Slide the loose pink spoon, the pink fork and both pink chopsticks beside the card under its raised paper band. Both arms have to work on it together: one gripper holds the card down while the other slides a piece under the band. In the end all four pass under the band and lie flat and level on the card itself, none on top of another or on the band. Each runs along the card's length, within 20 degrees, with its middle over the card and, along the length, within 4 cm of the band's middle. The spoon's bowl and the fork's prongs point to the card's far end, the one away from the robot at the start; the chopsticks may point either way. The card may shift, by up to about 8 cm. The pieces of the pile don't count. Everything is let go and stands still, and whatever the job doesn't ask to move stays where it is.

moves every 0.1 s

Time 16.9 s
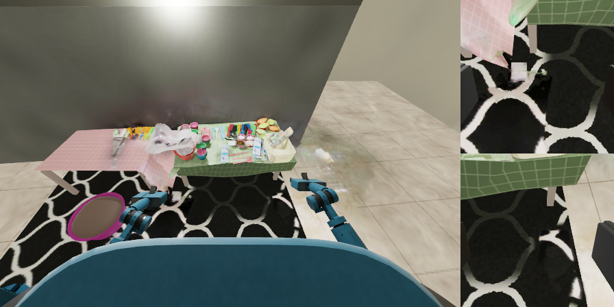C546 R600696383499570572600503498072e606653254 L398706371501568573600500499072e390656240 E500547

L504497500500503501500 B500500498
R498502498 L509495498500506502500
R498502497 L517490497500510503500
R499502498 L524487497500514505500
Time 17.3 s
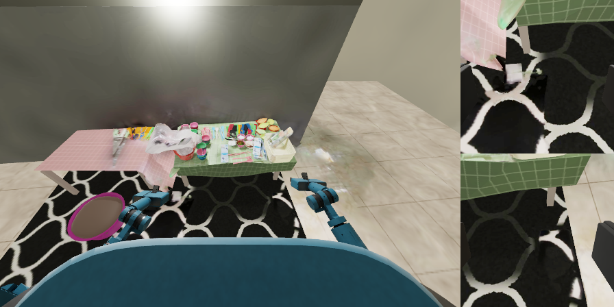C546 R600696383499570572600503498072e606653254 L402704370505568573600502491072e387656240 E500547

R499502499 L527485496500517506500
R499501498 L528483496500518506500
L528482497500518506500
L528483496500518505500
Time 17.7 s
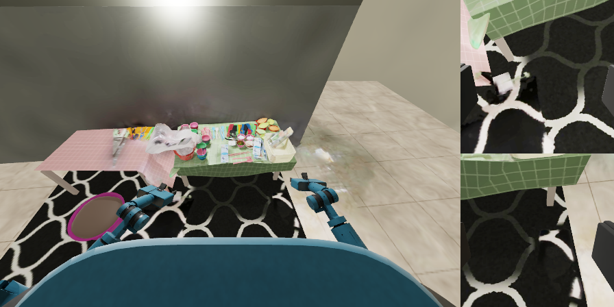C546 R600696383499570572600503498072e606653254 L414697369518570569593511465072e375653245 E500547

L528483496500517505500
L528483497500517506500
L529482497500518506500
L529482496500518506500
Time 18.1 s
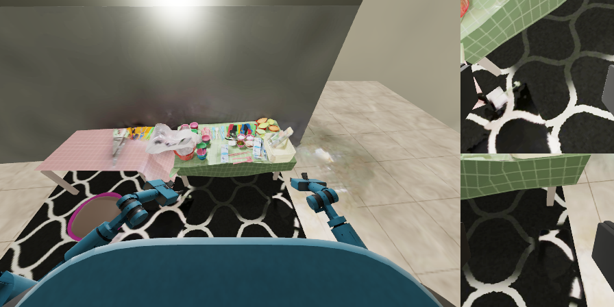C546 R600696383499570572600503498072e606653254 L428689367530573561577519440072e366648258 E500547

L528482497500517506500
L529483497500517505500
L529482497500518505500e485481536
L528482497500518506500e487479539
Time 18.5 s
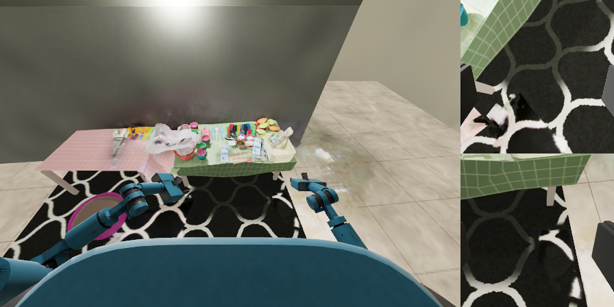C546 R600696383499570572600503498072e606653254 L440681365539576551557524421072e361642273 E500547

L527482497501518506500
L528482497501517505500
L528482497500517505500
L529482497500518505500
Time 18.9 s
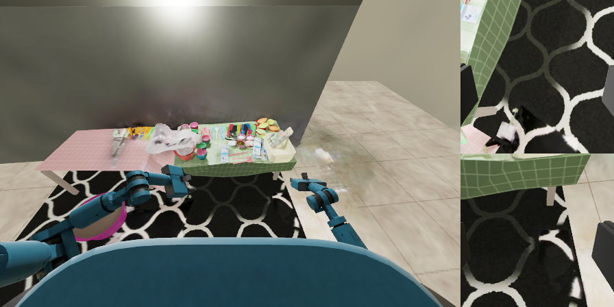C546 R600696383499570572600503498072e606653254 L451674364545579542535527410072e361635287 E500547

L527482498500517505500
L526484497500515505500e520491526
L519488498500511503500e521499514
L514492498500507501500
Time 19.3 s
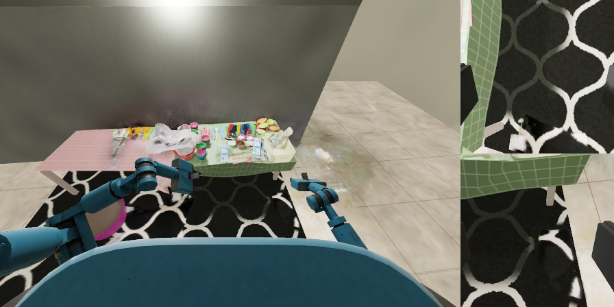C546 R600696383499570572600503498072e606653254 L461668362547583531512529405072e367630298 E500547

L507496499500504501500
L502499500
Le502504497
L501501498e502505496
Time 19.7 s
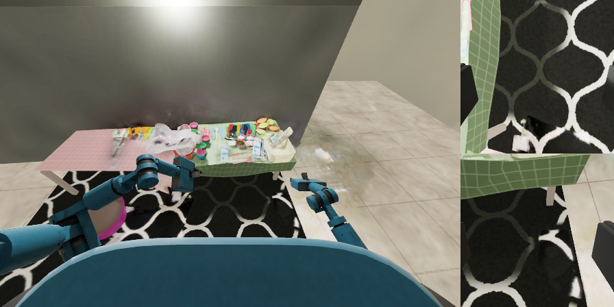C546 R600696383499570572600503498072e606653254 L463667363547583530509529405072e369629300 E500547

L502501498
L501501499
hold
R498499499499502501500
R496497497498504502500
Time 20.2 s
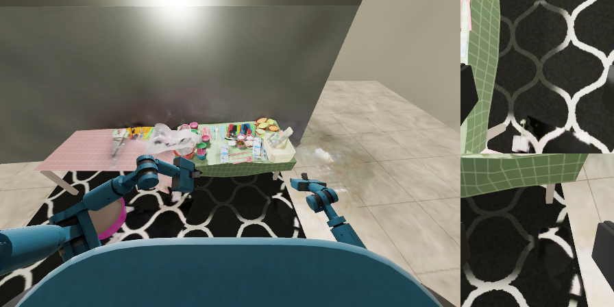C546 R600696382500571571600503497072e606653254 L463667363547583530509529405072e369629299 E500547

R492493494496508503500e500498506
R488491491494512505500e497498510
R485490490493512505500
R487488490493513505500
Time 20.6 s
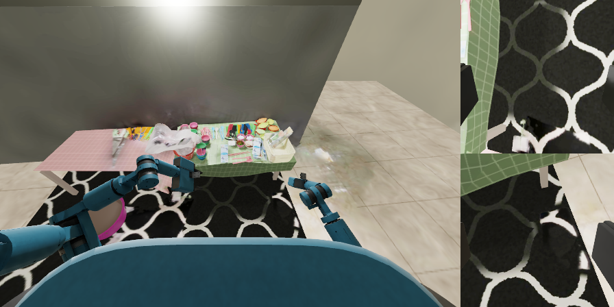C546 R595693377507578562597509477072e600653258 L463667362547583530509529405072e369629299 E500547

R484488491493514506500
R484488490493514506500
R484488490493514507500
R484488490493514507500e486493518
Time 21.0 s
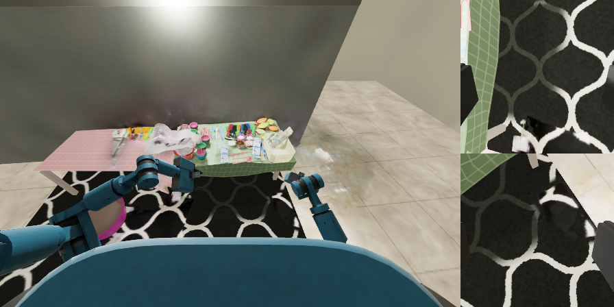C546 R590689373512585552590514458072e589651264 L463667362547583530509529405072e369629299 E500547

R485488491493514506500e491493519
R486488491493513505500
R485488490493514506500
R485488490493514506500
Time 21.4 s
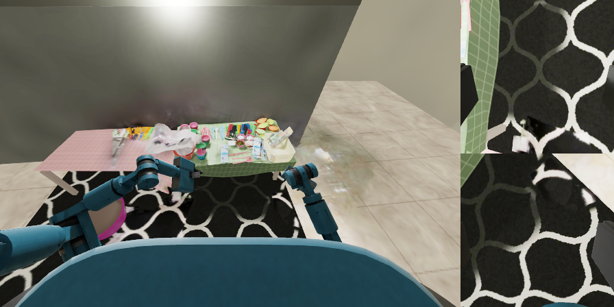C546 R583683367514592537574515435072e582647273 L463667362547583530509529405072e369629299 E500547

R484488491493514506500e496490520
R484488490493514506500e501490521
R488488490493513505500
R486488490493514506500
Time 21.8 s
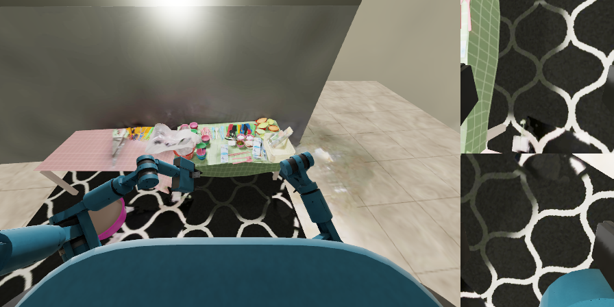C546 R577679362512597523556513418072e579643281 L463667362547583530509529405072e369629299 E500547

R484488490493514506500
R484488490493514506500e499490517
R485488490493514506500e504490518
R489488491493513505500
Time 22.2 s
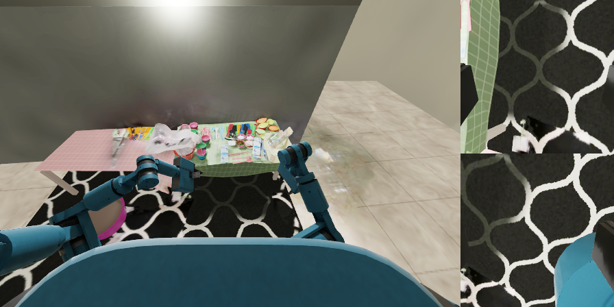C546 R571674358507599512538508408072e576639287 L463667362547583530509529405072e369629299 E500547

R487489491493513505500
R486490491494512505500
R490493493496508504500e507495509
R494495496497505503500e515498508
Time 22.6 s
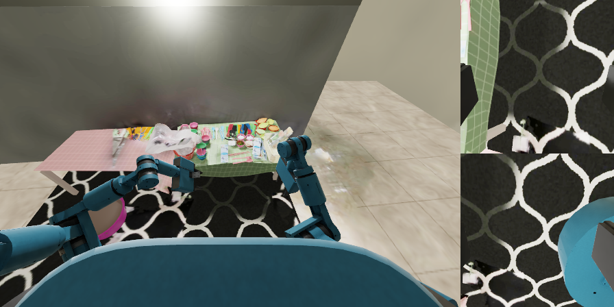C546 R564670353500600501520501402072e573635291 L463667362547583530509529405072e369629299 E500547

R501498499498503500500
hold
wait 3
B505501500
B510501500
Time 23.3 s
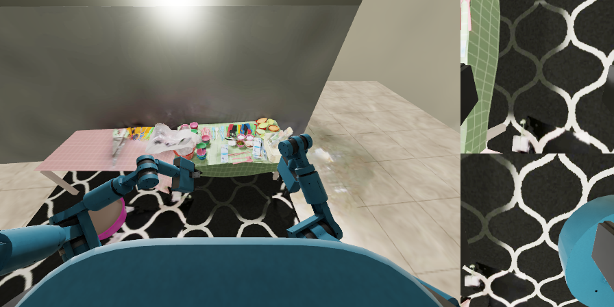C546 R565670353500600500518500402072e575635292 L463667362547583530509529405072e369629299 E500547

B515502500
B518503500
B519504500
B519504500
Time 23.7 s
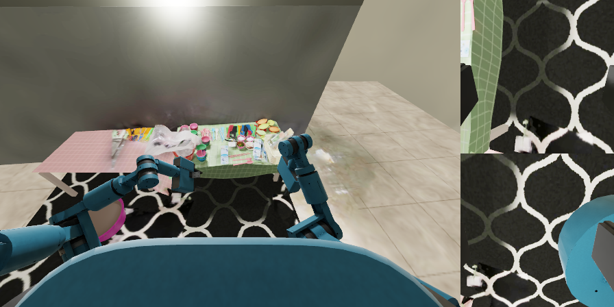C547 R566673350500600500520500402072e577637288 L464669356546583531511529405072e372632291 E500547

B519504500
B519504500
B518504500
B518504500
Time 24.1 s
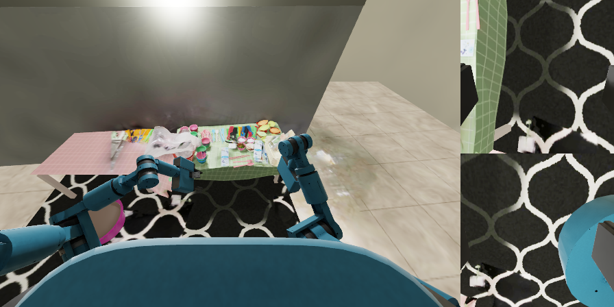C547 R570674352500600500520500402072e581638291 L467670360546583530510529405072e375633295 E500547

B518504500
B519505500
B519505500
B519505500
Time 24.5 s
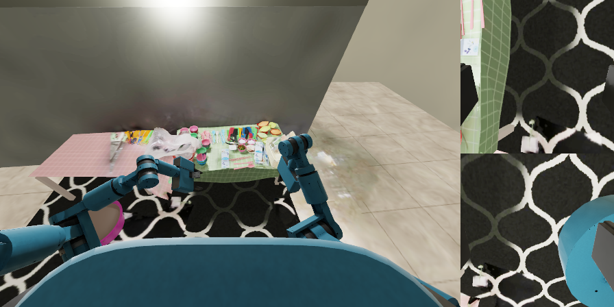C547 R565671353500600500519500402072e576636292 L463668362547583530509529405072e370630298 E500547

B519504500
B519504500
B519504500
B519504500
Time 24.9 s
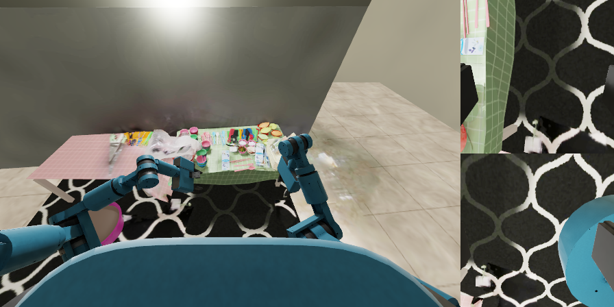C546 R566671351500600500519500402072e576636290 L464668359547583530510529405072e371631295 E500547

B519504500
B518504500
B518504500
B518505500
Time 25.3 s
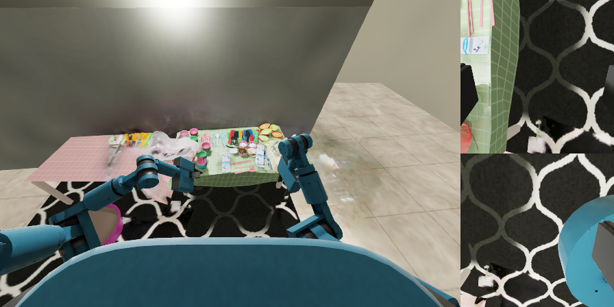C546 R567668355500600500519500402072e577633294 L465665363547583530509529405072e372628300 E500547

B519505500
B519505500
B519504500
B519504500
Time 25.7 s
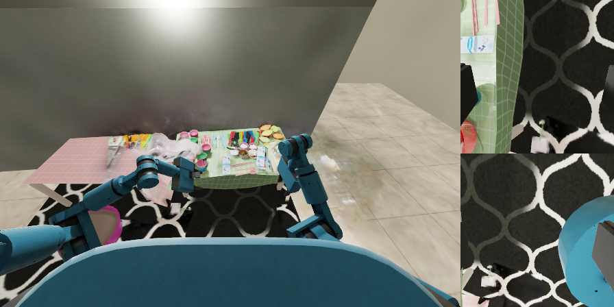C546 R561670351500600500519500402072e571635290 L459667359546583530510529405072e366629295 E500547

B519504500
B519504500
B519504500
B519504500
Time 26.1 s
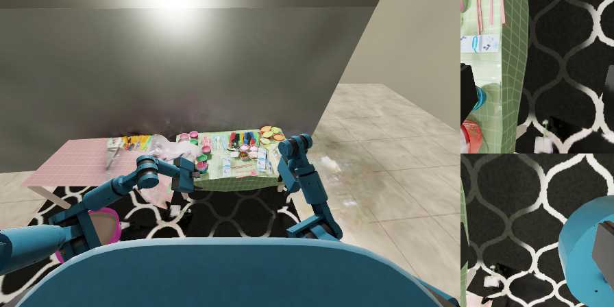C547 R565670351500600500519500402072e576635290 L463667359546583530510529405072e370630295 E500547

B518504500
B518505500
B518505500
B519505500
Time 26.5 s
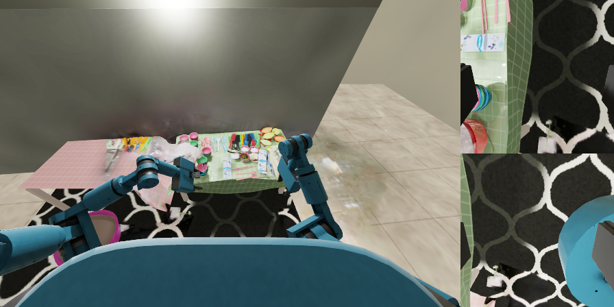C547 R566669352500600500519500402072e576634291 L463666360547583530509529405072e370628297 E500547

B519504500
B519504500
B519504500
B519504500
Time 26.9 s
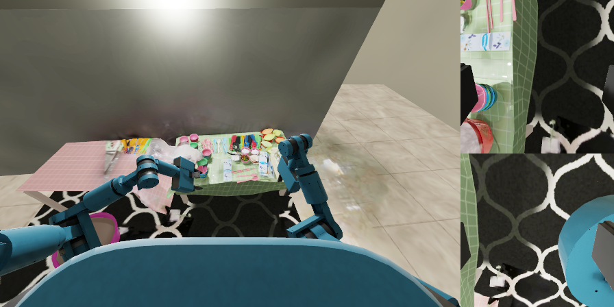C546 R566668354500600500519500402072e576633292 L464665362547583530509529405072e371628298 E500547

B519504500
B519504500
B519504500
B518505500
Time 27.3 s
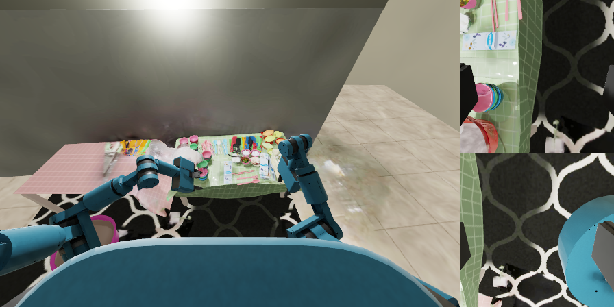C547 R567670354500600500520500402072e578635292 L465667361546583530510529405072e372629297 E500547

B518505500
B518505500
B519504500
B519504500
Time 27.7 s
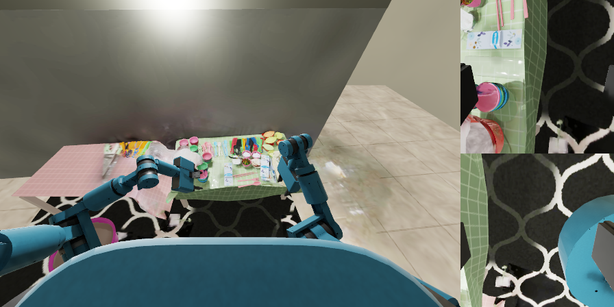C546 R565666354500600500519500402072e575631293 L463663363547583530509529405072e369626300 E500547

B519504500
B519504500
B519504500
B519504500
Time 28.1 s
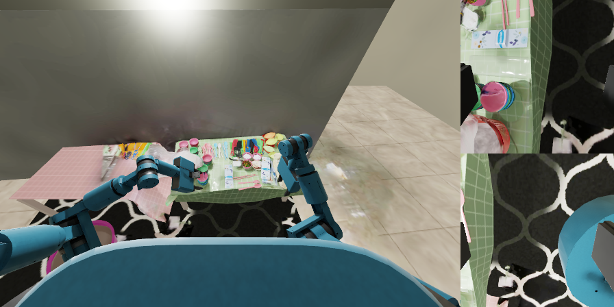C546 R563670354500600500520500402072e574635292 L460667361546583530510529405072e368630296 E500547

B519504500
B519504500
B519505500
B518505500
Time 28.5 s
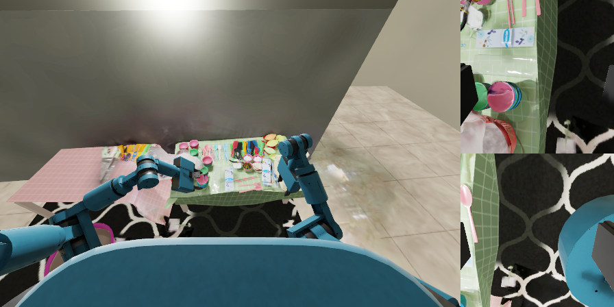C546 R565670354500600500520500402072e576635293 L463667362546583530510529405072e370630297 E500547

B518505500
B518504500
B519504500
B519504500
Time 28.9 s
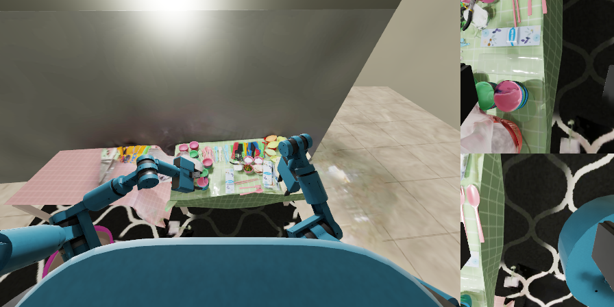C547 R566672354500600500521500402072e578637293 L464669360546583531511529405072e372632295 E500547

B519504500
B519504500
B519504500
B519504500
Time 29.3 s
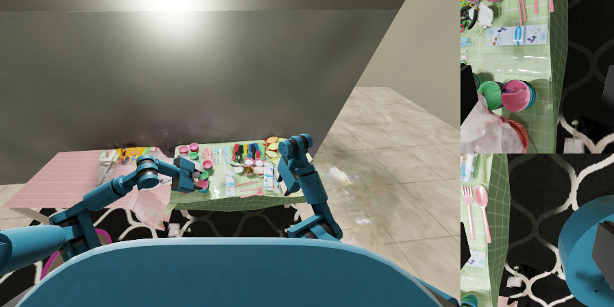C546 R568672354500600500518500402072e578637293 L466669363547583530509529405072e372631300 E500547

B519505500
B519505500
B519505500
B518504500
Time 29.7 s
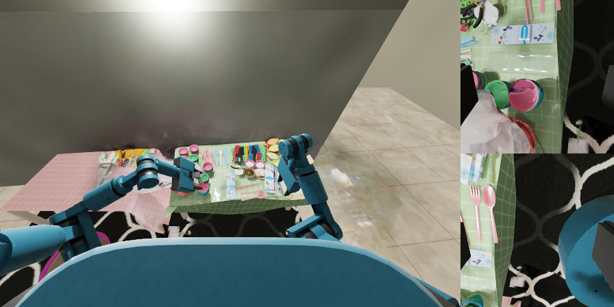C546 R567669353500600500519500402072e577634291 L464666361546583530510529405072e372628297 E500547

B518504500
B518504500
B519504500
B519504500
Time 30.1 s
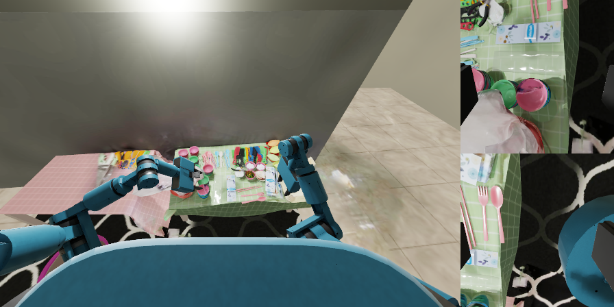C546 R568666351500600500519500402072e579631290 L466663359547583530510529405072e373625295 E500547

B519504500
B519504500
B519504500
B519505500
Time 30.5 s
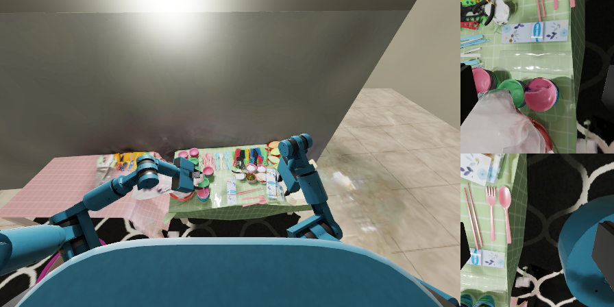C546 R565671353500600500518500402072e575636292 L463668362547583530509529405072e369630299 E500547

B519505500
B519505500
B518504500
B518504500
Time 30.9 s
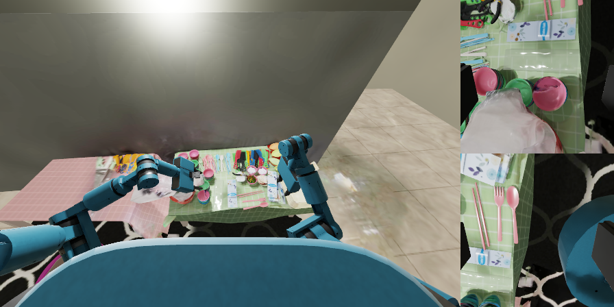C546 R566669354500600500520500402072e577634293 L464666362546583530510529405072e371629297 E500547

B518504500
B519504500
B519504500
B519504500
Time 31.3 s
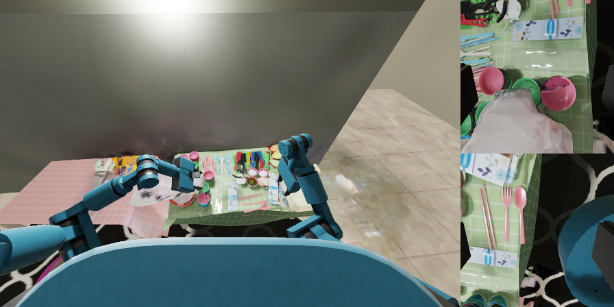C547 R562671354500600500520500402072e573636293 L460668361546583530510529405072e367630296 E500547

B519504500
B519504500
B519505500
B519505500
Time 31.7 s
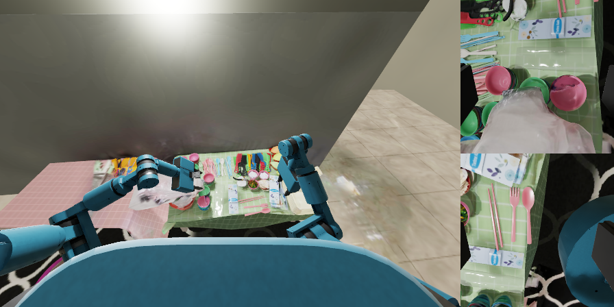C547 R565672352500600500520500402072e576637290 L463669359546583530510529405072e370631295 E500547

B519505500
B518504500
B518504500
B518504500
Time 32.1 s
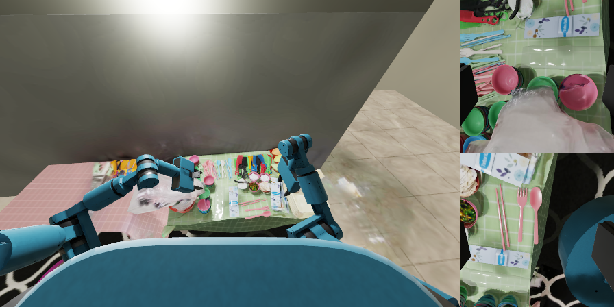C547 R566672351500600500520500402072e577637289 L463669358546583530510529405072e371631294 E500547

B519504500
B519504500
B519504500
B519504500
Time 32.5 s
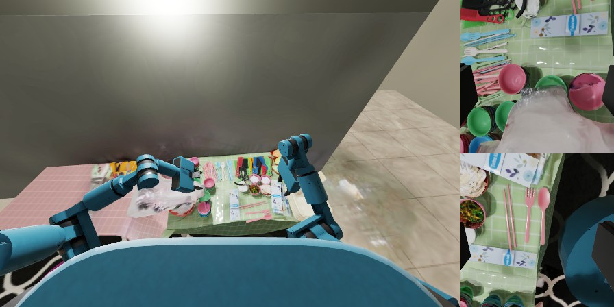C546 R564669351500600500519500402072e575634289 L462666359547583530509529405072e369628295 E500547

B519505500
B519505500
B519505500
B519504500
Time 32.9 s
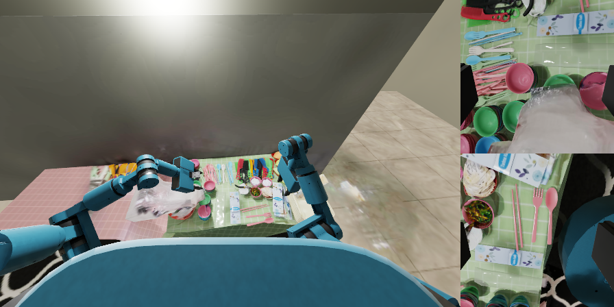C546 R568667359500600500520500402072e579632297 L466664366546583530510529405072e374627301 E500547

B518504500
B518504500
B518504500
B519504500
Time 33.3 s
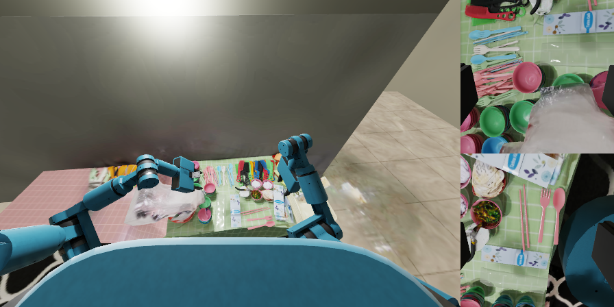C547 R565665354500600500520500402072e575630292 L462662361546583530510529405072e370624297 E500547

B519504500
B519504500
B519504500
B519505500
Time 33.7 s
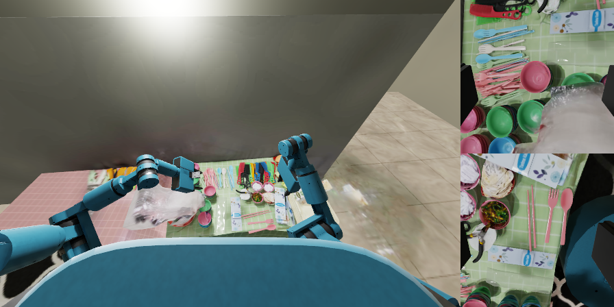C547 R565671353500600500519500402072e576636291 L463668361547583530509529405072e370630297 E500547

B519505500
B519505500
B514503500
B509502500
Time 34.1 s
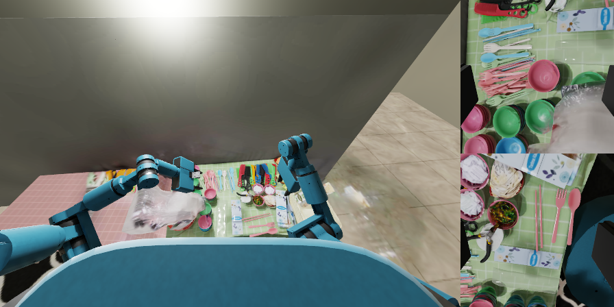C547 R565671353500600500520500402072e576636292 L462668361546583530510529405072e370631296 E500547

hold
hold
hold
hold
R498504497500500500493 L503505500500500500489
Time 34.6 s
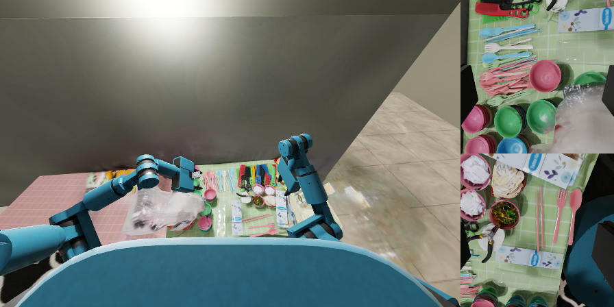C547 R565671353500600500520500402071e576636292 L463668361546583530510529405069e371631296 E500547

R495509495500500500493 L506510501500500500489
R495509495 L506508501
R495509494500500500492e514506496 L506508501500500500489e515512492
R494510493500500500492e517507495 L508510502500500500489e517515490
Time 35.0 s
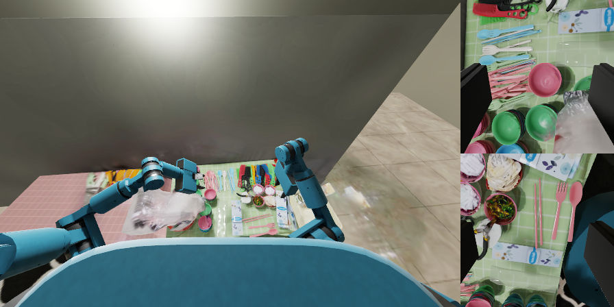C547 R562675351500600500520500402062e577638289 L466672361546583530510529405055e375634294 E500547

R498511494 L509511501500499499495
R495511494 L508511502
R494511493 L508511501
R494511493e512505495 L508511501
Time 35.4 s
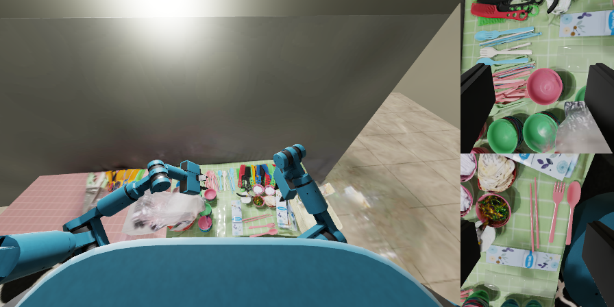C547 R559680348500600500520500402060e579640286 L469677362547583531511529405052e379637292 E500547

R495508495e516504498 L506508501e513508494
R499508495500499500492 L506508501500500500489e514508493
R495510494500500500492 L508510502500500500489
R494511493 L508511502
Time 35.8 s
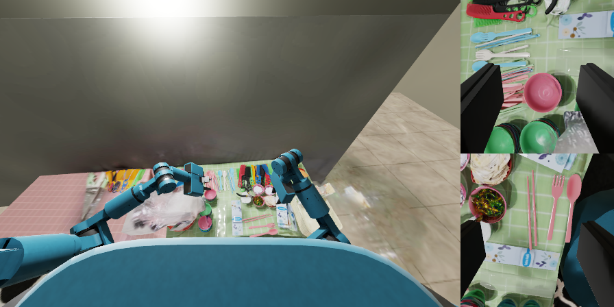C547 R558683346500600500520500402054e582642284 L472681363546583531511530405042e384639290 E500547

R494511493e510504495 L508511502
R494511493e514504497 L507511501
R497511494 L508511501e513507494
R495510494 L508511502e515507494
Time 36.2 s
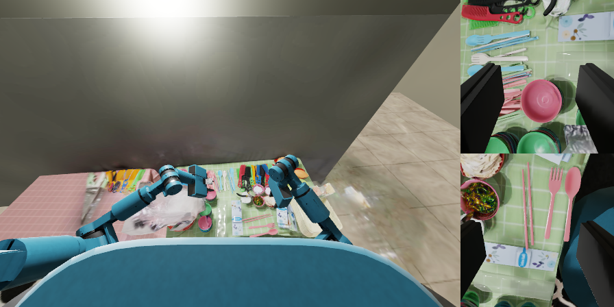C547 R555688343500600500520500402054e585643282 L476686364547583531510530405041e388641289 E500547

R496507495 L506507501
R496508495500499500492e509502497 L506507501500500500489
R494510494500499500492e511503497 L507510502500500500489
R496511494 L507511502
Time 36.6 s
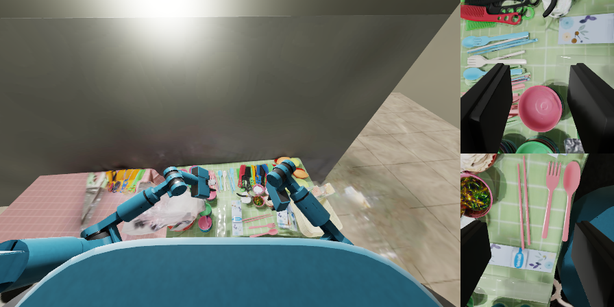C547 R552692341500600500521500402047e587644281 L478689365547583531511530405032e391642288 E500547

R495511493 L508511501
R494510493 L508511501
R494511493 L508511502
R494511493e509502497 L508511502e513504496
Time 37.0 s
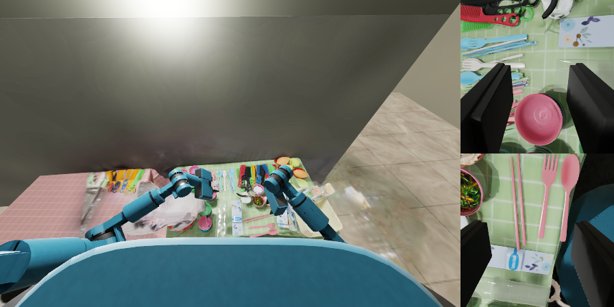C547 R550697338500600500521500402047e587646278 L482694366546583531511530405031e395643288 E500547

R496508495e511501500 L506508501e511504495
R498507496501500500492 L506507501500499500489
R495509494501500500492 L507510502500500500489
R494511493 L508511501
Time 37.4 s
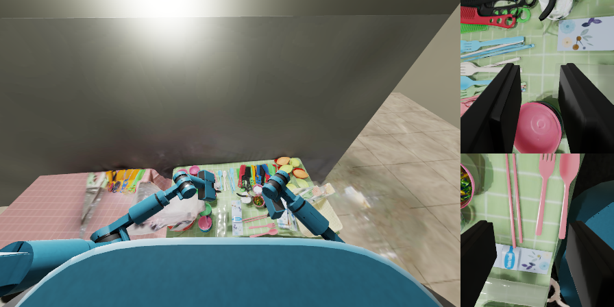C547 R548700336500600501521501402041e589647276 L485698366546583531511530405021e399644287 E500547

R494511493e505501498 L507510502
R494511493e506501499 L508511502
R496511494 L508511502
R495511493 L508510501
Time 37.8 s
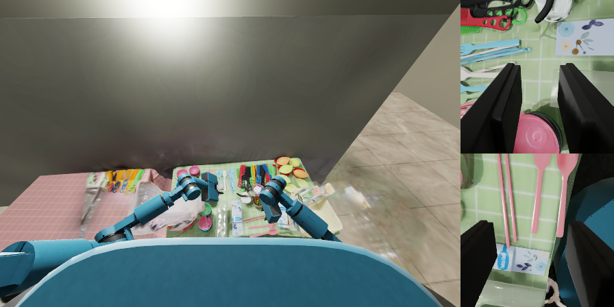C547 R545705333500600501521501402040e589647275 L488703367547583531511529405021e402644287 E500547

R496507495 L506507501
R496507495499500500492 L506508501500500500490
R494510494500500500492e504500500 L507510502500500500490
R494511494e506501499 L507511502
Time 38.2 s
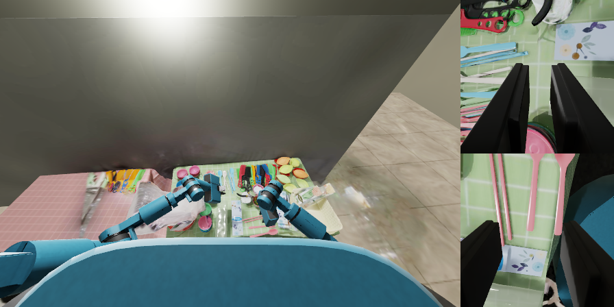C547 R542709331499600501521501402034e590648274 L491708367547583531511529405012e406644287 E500547

R496511494 L508510502
R495511493 L508510502
R494510493 L508511502
R494510493 L508511502
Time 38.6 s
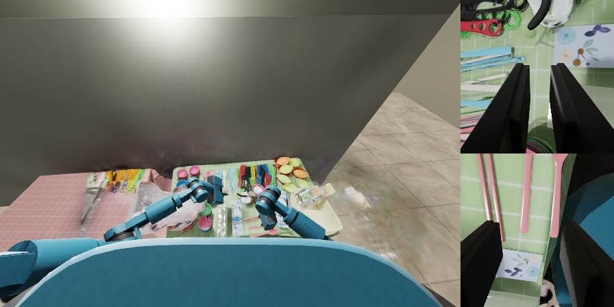C547 R541714328500600501520501402034e590649272 L494712368547583531511529405011e409643288 E500547

R496508495 L505507501
R496508495500500500493e504499502 L505507501500500500489
R494510494500500500493e504499502 L507510502500500500489
R495510494 L508510502
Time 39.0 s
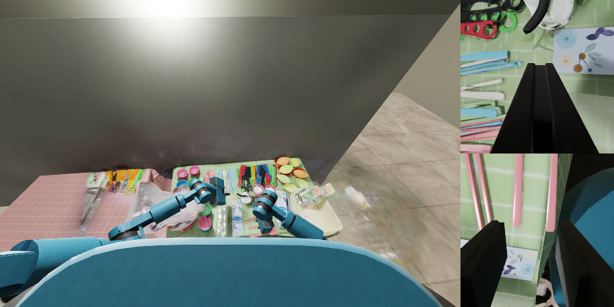C547 R538718325499600501521501402028e590649271 L497716369547583531511529405000e413642289 E500547

R494510493 L508510502e506495507
R494511493 L508510502e505494507
R494511493 L507510503
R494510493 L508511503
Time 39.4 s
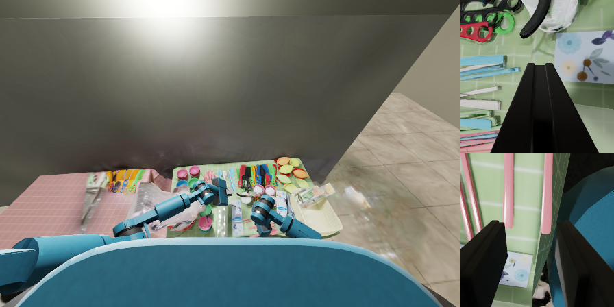C547 R537722323500600501520501402028e589649269 L500721370546583531511529405000e416640291 E500547

R496507496e503499502 L506507501
R497508496e504499504 L505507501
R497511496 L506511502
R496512496 L506512501
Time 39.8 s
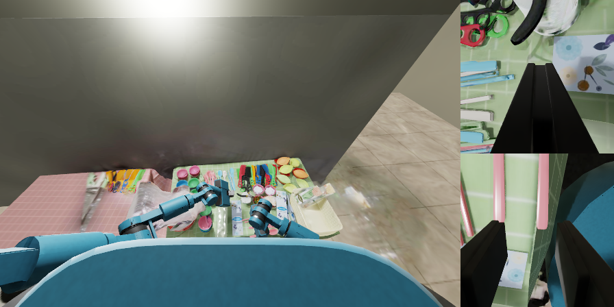C547 R534726321500600501521501402028e589649269 L503725371546583531511529405000e421638292 E500547

R496511496 L506511501
R497510495 L505510501
R497509496 L505508502
R497508497 L505508501
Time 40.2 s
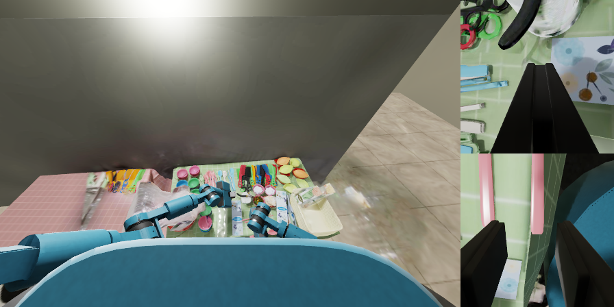C547 R533731320500600501520501402028e588650268 L505730371546583531511529405000e426635294 E500547

R498508498e503499504 L503508501
R499508499e504498506 L501507501
R500506500 L501506500
R500506499 L501506500
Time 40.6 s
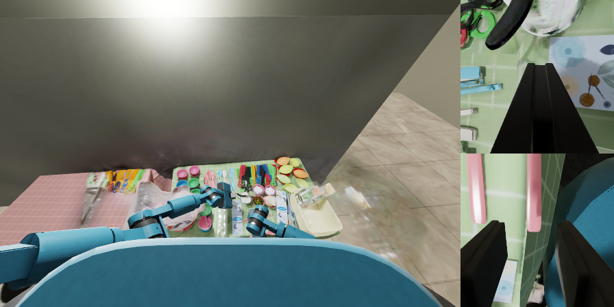C547 R532734319500600501521501402028e588649269 L506733371546583531510529405000e429633295 E500547

R499506500 L500505501
R499505500 L501504501
R500504499 L501504500
R500504499 L500504500e502496504
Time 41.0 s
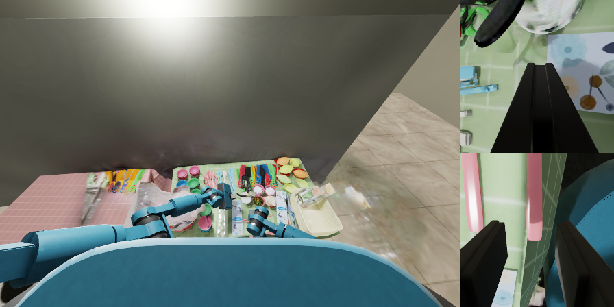C547 R533736319500600501520501402028e588649269 L506735371546583531510529405000e432631297 E500547

R500504500e504498506 L500504500
R500503500e505498506 L500503501
R501502501 L501502501
R500503500 L501502501e504496502
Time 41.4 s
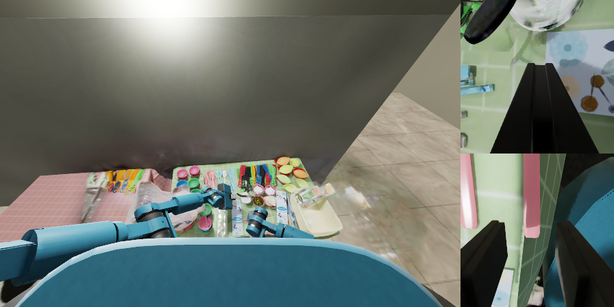C547 R531737318500600501521501402028e588649270 L506736372546583531510529405000e435628299 E500547

Le501499501
R500502500 L500502500
R500502500 L500502500
R500503500 L500502500
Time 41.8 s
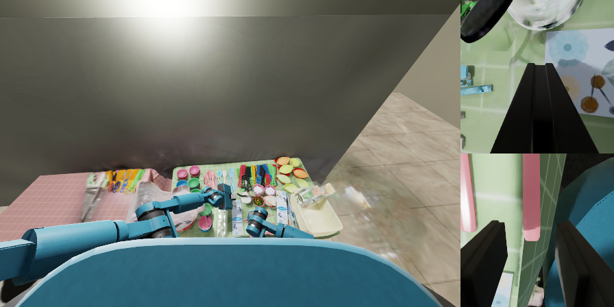C547 R532738318500600501521501402028e589649270 L506737372546583531510529405000e436626300 E500547

R500503500e504499505 L500503500
R500503500e504498506 L500502500e504496502
R501503501 L500502500
R500502500 L500503500
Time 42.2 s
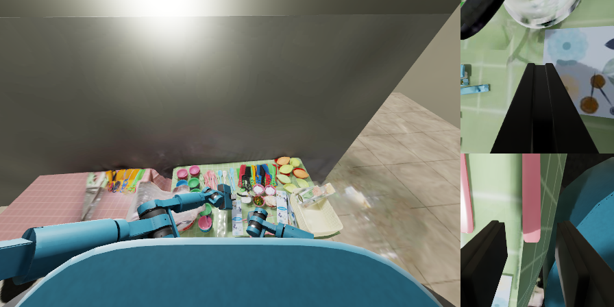C546 R532737319500600501520501402028e589646272 L507735373547583531510529405000e438623302 E500547

R500502500 L500503501
R500503500 L500503501
R500503500 L500502500
hold
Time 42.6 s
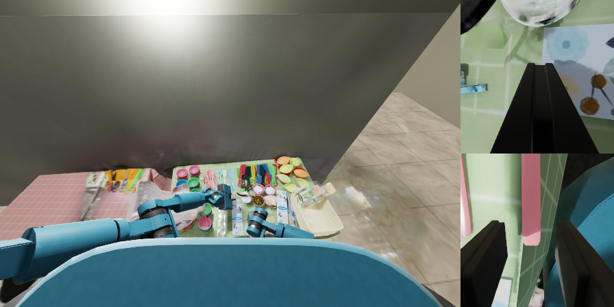C546 R532737319500600501520501402028e589646272 L507735373547583531510529405000e438623302 E500547

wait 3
L500502500
L500503500
L500503500
L500503500
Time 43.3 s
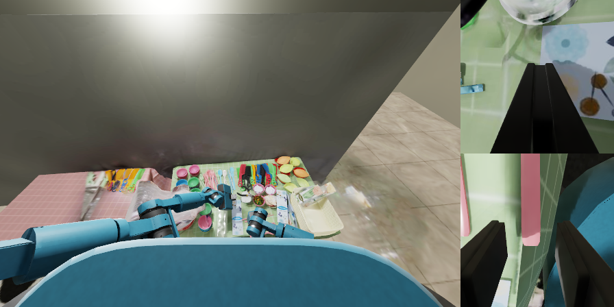C546 R532736319500600501520501402028e589646272 L507735373547583531510529405000e438623302 E500547

L500503500
L500503500
L500502500
L500503500
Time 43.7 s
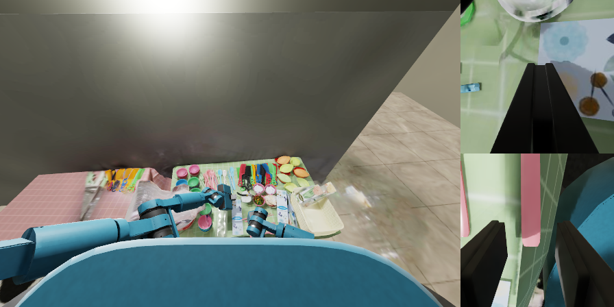C546 R532735319500600501520501402028e590646272 L507735372547583531510529405000e438622302 E500547

L501503501
L500503500
hold
L500502500
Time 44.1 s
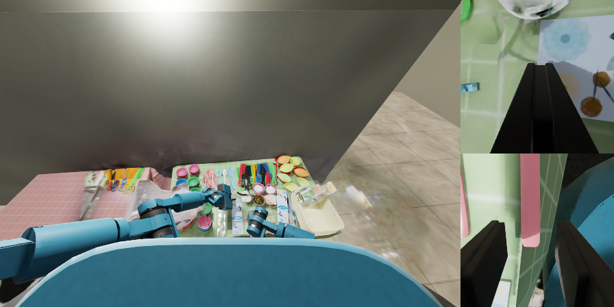C546 R532734319500600501520501402028e590646272 L507735372547583531510529405000e438622302 E500547

L500502500
L500502500
L500503500
L500503500
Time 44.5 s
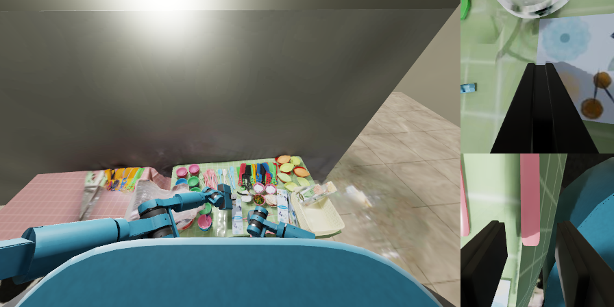C546 R532733319500600501520501402028e590646272 L507735372547583531510529405000e438622302 E500547

L500502500
L500502500
L500503500
L500503500
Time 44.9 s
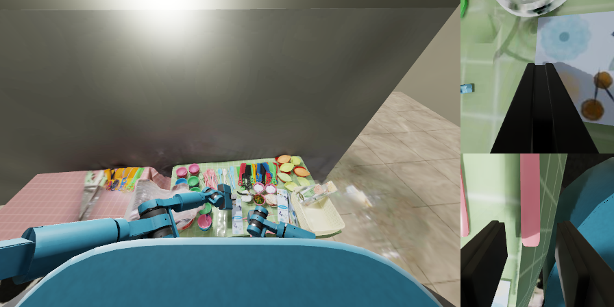C547 R537739318500600501521501402028e596652272 L512741372547583531511530405000e443628301 E500547

L500503500
L500503500
L500500500
L500500500
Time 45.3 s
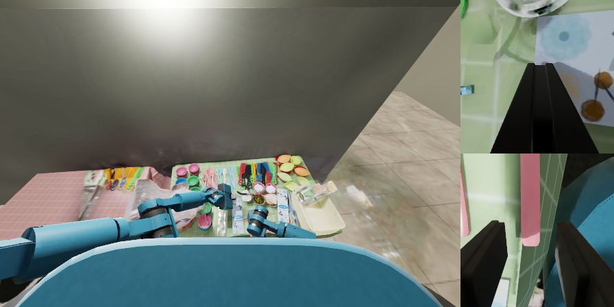C547 R537738318500600501521501402028e596652272 L512740372547583531511530405000e444627301 E500547

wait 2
L500501500
hold
L500502500
L500502500
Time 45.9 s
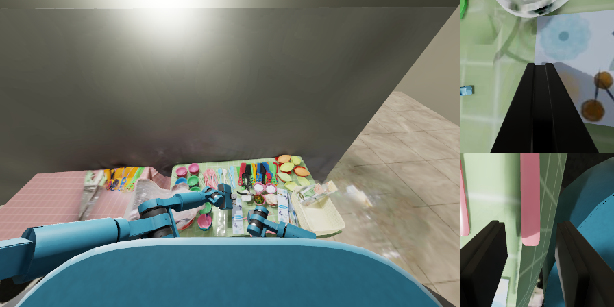C547 R537738318500600501521501402028e596652272 L512740372547583531511530405000e444627301 E500547

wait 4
R500501500
R500502500
R501502500
R500503500
R500503501499500501500
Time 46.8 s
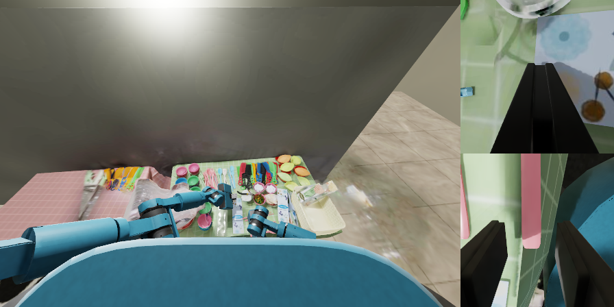C547 R537738318499600500521501402028e596652272 L512740372547583531511530405000e444627301 E500547

R500503500
R500502500
R501503500
R501503501
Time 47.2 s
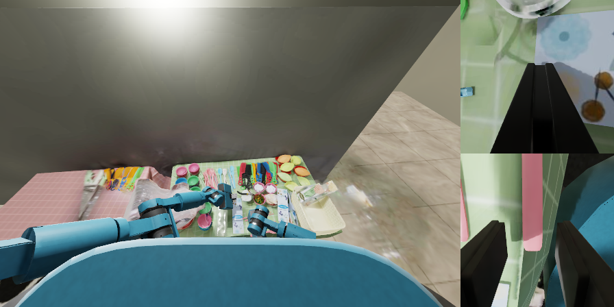C547 R537739319499600500520500402028e596652273 L512740372547583531511530405000e444627301 E500547

R500503500e502498505
R500503500e502498506
R502503501
R501503501
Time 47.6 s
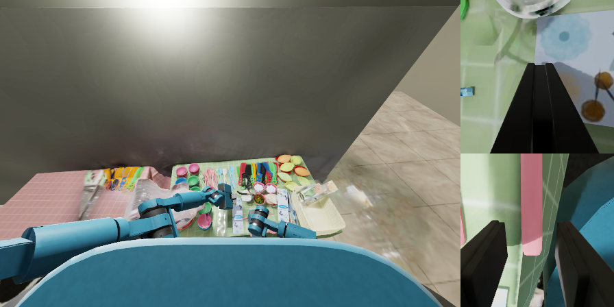C547 R537740319499600500521500402028e597651274 L512740372547583531511530405000e444627301 E500547

R500503500
R500502500
R500502500
R500503500
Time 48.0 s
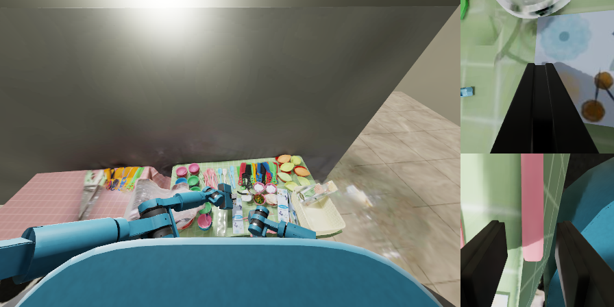C547 R538741319499600500520500402028e597651274 L512740372547583531511530405000e444627301 E500547

R500503500
R500502500
R500502500
R500503500
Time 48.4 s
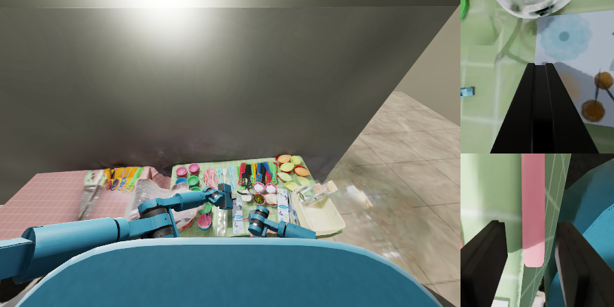C547 R538742319499600500520500402028e597651274 L512740372547583531511530405000e444627301 E500547

R500503500
R500503500e501498505
R499502500e501498505
R500500500
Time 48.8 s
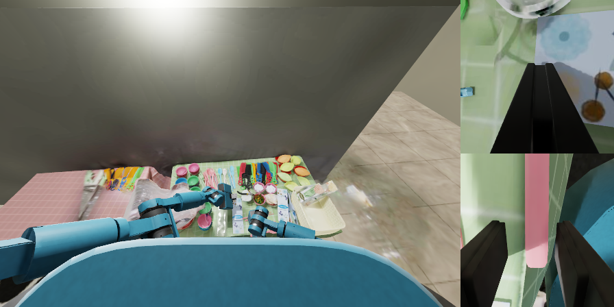C547 R538742320499600500520501402028e597651275 L512740372547583531511530405000e444627301 E500547

R500500500
hold
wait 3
R500501500500500500473
R500501500500500500473
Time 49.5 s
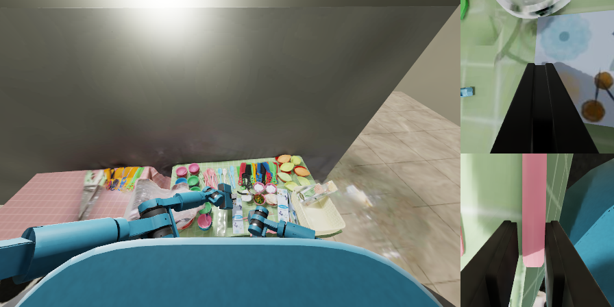C547 R538742320499600500520501402013e597651275 L512740372547583531511530405000e444627301 E500547

R500500500500500500485
R500500500500500500490
R500501500500500500490
R500501500500500500490
R500498500
R500496500
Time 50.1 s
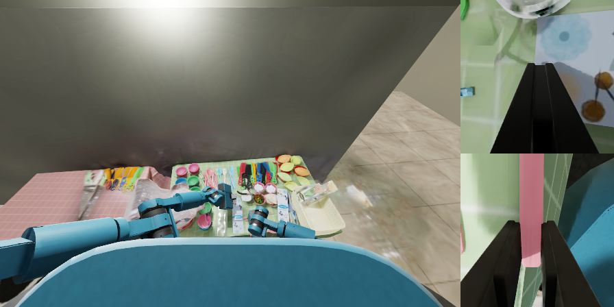C547 R537742320499600500521501402011e597651275 L512740372547583531511530405000e444627301 E500547

R500493500
R500490500
R500492500
R500495501
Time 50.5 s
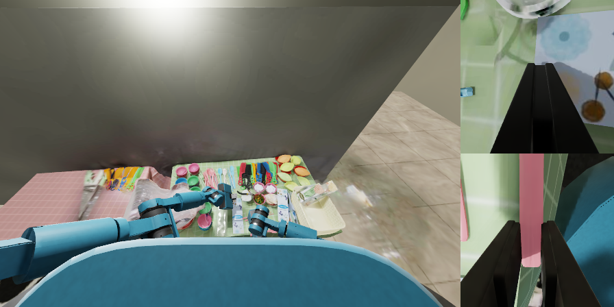C547 R537738319499600500521500402011e598651275 L512740372547583531511530405000e444627301 E500547

R500498501
hold
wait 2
R497500499500497500490
R495500500500494500490
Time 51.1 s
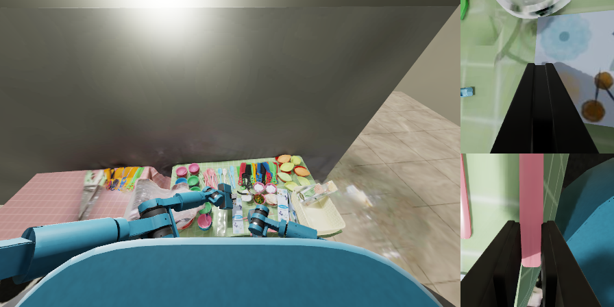C547 R537738319499600500524500403011e598650276 L512740372547583531511530405000e444627301 E500547

R491501499500489499490
R487500497500484499490
R487500495500483500490
R488501494500483500490
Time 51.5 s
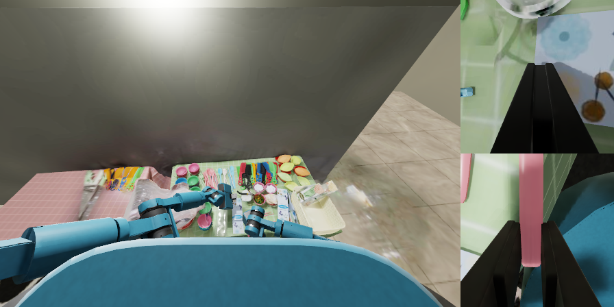C547 R533738317500600500546500411011e595649278 L512740372547583531511530405000e444627301 E500547

R493500496500490500490
R494500495500491500490
R491501492500485500490
R494501495500490500490
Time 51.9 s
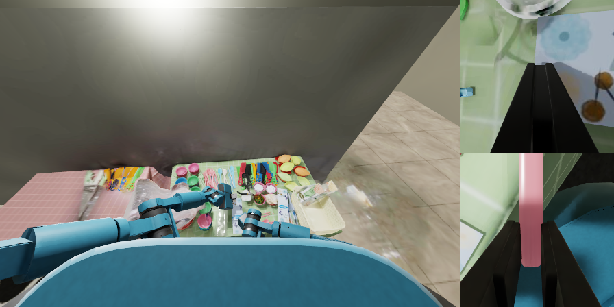C547 R530738315501600500560499420011e594648279 L512740372547583531511530405000e444627301 E500547

R494500494500491500490
R492501490500486500490
R494501493500489501490
R494500493500489501490
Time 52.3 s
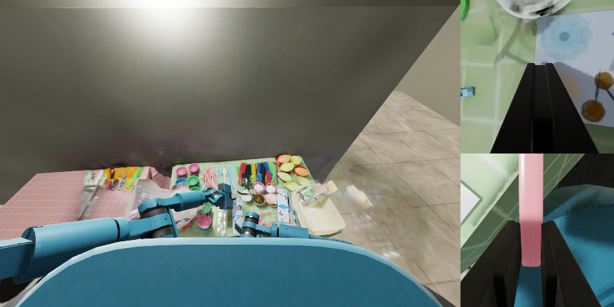C547 R526738311500600500574500433011e593648279 L512740372547583531511530405000e444627301 E500547

R493501490500486500490
R495501492500490500490
R495501492500490500490
R494501489500486500490
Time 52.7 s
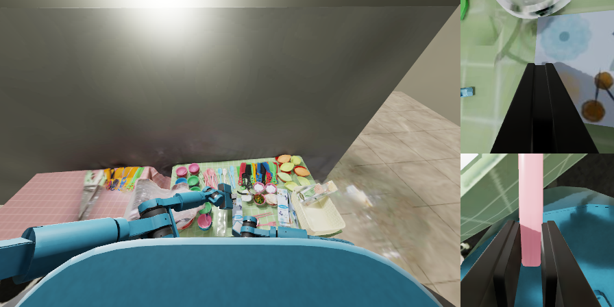C547 R524738307500600499585500448011e592648280 L512740372547583531511530405000e444627301 E500547

R495500492500489500490
R496501492500489500490
R494501489500486500490
R496501492500490500490
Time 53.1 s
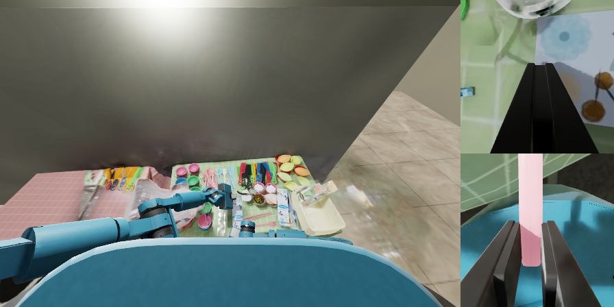C547 R522738304500600499593500464011e592648280 L512740372547583531511530405000e444627301 E500547

R496501492500489500490
R495501489500485500490
R496501492500490500490
R496502492499489500490
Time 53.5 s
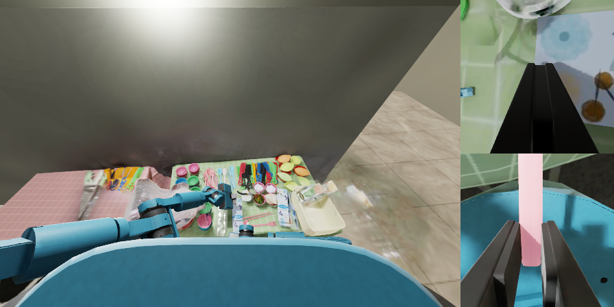C547 R520739300500600499598500482011e591647281 L512740372547583531511530405000e444627301 E500547

R494502489499484500490
R496501494500491500490
R497502498500494500490
R497503498500491500490
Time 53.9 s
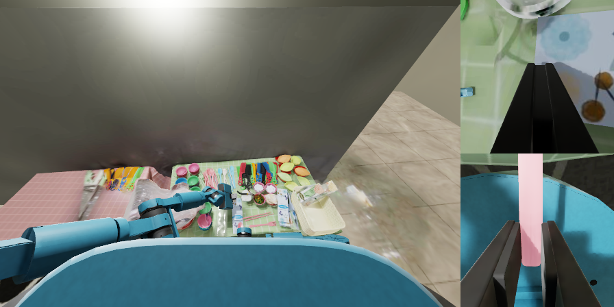C547 R518739297500600498600500498011e589646282 L512740372547583531511530405000e444627301 E500547

R498504503500494500490
R499505509
R500503512
R500502513
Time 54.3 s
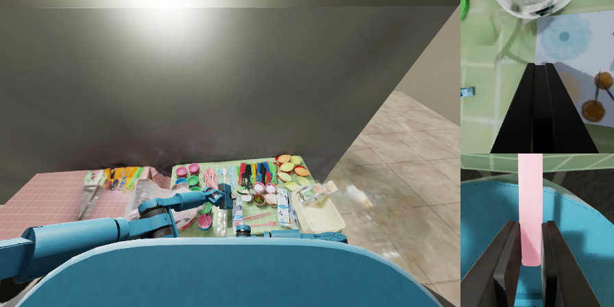C547 R518741300500600498600500502011e588645283 L512740372547583531511530405000e444627301 E500547

R499501514
R499500508
R500500508
R500501512
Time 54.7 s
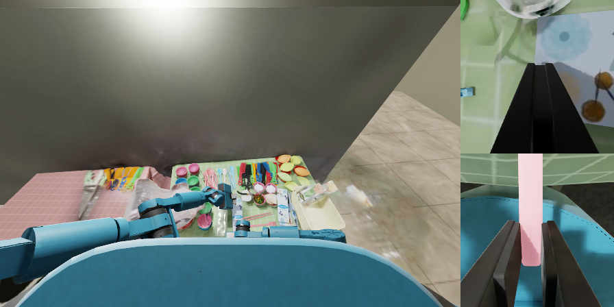C547 R518741305500600498600500502011e587644285 L512740372547583531511530405000e444627301 E500547

R500501514
R500500514
R500500509
R499500509
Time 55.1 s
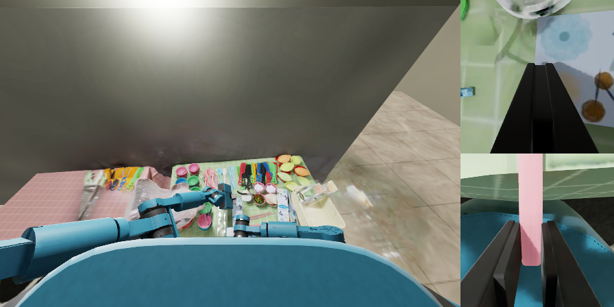C547 R518741310500600498600500502011e585642287 L512740372547583531511530405000e444627301 E500547

R499500512e496493509
R500500514e496493510
R501500515
R500500509
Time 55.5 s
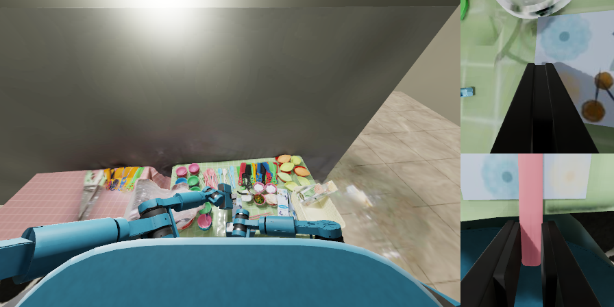C547 R518741315500600498600500502011e583640291 L512740372547583531511530405000e444627301 E500547

R500500509
R501501512
R502501514
R502500513
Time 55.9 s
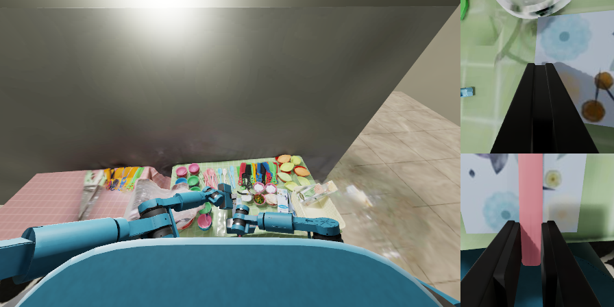C547 R518741320500600498600500502011e582638292 L512740372547583531511530405000e444627301 E500547

R503500512
R505500513
R505500513500501500490
R504500511
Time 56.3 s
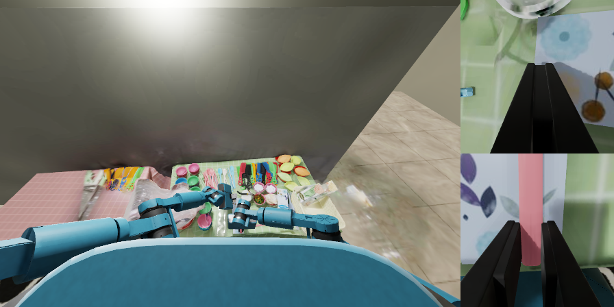C547 R520741326500600498600500501011e581636294 L512740372547583531511530405000e444627301 E500547

R503500511
R504501512
R504501510
R502500507e499494507
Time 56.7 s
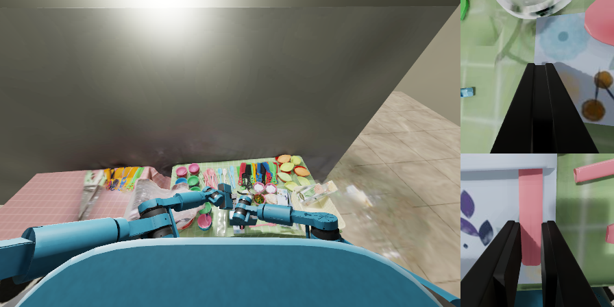C547 R521741330500600498600500501011e580635295 L512740372547583531511530405000e444627301 E500547

R500500505e498494507
R501500504501500500514
R500500501500501500514
R500501500500500500508
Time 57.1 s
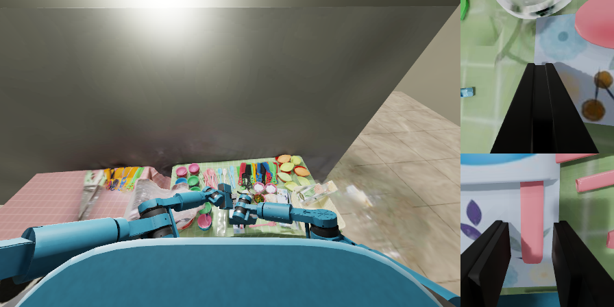C547 R521741331500600498600500500024e580634297 L512740372547583531511530405000e444627301 E500547

hold
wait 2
R501494500
R501488500
R509481501
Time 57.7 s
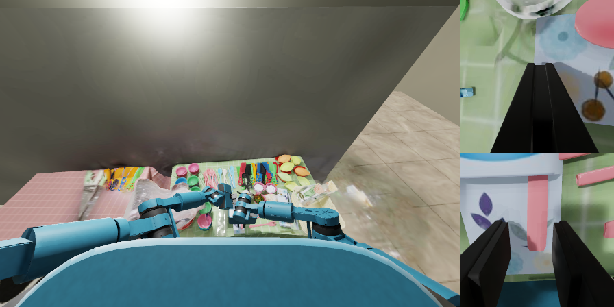C547 R521737330499600498600501501024e583633298 L512740372547583531511530405000e444627301 E500547

R517475500
R517479501
R514484502
R507492501
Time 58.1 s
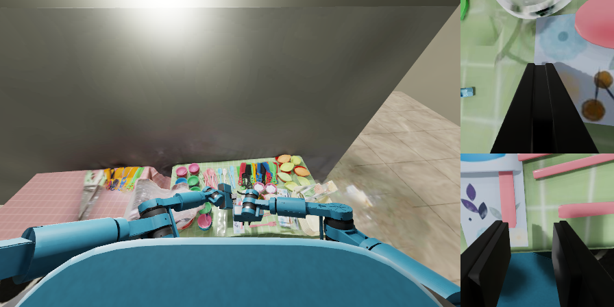C547 R527729330499600498600501501024e593632302 L512740372547583531511530405000e444627301 E500547

R502499501
hold
hold
R501501500500504500505 L500501500
R501501500500508500505
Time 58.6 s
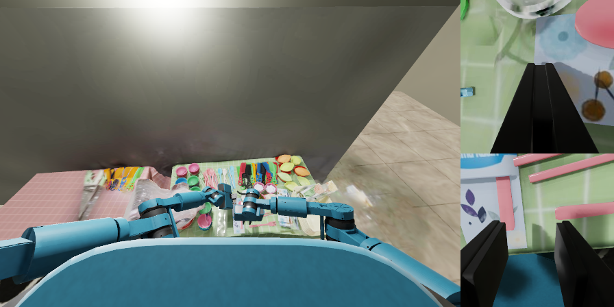C547 R528728331499600499600501498027e594632302 L512740372547583531511530405000e444627301 E500547

R502500500500512500500
R504500499500516499500
R504501500500517499500
R503501500500516500500
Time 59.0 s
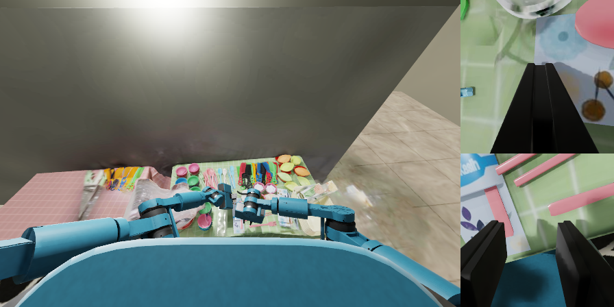C547 R529728331500600499597500476029e595634300 L512740372547582532511530405000e444627301 E500547

R503501499500516500500
R503502499500517500500
R503502499500517500500
R504502500500517500500
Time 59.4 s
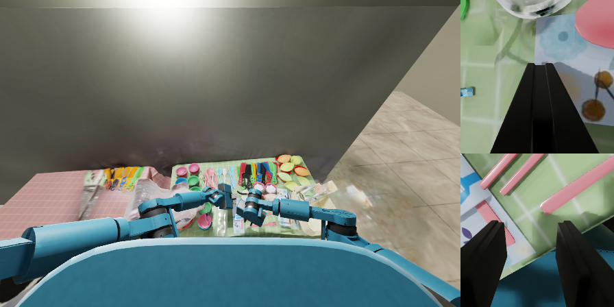C547 R531728331499600499585500448029e596636298 L512740372547582532511530405000e444627301 E500547

R504502500500516500500
R504502499500516500500
R504503499500517500500e500510489
R503504500500517500500e499510489
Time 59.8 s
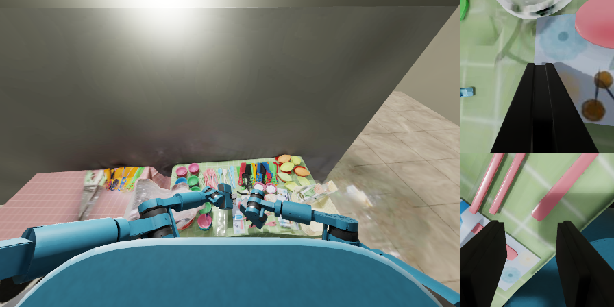C547 R533729332500600499568500427029e597639294 L512740372547582532511530405000e444627301 E500547

R502505499500517500500
R503504499500517500500
R504505499500517500500
R504506500500516500500
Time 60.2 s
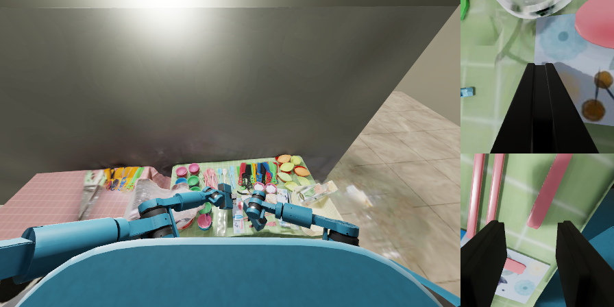C547 R535731331500600500549500413029e597641292 L512740372547582532511530405000e444627301 E500547

R503506500500515500500
R503506499500514499500
R502504499500510500500
R501504499500508500500
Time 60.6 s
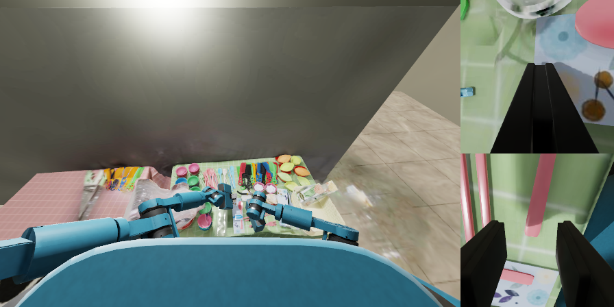C547 R537733331500600500528500404029e596643289 L512740372547582532511530405000e444627301 E500547

R502505500500508500500
R501504500500507500500
R502504500500507500500
R501503500500505500500
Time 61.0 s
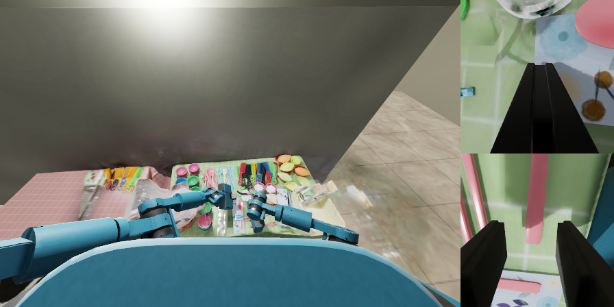C547 R537735331500600500518500402029e596644288 L512740372547582532511530405000e444627301 E500547

R500503499500503500500
R500503500
R501503500500502500500
R500502500
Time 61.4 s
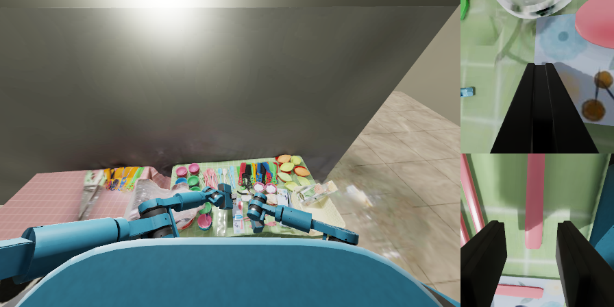C547 R538736331500600500514500401029e596644287 L512740372547582532511530405000e444627301 E500547

R500502500500502500500
R501503500
R500503500500501500500
R500503500500502500500
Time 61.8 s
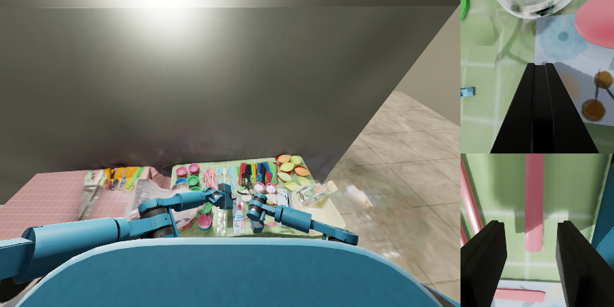C547 R538737331500600500512500401029e596644287 L512740372547582532511530405000e444627301 E500547

hold
R500502500
R500502500
R500502500
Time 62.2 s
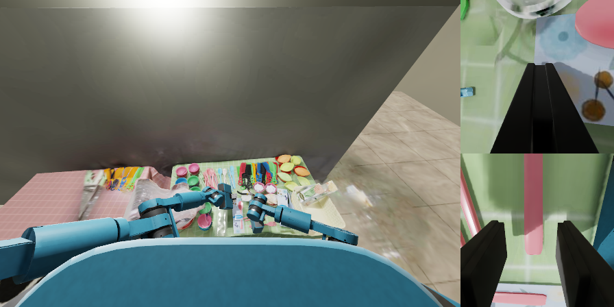C547 R538738331500600500511500401029e595644287 L512740372547582532511530405000e444627301 E500547

R500503500
R500502500
Re502499504
Re502499505
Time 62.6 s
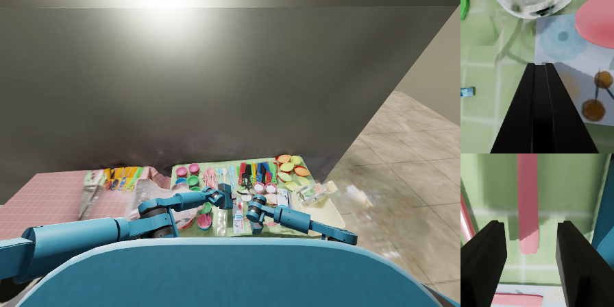C547 R537738330500600499511499401029e595644287 L512740372547582532511530405000e444627301 E500547

hold
hold
hold
R499504500
R499508500
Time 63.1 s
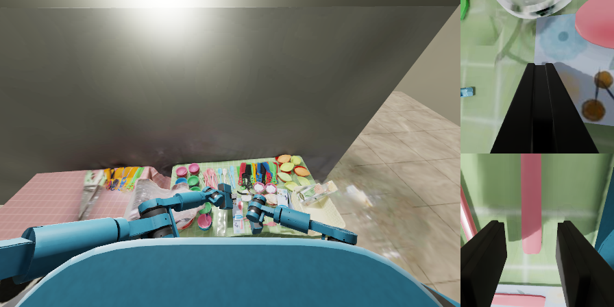C547 R537739331500600500511500401029e595644287 L512740372547582532511530405000e444627301 E500547

R500506500
R500505500
R500506500
R500504500
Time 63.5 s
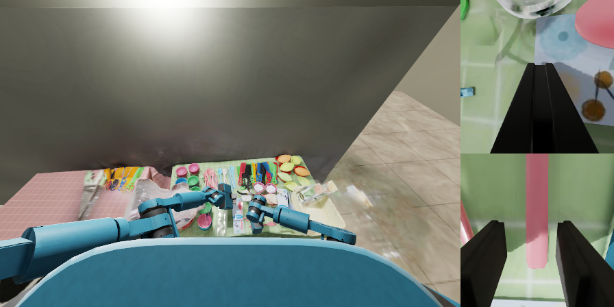C547 R538741332500600500511500401029e594644287 L512740372547582532511530405000e444627301 E500547

R500502500
R500502500
R500503499
R500502499
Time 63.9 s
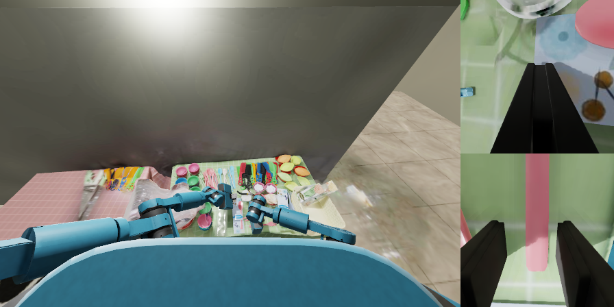C547 R538742332500600500511500401029e594644287 L512740372547582532511530405000e444627301 E500547

R500501500500499500472
R500501500500499500472
R500501500500500500484
R500502497500500500490
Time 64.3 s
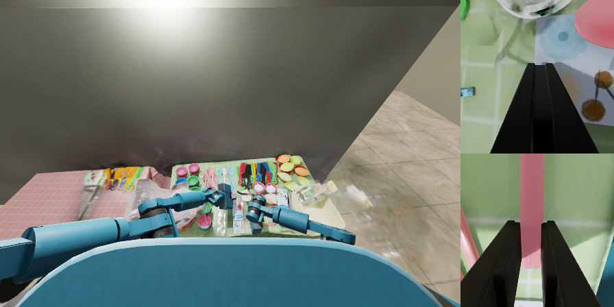C547 R537742332500600500511500401011e594644287 L512740372547582532511530405000e444627301 E500547

R500499499500500500490
R501500500500500500490
R500498500
R500496500
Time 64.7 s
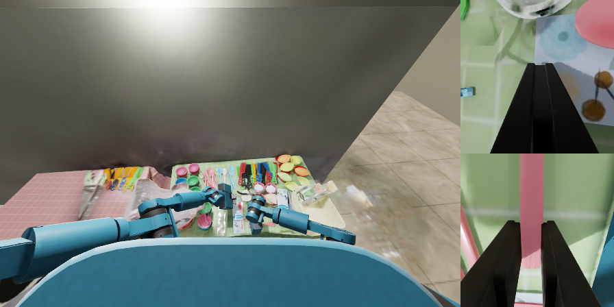C547 R536741331499600500512500401011e594644287 L512740372547582532511530405000e444627301 E500547

R500493500
R500490500
R500492500e506497506
R500495501e504497506
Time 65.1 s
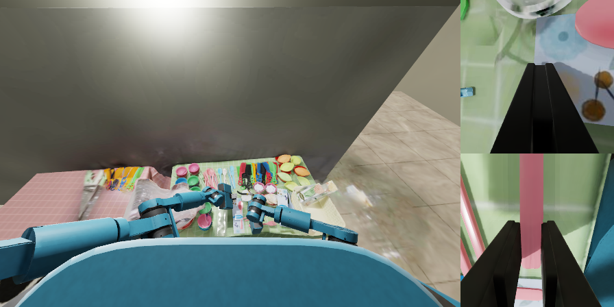C547 R536737331499600500512500401011e596643288 L512740372547582532511530405000e444627301 E500547

R501497501
hold
hold
hold
R498501499500497500490
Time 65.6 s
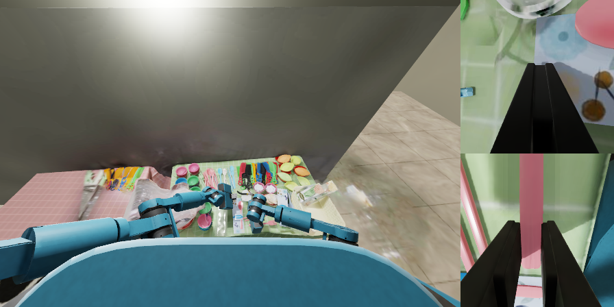C547 R536737331500600500513500401011e596643288 L512740372547582532511530405000e444627301 E500547

R495501498500494500490
R492501497500489499490
R488500495500485500490
R492500497500491500490
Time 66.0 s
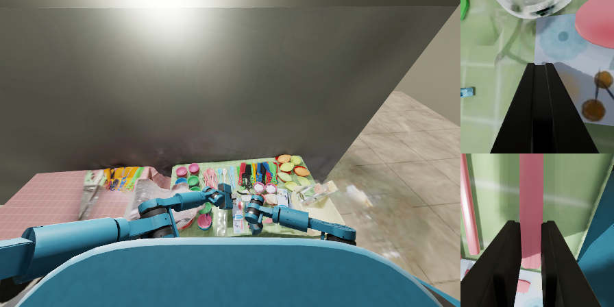C547 R534737329500600500528500404011e594642289 L512740372547582532511530405000e444627301 E500547

R494500496500491500490
R491500492500486500490
R493501493500490500490
R493501493500490500490
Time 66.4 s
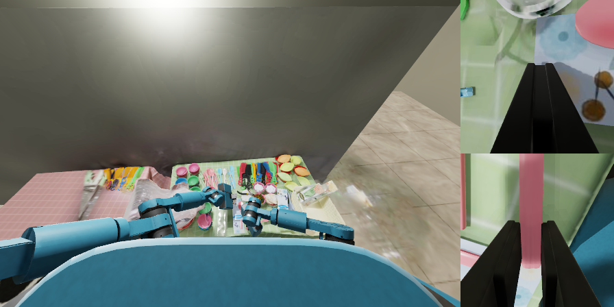C547 R531737327501600500544500410011e593642290 L512740372547582532511530405000e444627301 E500547

R492500491500487500490
R494500492500490500490
R494501491500490500490
R493501489500487500490
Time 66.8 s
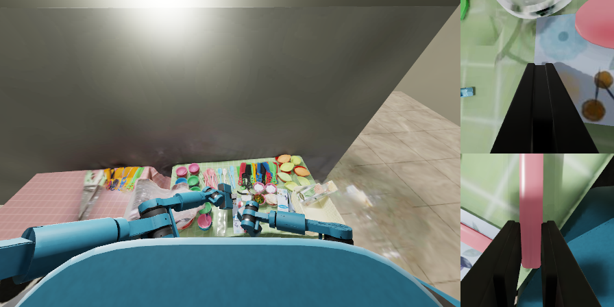C547 R528737323501600500559500420011e592642290 L512740372547582532511530405000e444627301 E500547

R495501491500489500490
R495501491500489500490
R494500489500487500490
R495500490500489500490
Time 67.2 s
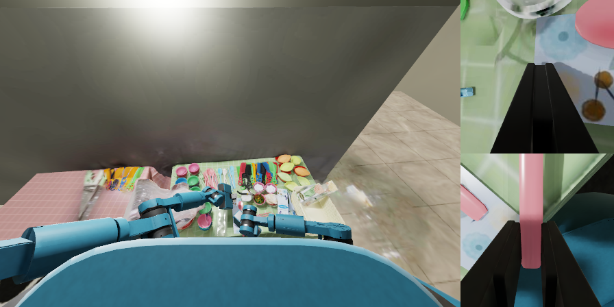C547 R526737319500600500572500431011e592642290 L512740372547582532511530405000e444627301 E500547

R495501489500489500490
R495502488499488500490
R496501490499490500490
R496501490500489500490
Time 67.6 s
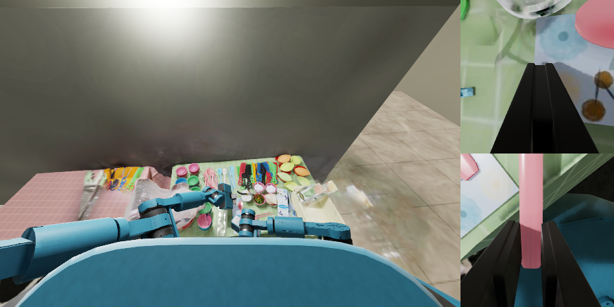C547 R523737314500600500584500446011e591642290 L512740372547582532511530405000e444627301 E500547

R495501488500487500490
R497501489500489500490
R497501489500490500490
R497501487500489500490
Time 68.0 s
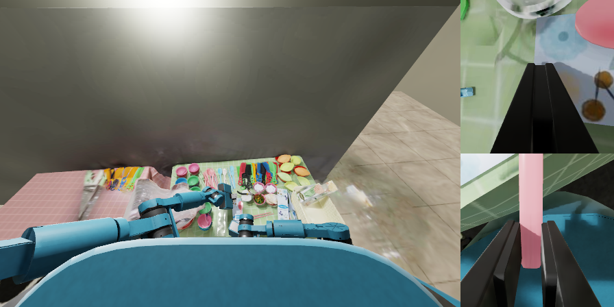C547 R521737310500600500591500459011e591642289 L512740372547582532511530405000e444627301 E500547

R497501486500489500490
R499501491499493500490
R498502491499492500490
R496502489500487500490
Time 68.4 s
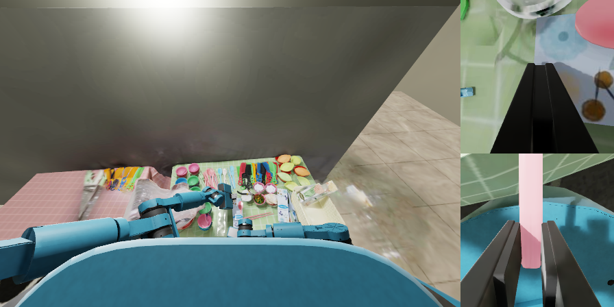C547 R520738304500600499597500476011e590642289 L512740372547582532511530405000e444627301 E500547

R497501491500489500490
R497501492500488500490
R495502490500484500490
R496503492499486500490
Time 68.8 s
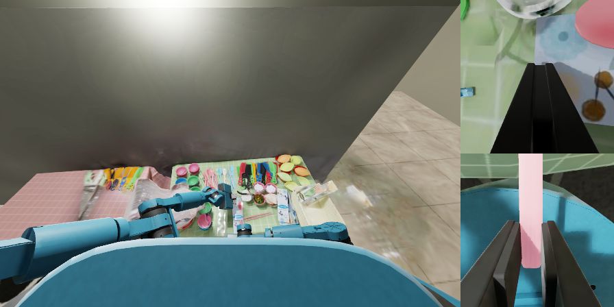C547 R519739300501600499600499497011e589642290 L512740372547582532511530405000e444627301 E500547

R497504495499489500490
R498505501500494500490
R500506507
R500505511
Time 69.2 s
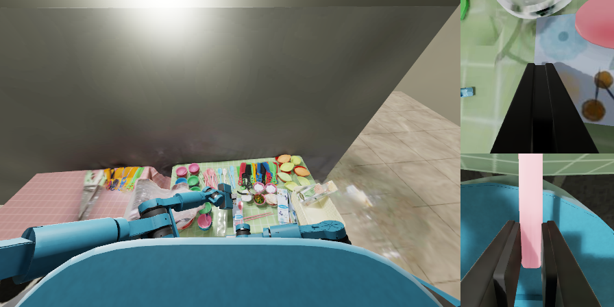C547 R518741302501600498600500505011e588641290 L512740372547582532511530405000e444627301 E500547

R500503513
R500501511
R500500511
R500501513
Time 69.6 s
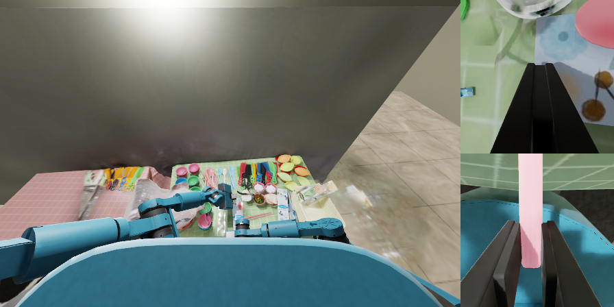C547 R518741307501600498600499505011e586639292 L512740372547582532511530405000e444627301 E500547

R499501514
R499500513
R499500513
R500500514
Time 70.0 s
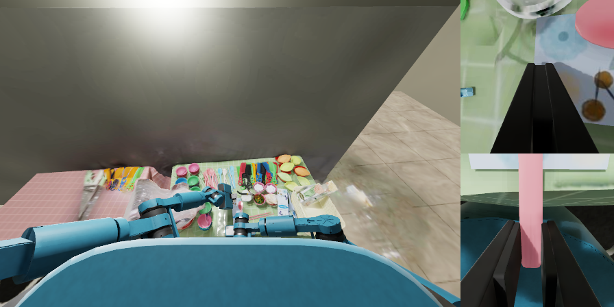C547 R517741312501600498600499505011e584637294 L512740372547582532511530405000e444627301 E500547

R500500514
R499500514
R499500508
R500500508500499500490
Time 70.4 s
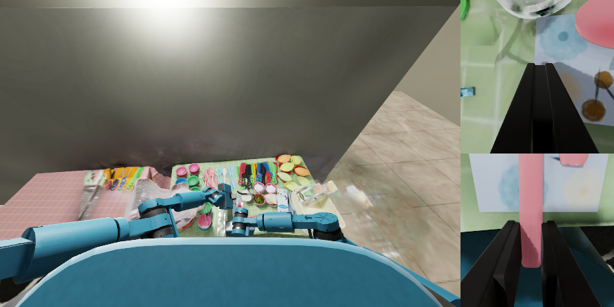C547 R517741317501600498600499505011e582636295 L512740372547582532511530405000e444627301 E500547

R500501512
R499500514500498500490
R499500513
R498500512
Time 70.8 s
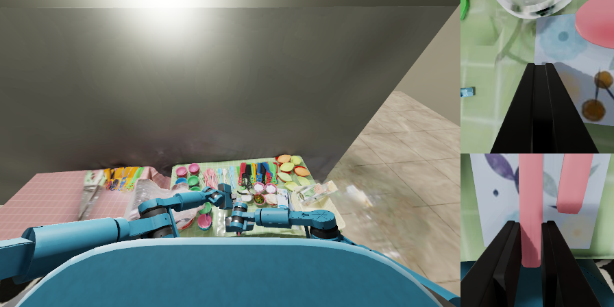C547 R517741323501600498600499508011e578634296 L512740372547582532511530405000e444627301 E500547

R497500513500499500490
R496500513
R497500510500499500490
R497500510
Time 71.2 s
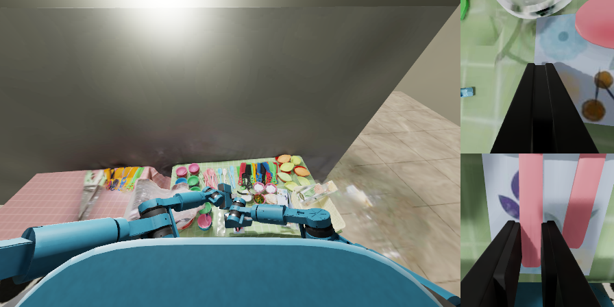C547 R515741328501600498600500509011e574632296 L512740372547582532511530405000e444627301 E500547

R496501512
R496500510
R498500506
R499501505
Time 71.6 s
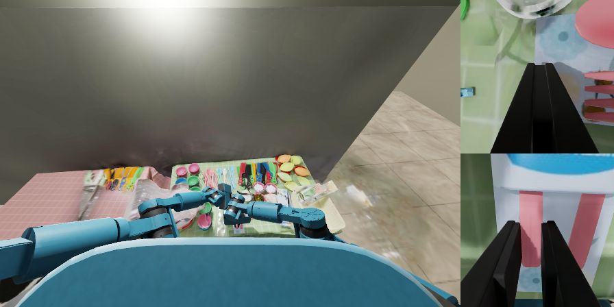C547 R514741331500600497600500510011e569630296 L512740372547582532511530405000e444627301 E500547

R500501502500499500514
R500500500500499500514
R500500500500500500508
hold
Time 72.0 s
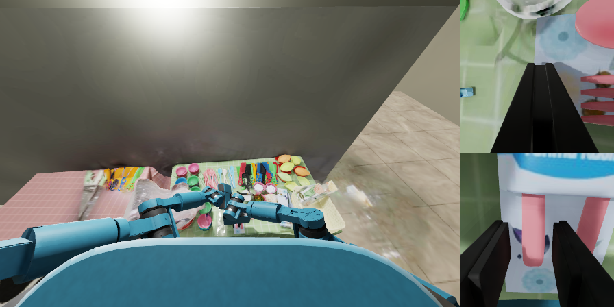C547 R514741332500600497599500510024e569630296 L512740372547582532511530405000e444627301 E500547

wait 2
R502494501
R503487501
R513480503
R522475505e541492525
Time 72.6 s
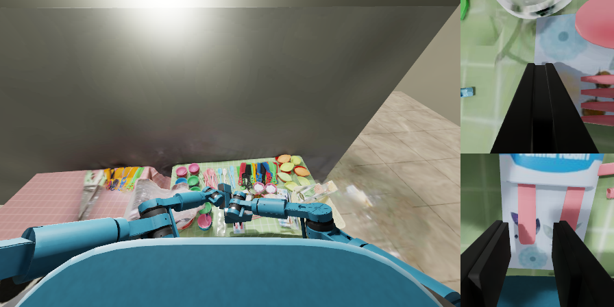C547 R515735331500600497599500511024e575629300 L512740372547582532511530405000e444627301 E500547

R522480507e535491520
R519484507
R510492503
R503499501
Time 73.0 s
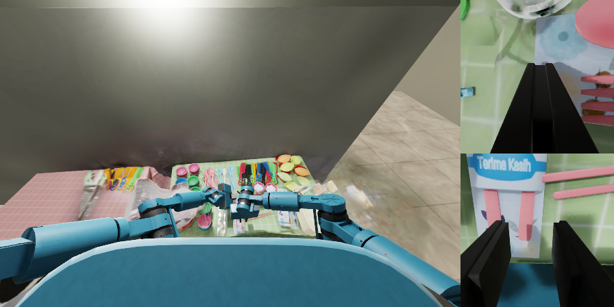C547 R523729334500600498599500511024e587627306 L512740372547582532511530405000e444627301 E500547

hold
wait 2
R501500501501504500509
R501500501501508500509
R502501502500513500505
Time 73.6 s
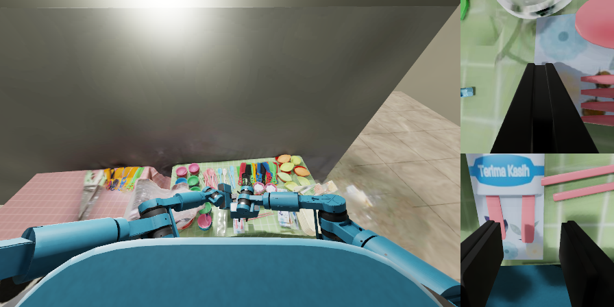C547 R523728335500600499600500504033e587627306 L512740372547582532511530405000e444627301 E500547

R503501503500517500500
R503501503500518500500
R503501503500518500500
R503501502500518500500
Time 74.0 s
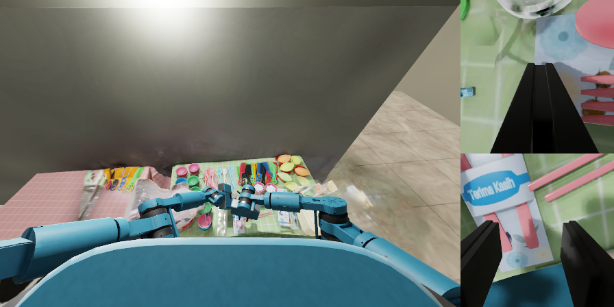C547 R524728336499600499596501473034e588628305 L512740372547582532511530405000e444627301 E500547

R504502502500518500500
R504502503500517499500
R503502503500518499500
R502502503500518500500
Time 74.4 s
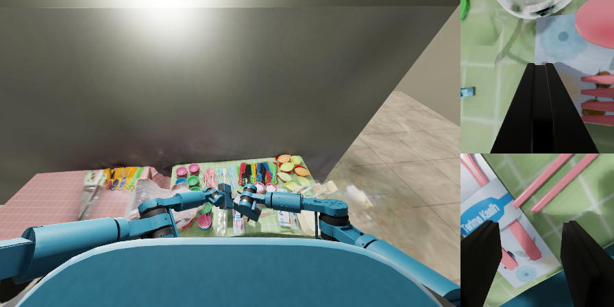C547 R527729338500600499586500449034e589629304 L512740372547582532511530405000e444627301 E500547

R503503503500517500500
R503504503501518500500
R503504502501518500500
R503505502500517500500
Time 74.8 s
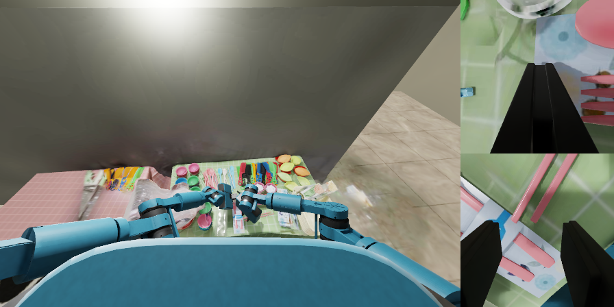C547 R528730339500600500568500427034e589631302 L512740372547582532511530405000e444627301 E500547

R503505503500518500500
R503506502500517500500
R502506502500514500500
R501504501500511500500
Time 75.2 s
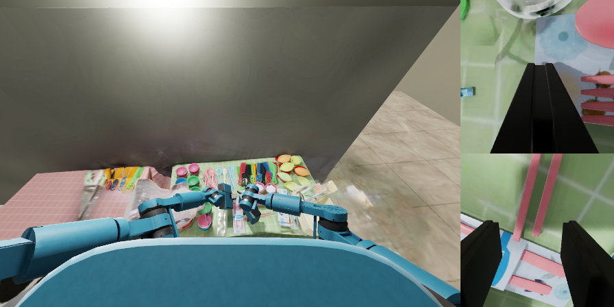C547 R530733340500600500546500411034e588633300 L512740372547582532511530405000e444627301 E500547

R501504501500509500500
R502505501500509500500
R502504501500508500500
R501504501500507500500
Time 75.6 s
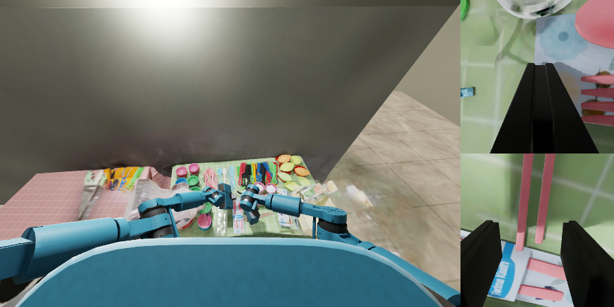C547 R530734341500600500535500406034e588634299 L512740372547582532511530405000e444627301 E500547

R500503501500505500500
R500503500500503500500
R500503500500503500500
R500503500
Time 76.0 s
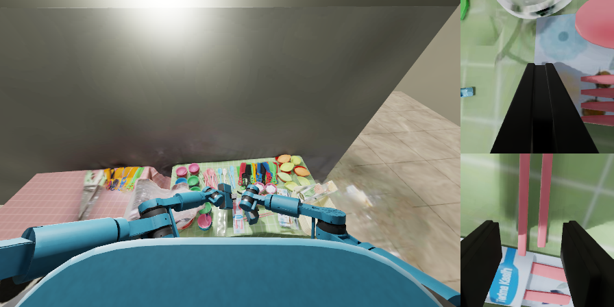C547 R531735341500600500528500404035e587634299 L512740372547582532511530405000e444627301 E500547

R500503501500502500500
R500503501
R501502500500502500500
R501502500500503500500
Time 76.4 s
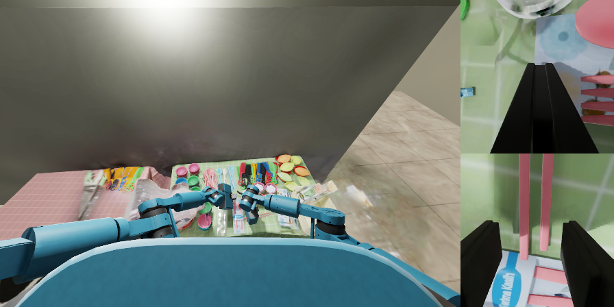C547 R531736341501600500525500403035e586634298 L512740372547582532511530405000e444627301 E500547

R500503500
R500502500
R500502500e502498504
R500503500e502497504
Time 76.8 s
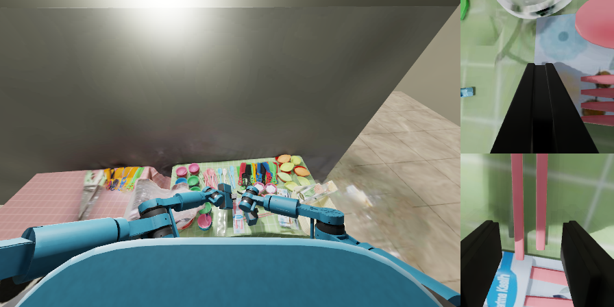C547 R530737341500600500524500403035e585634298 L512740372547582532511530405000e444627301 E500547

R501503501
R500502500
R500502500
hold
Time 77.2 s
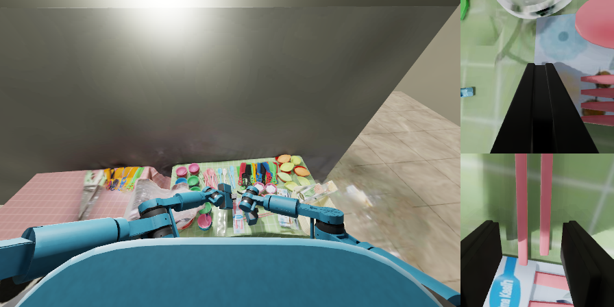C547 R531738341500600500524500403035e585633299 L512740372547582532511530405000e444627301 E500547

hold
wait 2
R499504499500501501500
R499507498
R500506499
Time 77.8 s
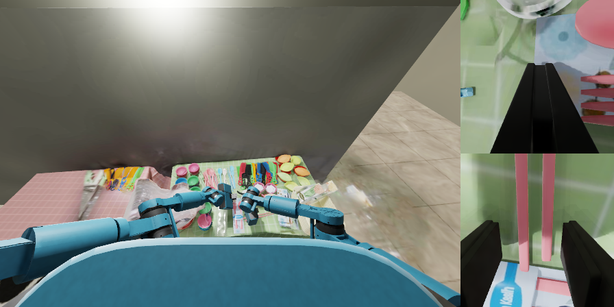C547 R531739342500600501523501403035e585634298 L512740372547582532511530405000e444627301 E500547

R500506499
R500506499
R500504500
R500502500
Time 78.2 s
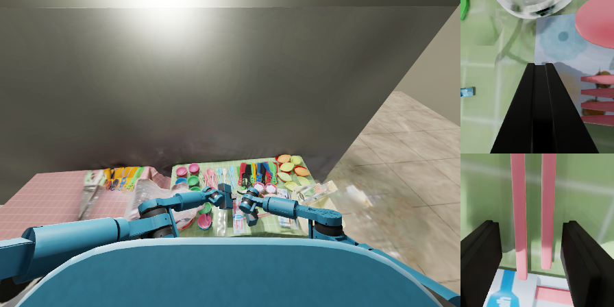C547 R531741341500600501523501403035e584634298 L512740372547582532511530405000e444627301 E500547

R500502500
R500502500
R500502500
R500502500500500500466
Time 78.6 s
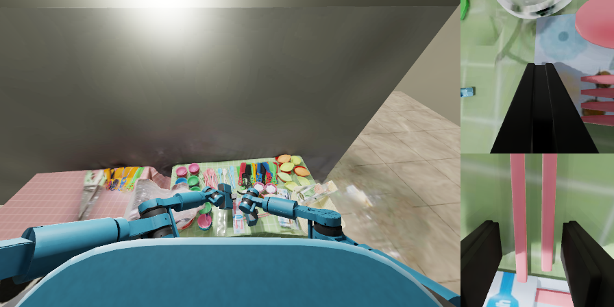C547 R531742341500600500523500403028e583634297 L512740372547582532511530405000e444627301 E500547

R500501500500500500466e501497504
R500502497500500500478
R500500500500500500500 B500500500
R500500500
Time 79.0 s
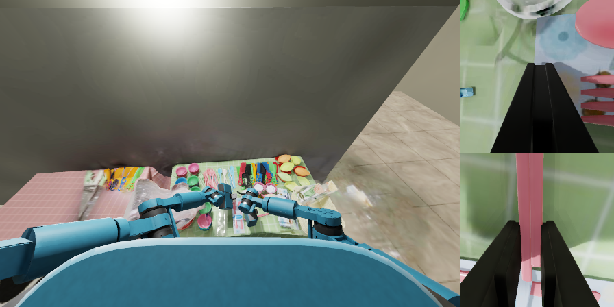C547 R530741341500600500523500403010e583634298 L512740372547582532511530405000e444627301 E500547

R498502501
R499501500501500501514
hold
R500498500500499500484
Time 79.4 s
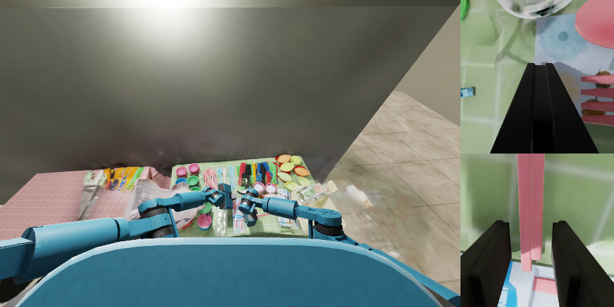C547 R529741341499600501524501403017e584634298 L512740372547582532511530405000e444627301 E500547

R501496500500499500477
R500492500500500500490
R500490500500500500491
R500492501500500500491
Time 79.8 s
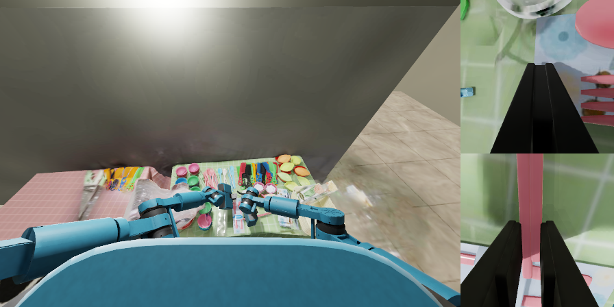C547 R529738340499600500524501403010e586634298 L512740372547582532511530405000e444627301 E500547

R501495501500500500491
R500497501
hold
hold
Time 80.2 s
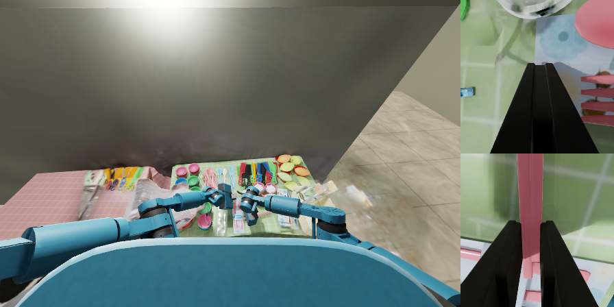C547 R529737340499600500524501403010e587633299 L512740372547582532511530405000e444627301 E500547

hold
R499501496500497500491
R496501492500494500491
R495501489500492500491
R495500488499490500491
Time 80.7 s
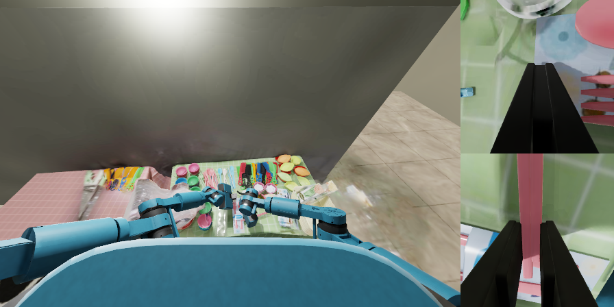C547 R528736337499600501534501406010e587634299 L512740372547582532511530405000e444627301 E500547

R495500488499490499491
R496501491500493499491
R496501490500493500491
R496500487500491500491
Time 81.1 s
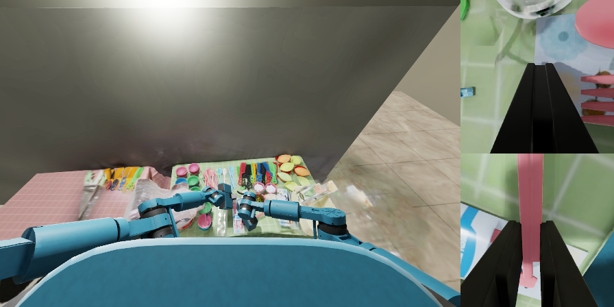C547 R526736333499600500546500411010e587634298 L512740372547582532511530405000e444627301 E500547

R496501487500490500491
R496501489500491500491
R497500488500492500491
R497501487500491500491
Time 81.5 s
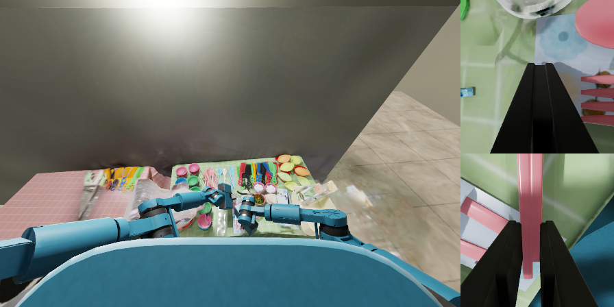C547 R524736328500600500556500417010e589635298 L512740372547582532511530405000e444627301 E500547

R497501487500490500491
R497501489500491500491
R497501488500492501491
R497500487500491501491
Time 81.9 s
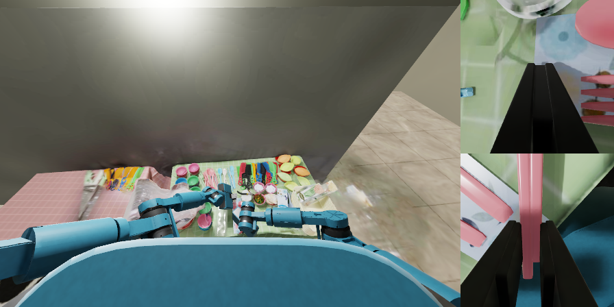C547 R523736322499600500569501428010e590636297 L512740372547582532511530405000e444627301 E500547

R498501487500490500491
R498501489500492500491
R498501488500492500491
R498501487500490500491
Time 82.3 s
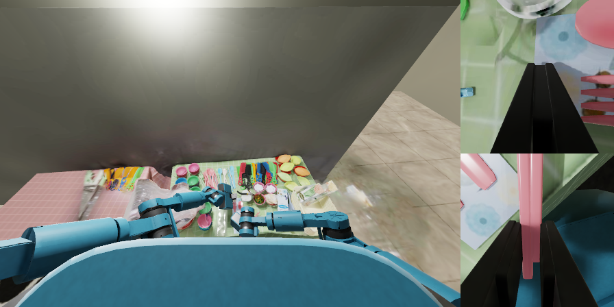C547 R522737317499600500577501436010e591637296 L512740372547582532511530405000e444627301 E500547

R498501486499490500491
R498501489500492500491
R498501489500492500491
R499501487500490500491
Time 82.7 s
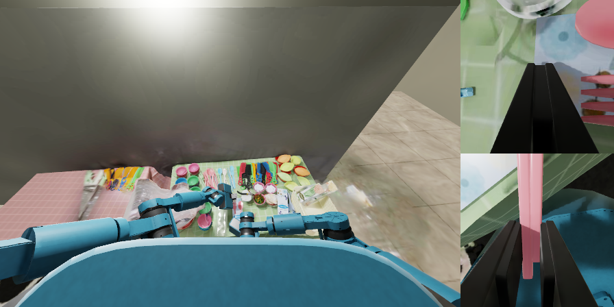C547 R521737312499600500585501448010e591637296 L512740372547582532511530405000e444627301 E500547

R499501487500490500491
R499501489500492500491
R499501489500493500491
R499501487500492500491
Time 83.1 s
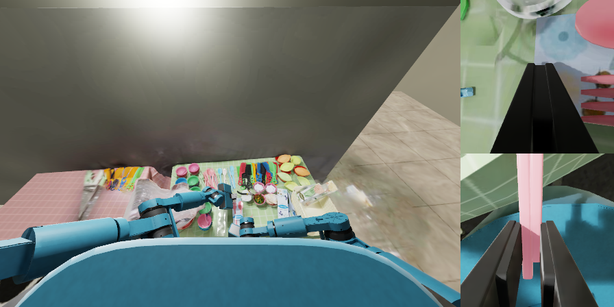C547 R520737307499600500592501460010e592637296 L512740372547582532511530405000e444627301 E500547

R499501486500491500491
R499501487499491500491
R500501491499495500491
R500501491500494500491
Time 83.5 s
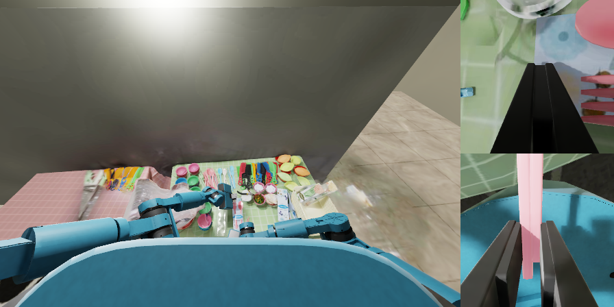C547 R520737302499600499596501471010e592638295 L512740372547582532511530405000e444627301 E500547

R499501487500490500491
R499501486500489500491
R499501491500492500491e500504495
R499502491500489500491e499504496
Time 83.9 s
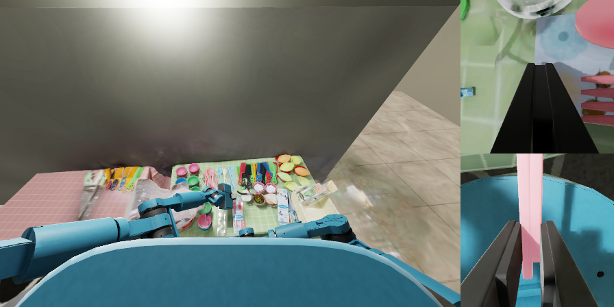C547 R520738296499600499599500488010e592639294 L512740372547582532511530405000e444627301 E500547

R498502488499484500491
R498503492499487500491
R499505497500491500491
R499506503500495500491
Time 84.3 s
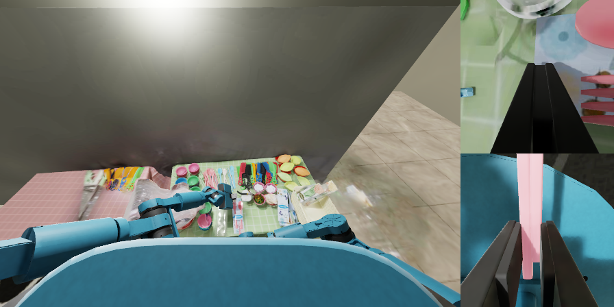C547 R520739293500600498600500505010e591638294 L512740372547582532511530405000e444627301 E500547

R500506509
R500504512
R499502513
R499501514
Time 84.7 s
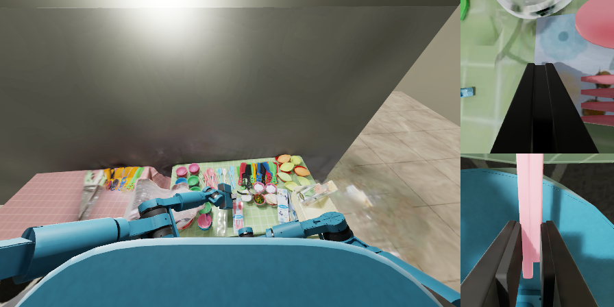C547 R520741297500600498600500506010e590637295 L512740372547582532511530405000e444627301 E500547

R499500509
R499500509
R499501512e498501499
R499500514e497501499
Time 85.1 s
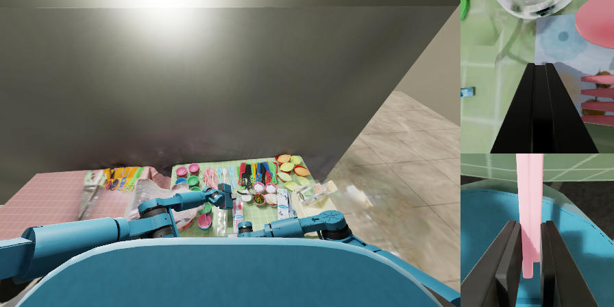C547 R519741304500600498600500506010e589636296 L512740372547582532511530405000e444627301 E500547

R499500513
R499500509
R499500509
R499501512
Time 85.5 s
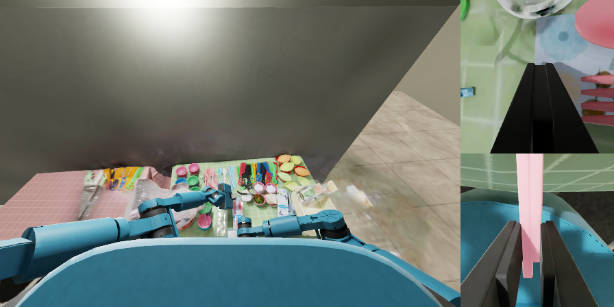C547 R519741307500600498600500506010e587636297 L512740372547582532511530405000e444627301 E500547

R499501514
R499500514
R499500510
R500500510
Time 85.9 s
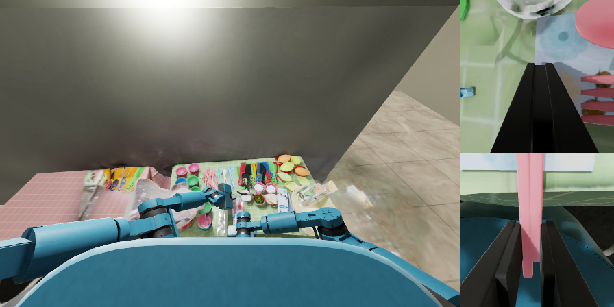C547 R519741312500600498600500506010e585634298 L512740372547582532511530405000e444627301 E500547

R499500512
R499500514
R499500515
R500500500500500500491
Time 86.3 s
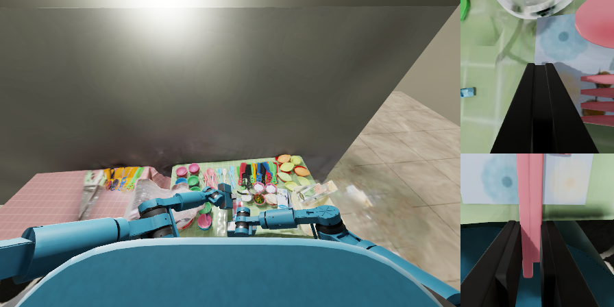C547 R519741316500600496600500506010e584633299 L512740373547582532511530405000e444627301 E500547

R500500500500500500491
R499503509
R499499504
hold
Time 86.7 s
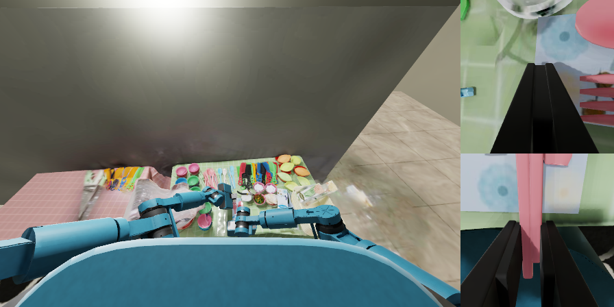C547 R519741317500600497600500506010e584633299 L512740373547582532511530405000e444627301 E500547

hold
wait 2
R500501499
R500501498
R499500498
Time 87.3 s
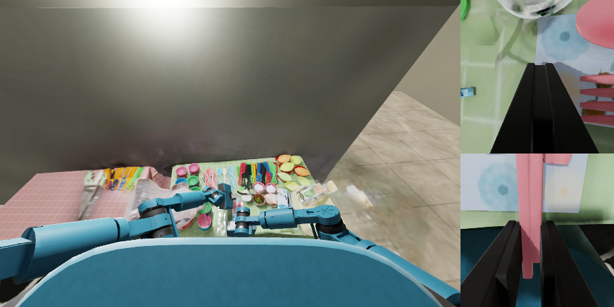C547 R518741317500600497600500505010e584633299 L512740373547582532511530405000e444627301 E500547

R498501499
R498501499
R498500499
hold
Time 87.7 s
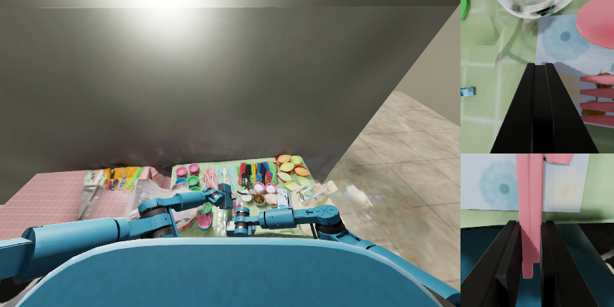C547 R518741317500600497600500505010e583633299 L512740373547582532511530405000e444627301 E500547

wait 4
R500501499
R500501498
R500501498
R500501498
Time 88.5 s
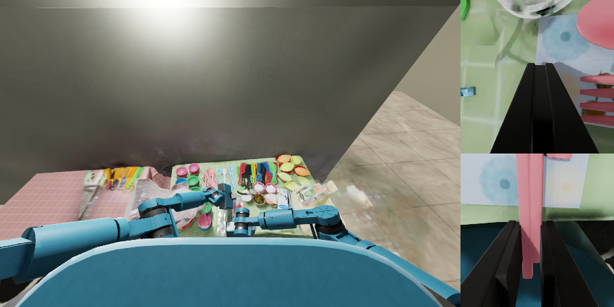C547 R518741316500600497600500506010e583633299 L512740373547582532511530405000e444627301 E500547

R500501498
R500501498
R500501498
R501501498
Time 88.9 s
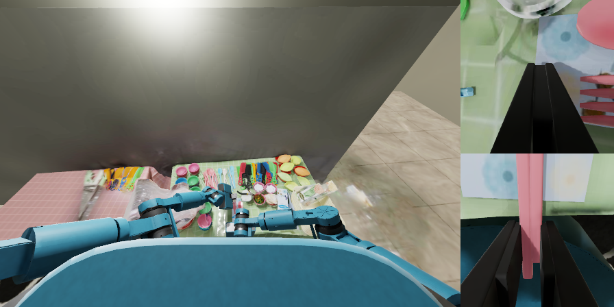C547 R517741315500600497600500506010e583633299 L512740373547582532511530405000e444627301 E500547

R501501498
R500501498
R500501497
R500501497
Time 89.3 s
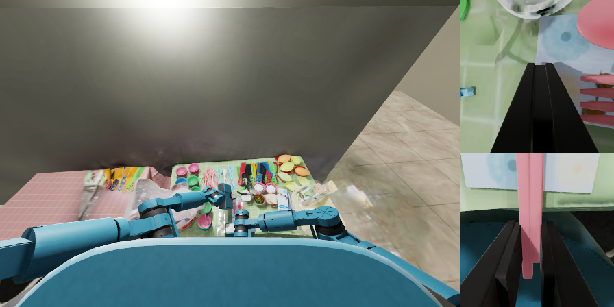C547 R517741314499600497600501506010e583633298 L512740373547582532511530405000e444627301 E500547

R500501498
hold
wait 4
R501500500500501500491
R501500500500502500491
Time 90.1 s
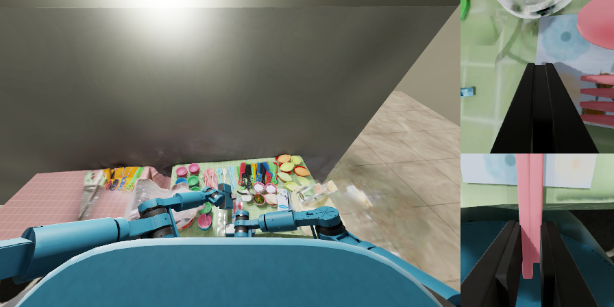C547 R517741313500600497600501505010e584634298 L512740373547582532511530405000e444627301 E500547

R501500501501502500491
R501500501
R501500502
R500500503
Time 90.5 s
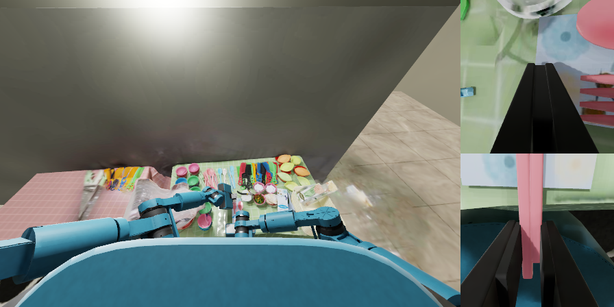C547 R517741314500600498600501505010e584634298 L512740373547582532511530405000e444627301 E500547

R500500502
R500500502
R500500503
R500500502
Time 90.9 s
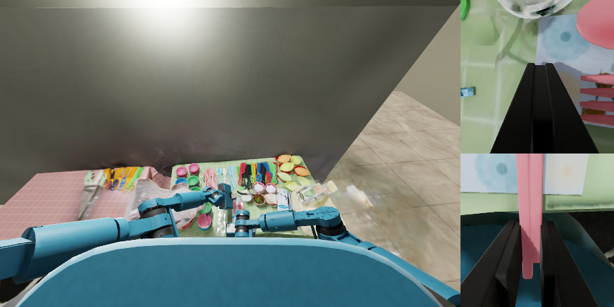C547 R518741314500600498600500504010e584634298 L512740373547582532511530405000e444627301 E500547

R500500502
R500500503
R500500500
R500500500
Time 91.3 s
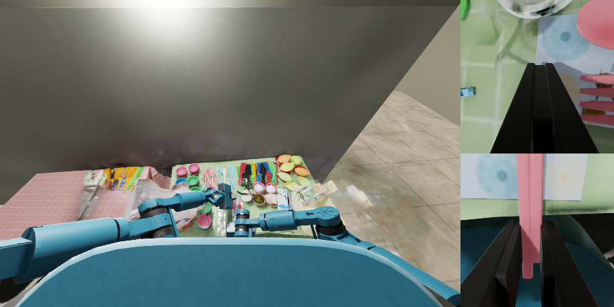C547 R518741315500600498600500504010e584633299 L512740373547582532511530405000e444627301 E500547

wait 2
R499500500
R498500500
R498500500
R498500500
hold
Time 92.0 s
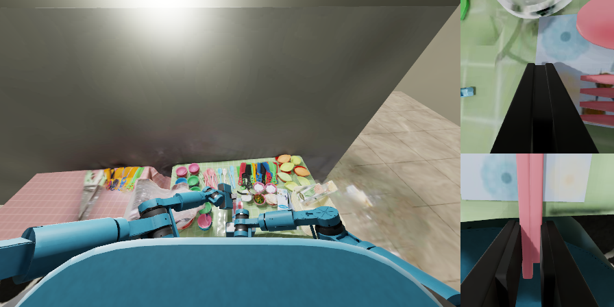C547 R517741315500600498600500504010e583633298 L512740373547582532511530405000e444627301 E500547

R499500501
R499501502
R499501502
R499500502
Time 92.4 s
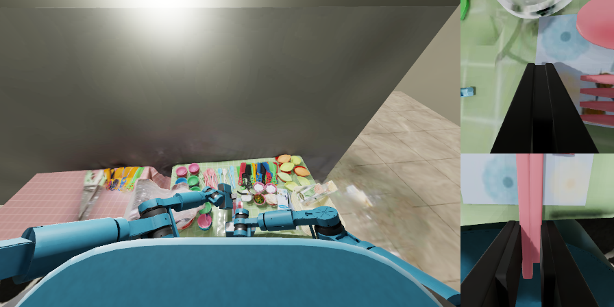C547 R517741316500600498600500504010e583633298 L512740373547582532511530405000e444627301 E500547

R500500502
R500500502
R500500502
R500500503
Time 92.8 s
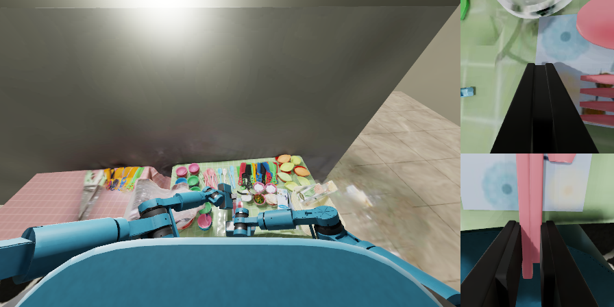C547 R517741317500600498600500504010e582633299 L512740373547582532511530405000e444627301 E500547

R499500503
R499500502
R500500502
R500500503
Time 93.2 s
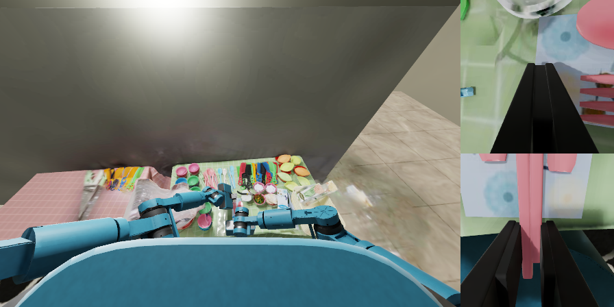C547 R517741318500600498600500504010e582633299 L512740373547582532511530405000e444627301 E500547

R499500502
R499500502
R500501502
R500501502
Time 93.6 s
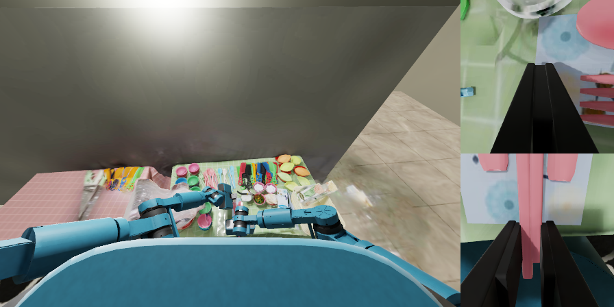C547 R517741318500600498600500504010e582632299 L512740373547582532511530405000e444627301 E500547

R499500503
R500500500
R500500500
hold
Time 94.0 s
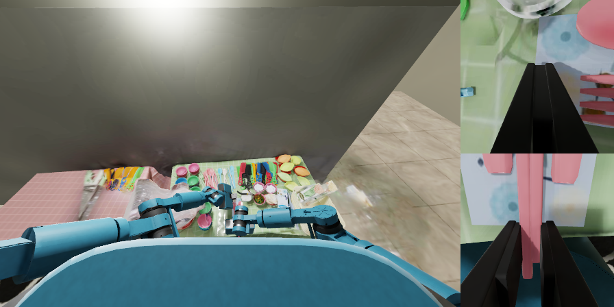C547 R517741319500600498600500504010e581632299 L512740373547582532511530405000e444627301 E500547

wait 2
R500501501
R500501502
R500501504
R500501507
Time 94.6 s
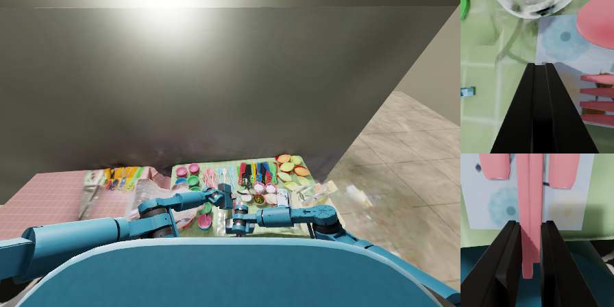C547 R517741319500600498600500503010e581632299 L512740373547582532511530405000e444627301 E500547

R500501507
R500500500500500500491
R500500500500500500491
R501503499
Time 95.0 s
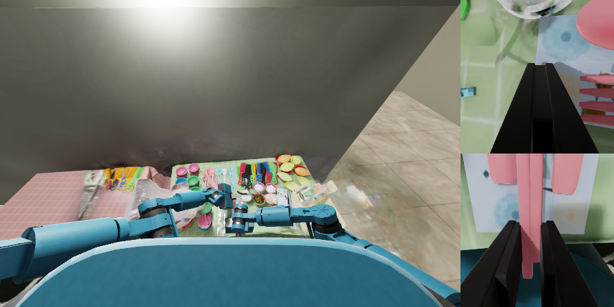C547 R516741320500600498600501504010e580632299 L512740373547582532511530405000e444627301 E500547

R500501497
hold
hold
hold
R501500500
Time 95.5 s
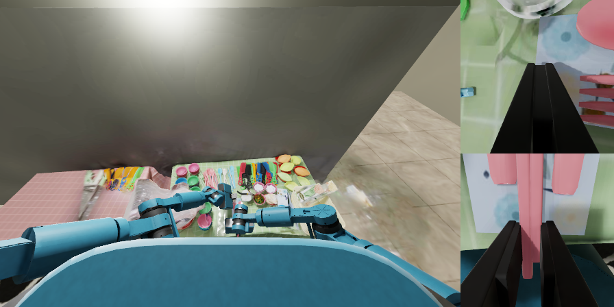C547 R516741320499600498600501504010e581632299 L512740373547582532511530405000e444627301 E500547

R502500500
R502501500500500500515
R501501500500500500515
R500500500500500500508
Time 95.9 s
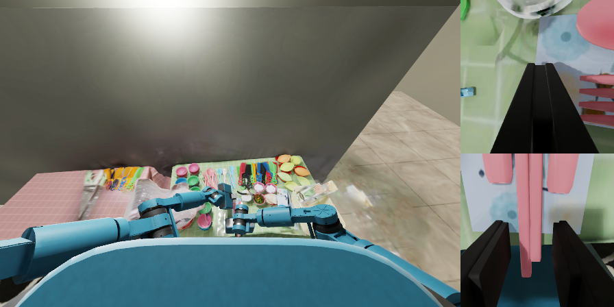C547 R517741320499600498600501504024e581632300 L512740373547582532511530405000e444627301 E500547

hold
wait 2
R500494501
R500488502
R500480511
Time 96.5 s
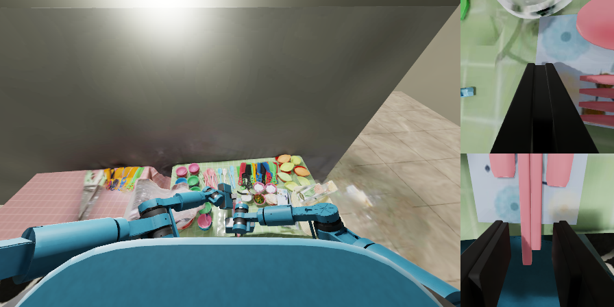C547 R517738319500600498600500504024e582631300 L512740373547582532511530405000e444627301 E500547

R500473518
R500477517
R500482515
R500491508
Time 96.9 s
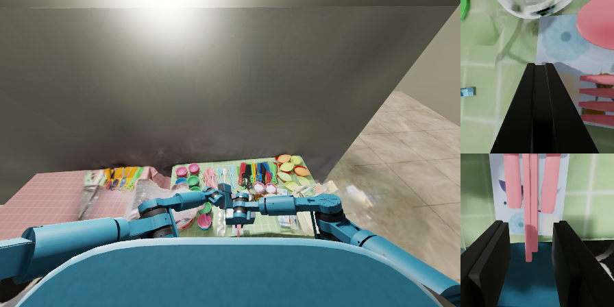C547 R517729326500600498600500504024e584626306 L512740373547582532511530405000e444627301 E500547

R499498502
R500500500
hold
R505495501500500500515
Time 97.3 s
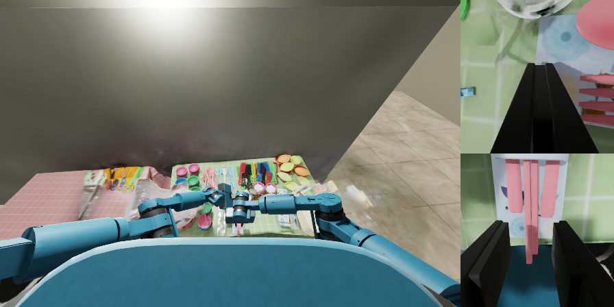C547 R517727327500600498600500504029e585625307 L512740373547582532511530405000e444627301 E500547

R511490501500500500515
R519483502500500500517
R526477502500500500512
R529475503500501500513
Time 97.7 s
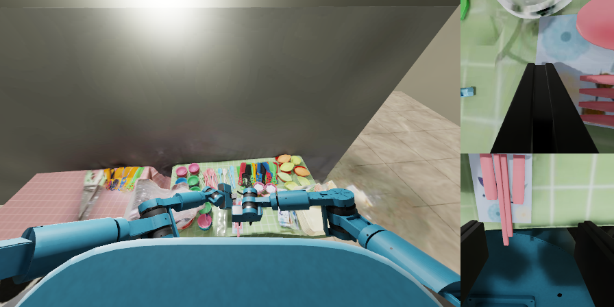C547 R524721327500600497600500504051e594624310 L512740373547582532511530405000e444627301 E500547

R529475504500501500509
R521481503e525502499
R515487503e517506495
R506495499
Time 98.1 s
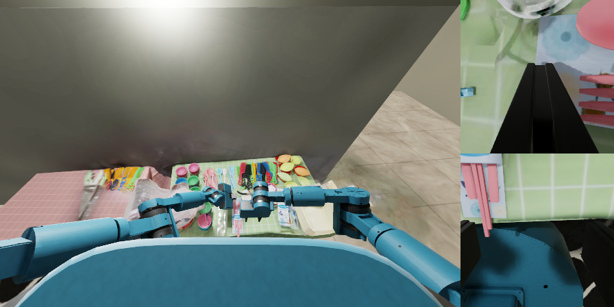C547 R534711329500600498600500503060e605623311 L512740373547582532511530405000e444627301 E500547

hold
hold
hold
L500496499500500500514
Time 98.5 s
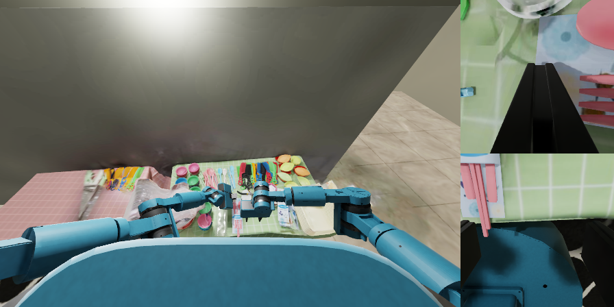C547 R534711329500600498600500503060e606623311 L512739372547583531511529405003e441629301 E500547

L499490499500500500505
L491482493501501501514
L490470491500500500516
L486466486500501500528e463529473
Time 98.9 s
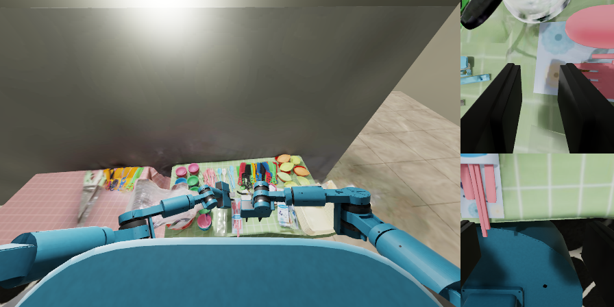C547 R534711329500600498600500503060e606623311 L509732370546583531511529405021e424638297 E500547

L484461483501501500520e470528468
L485460481500499498527
L484461482500500499519
L488470486500500500507
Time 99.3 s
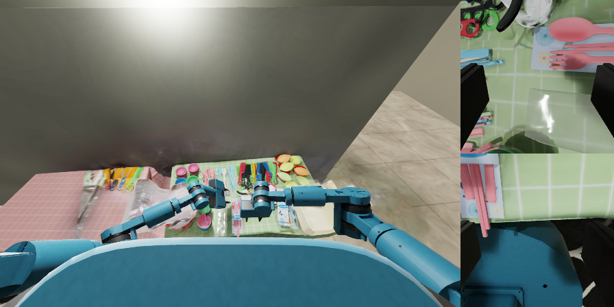C547 R534711329500600498600500503060e606623311 L502714362546583531511529405060e411647287 E500547

L492478491e496509485
L497489495e503508487
L501497499
hold
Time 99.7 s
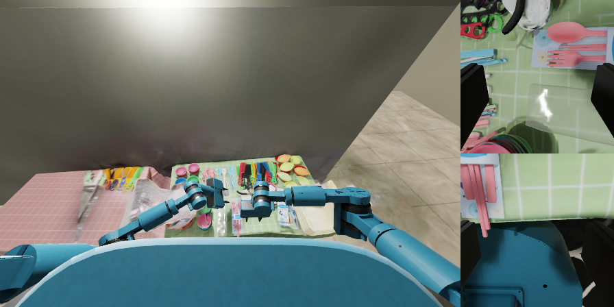C547 R534711329500600498600500503060e606623311 L500708359546583531511529405060e410649284 E500547

hold
hold
hold
hold
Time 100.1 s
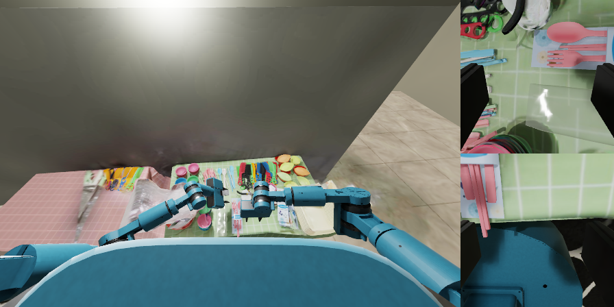C547 R534711329500600498600500503060e606623311 L500708359546583531511529405060e410649284 E500547

hold
hold
hold
hold
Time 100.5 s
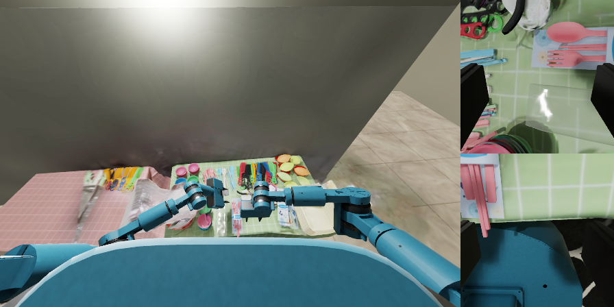C547 R534711329500600498600500503060e606623311 L500708359546583531511529405060e410649284 E500547

hold
hold
hold
hold
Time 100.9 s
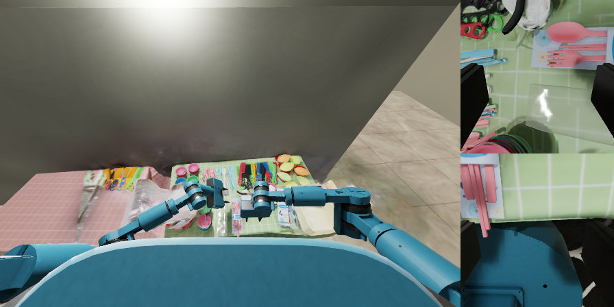C547 R534711329500600498600500503060e606623311 L500708359546583531511529405060e410649284 E500547

done
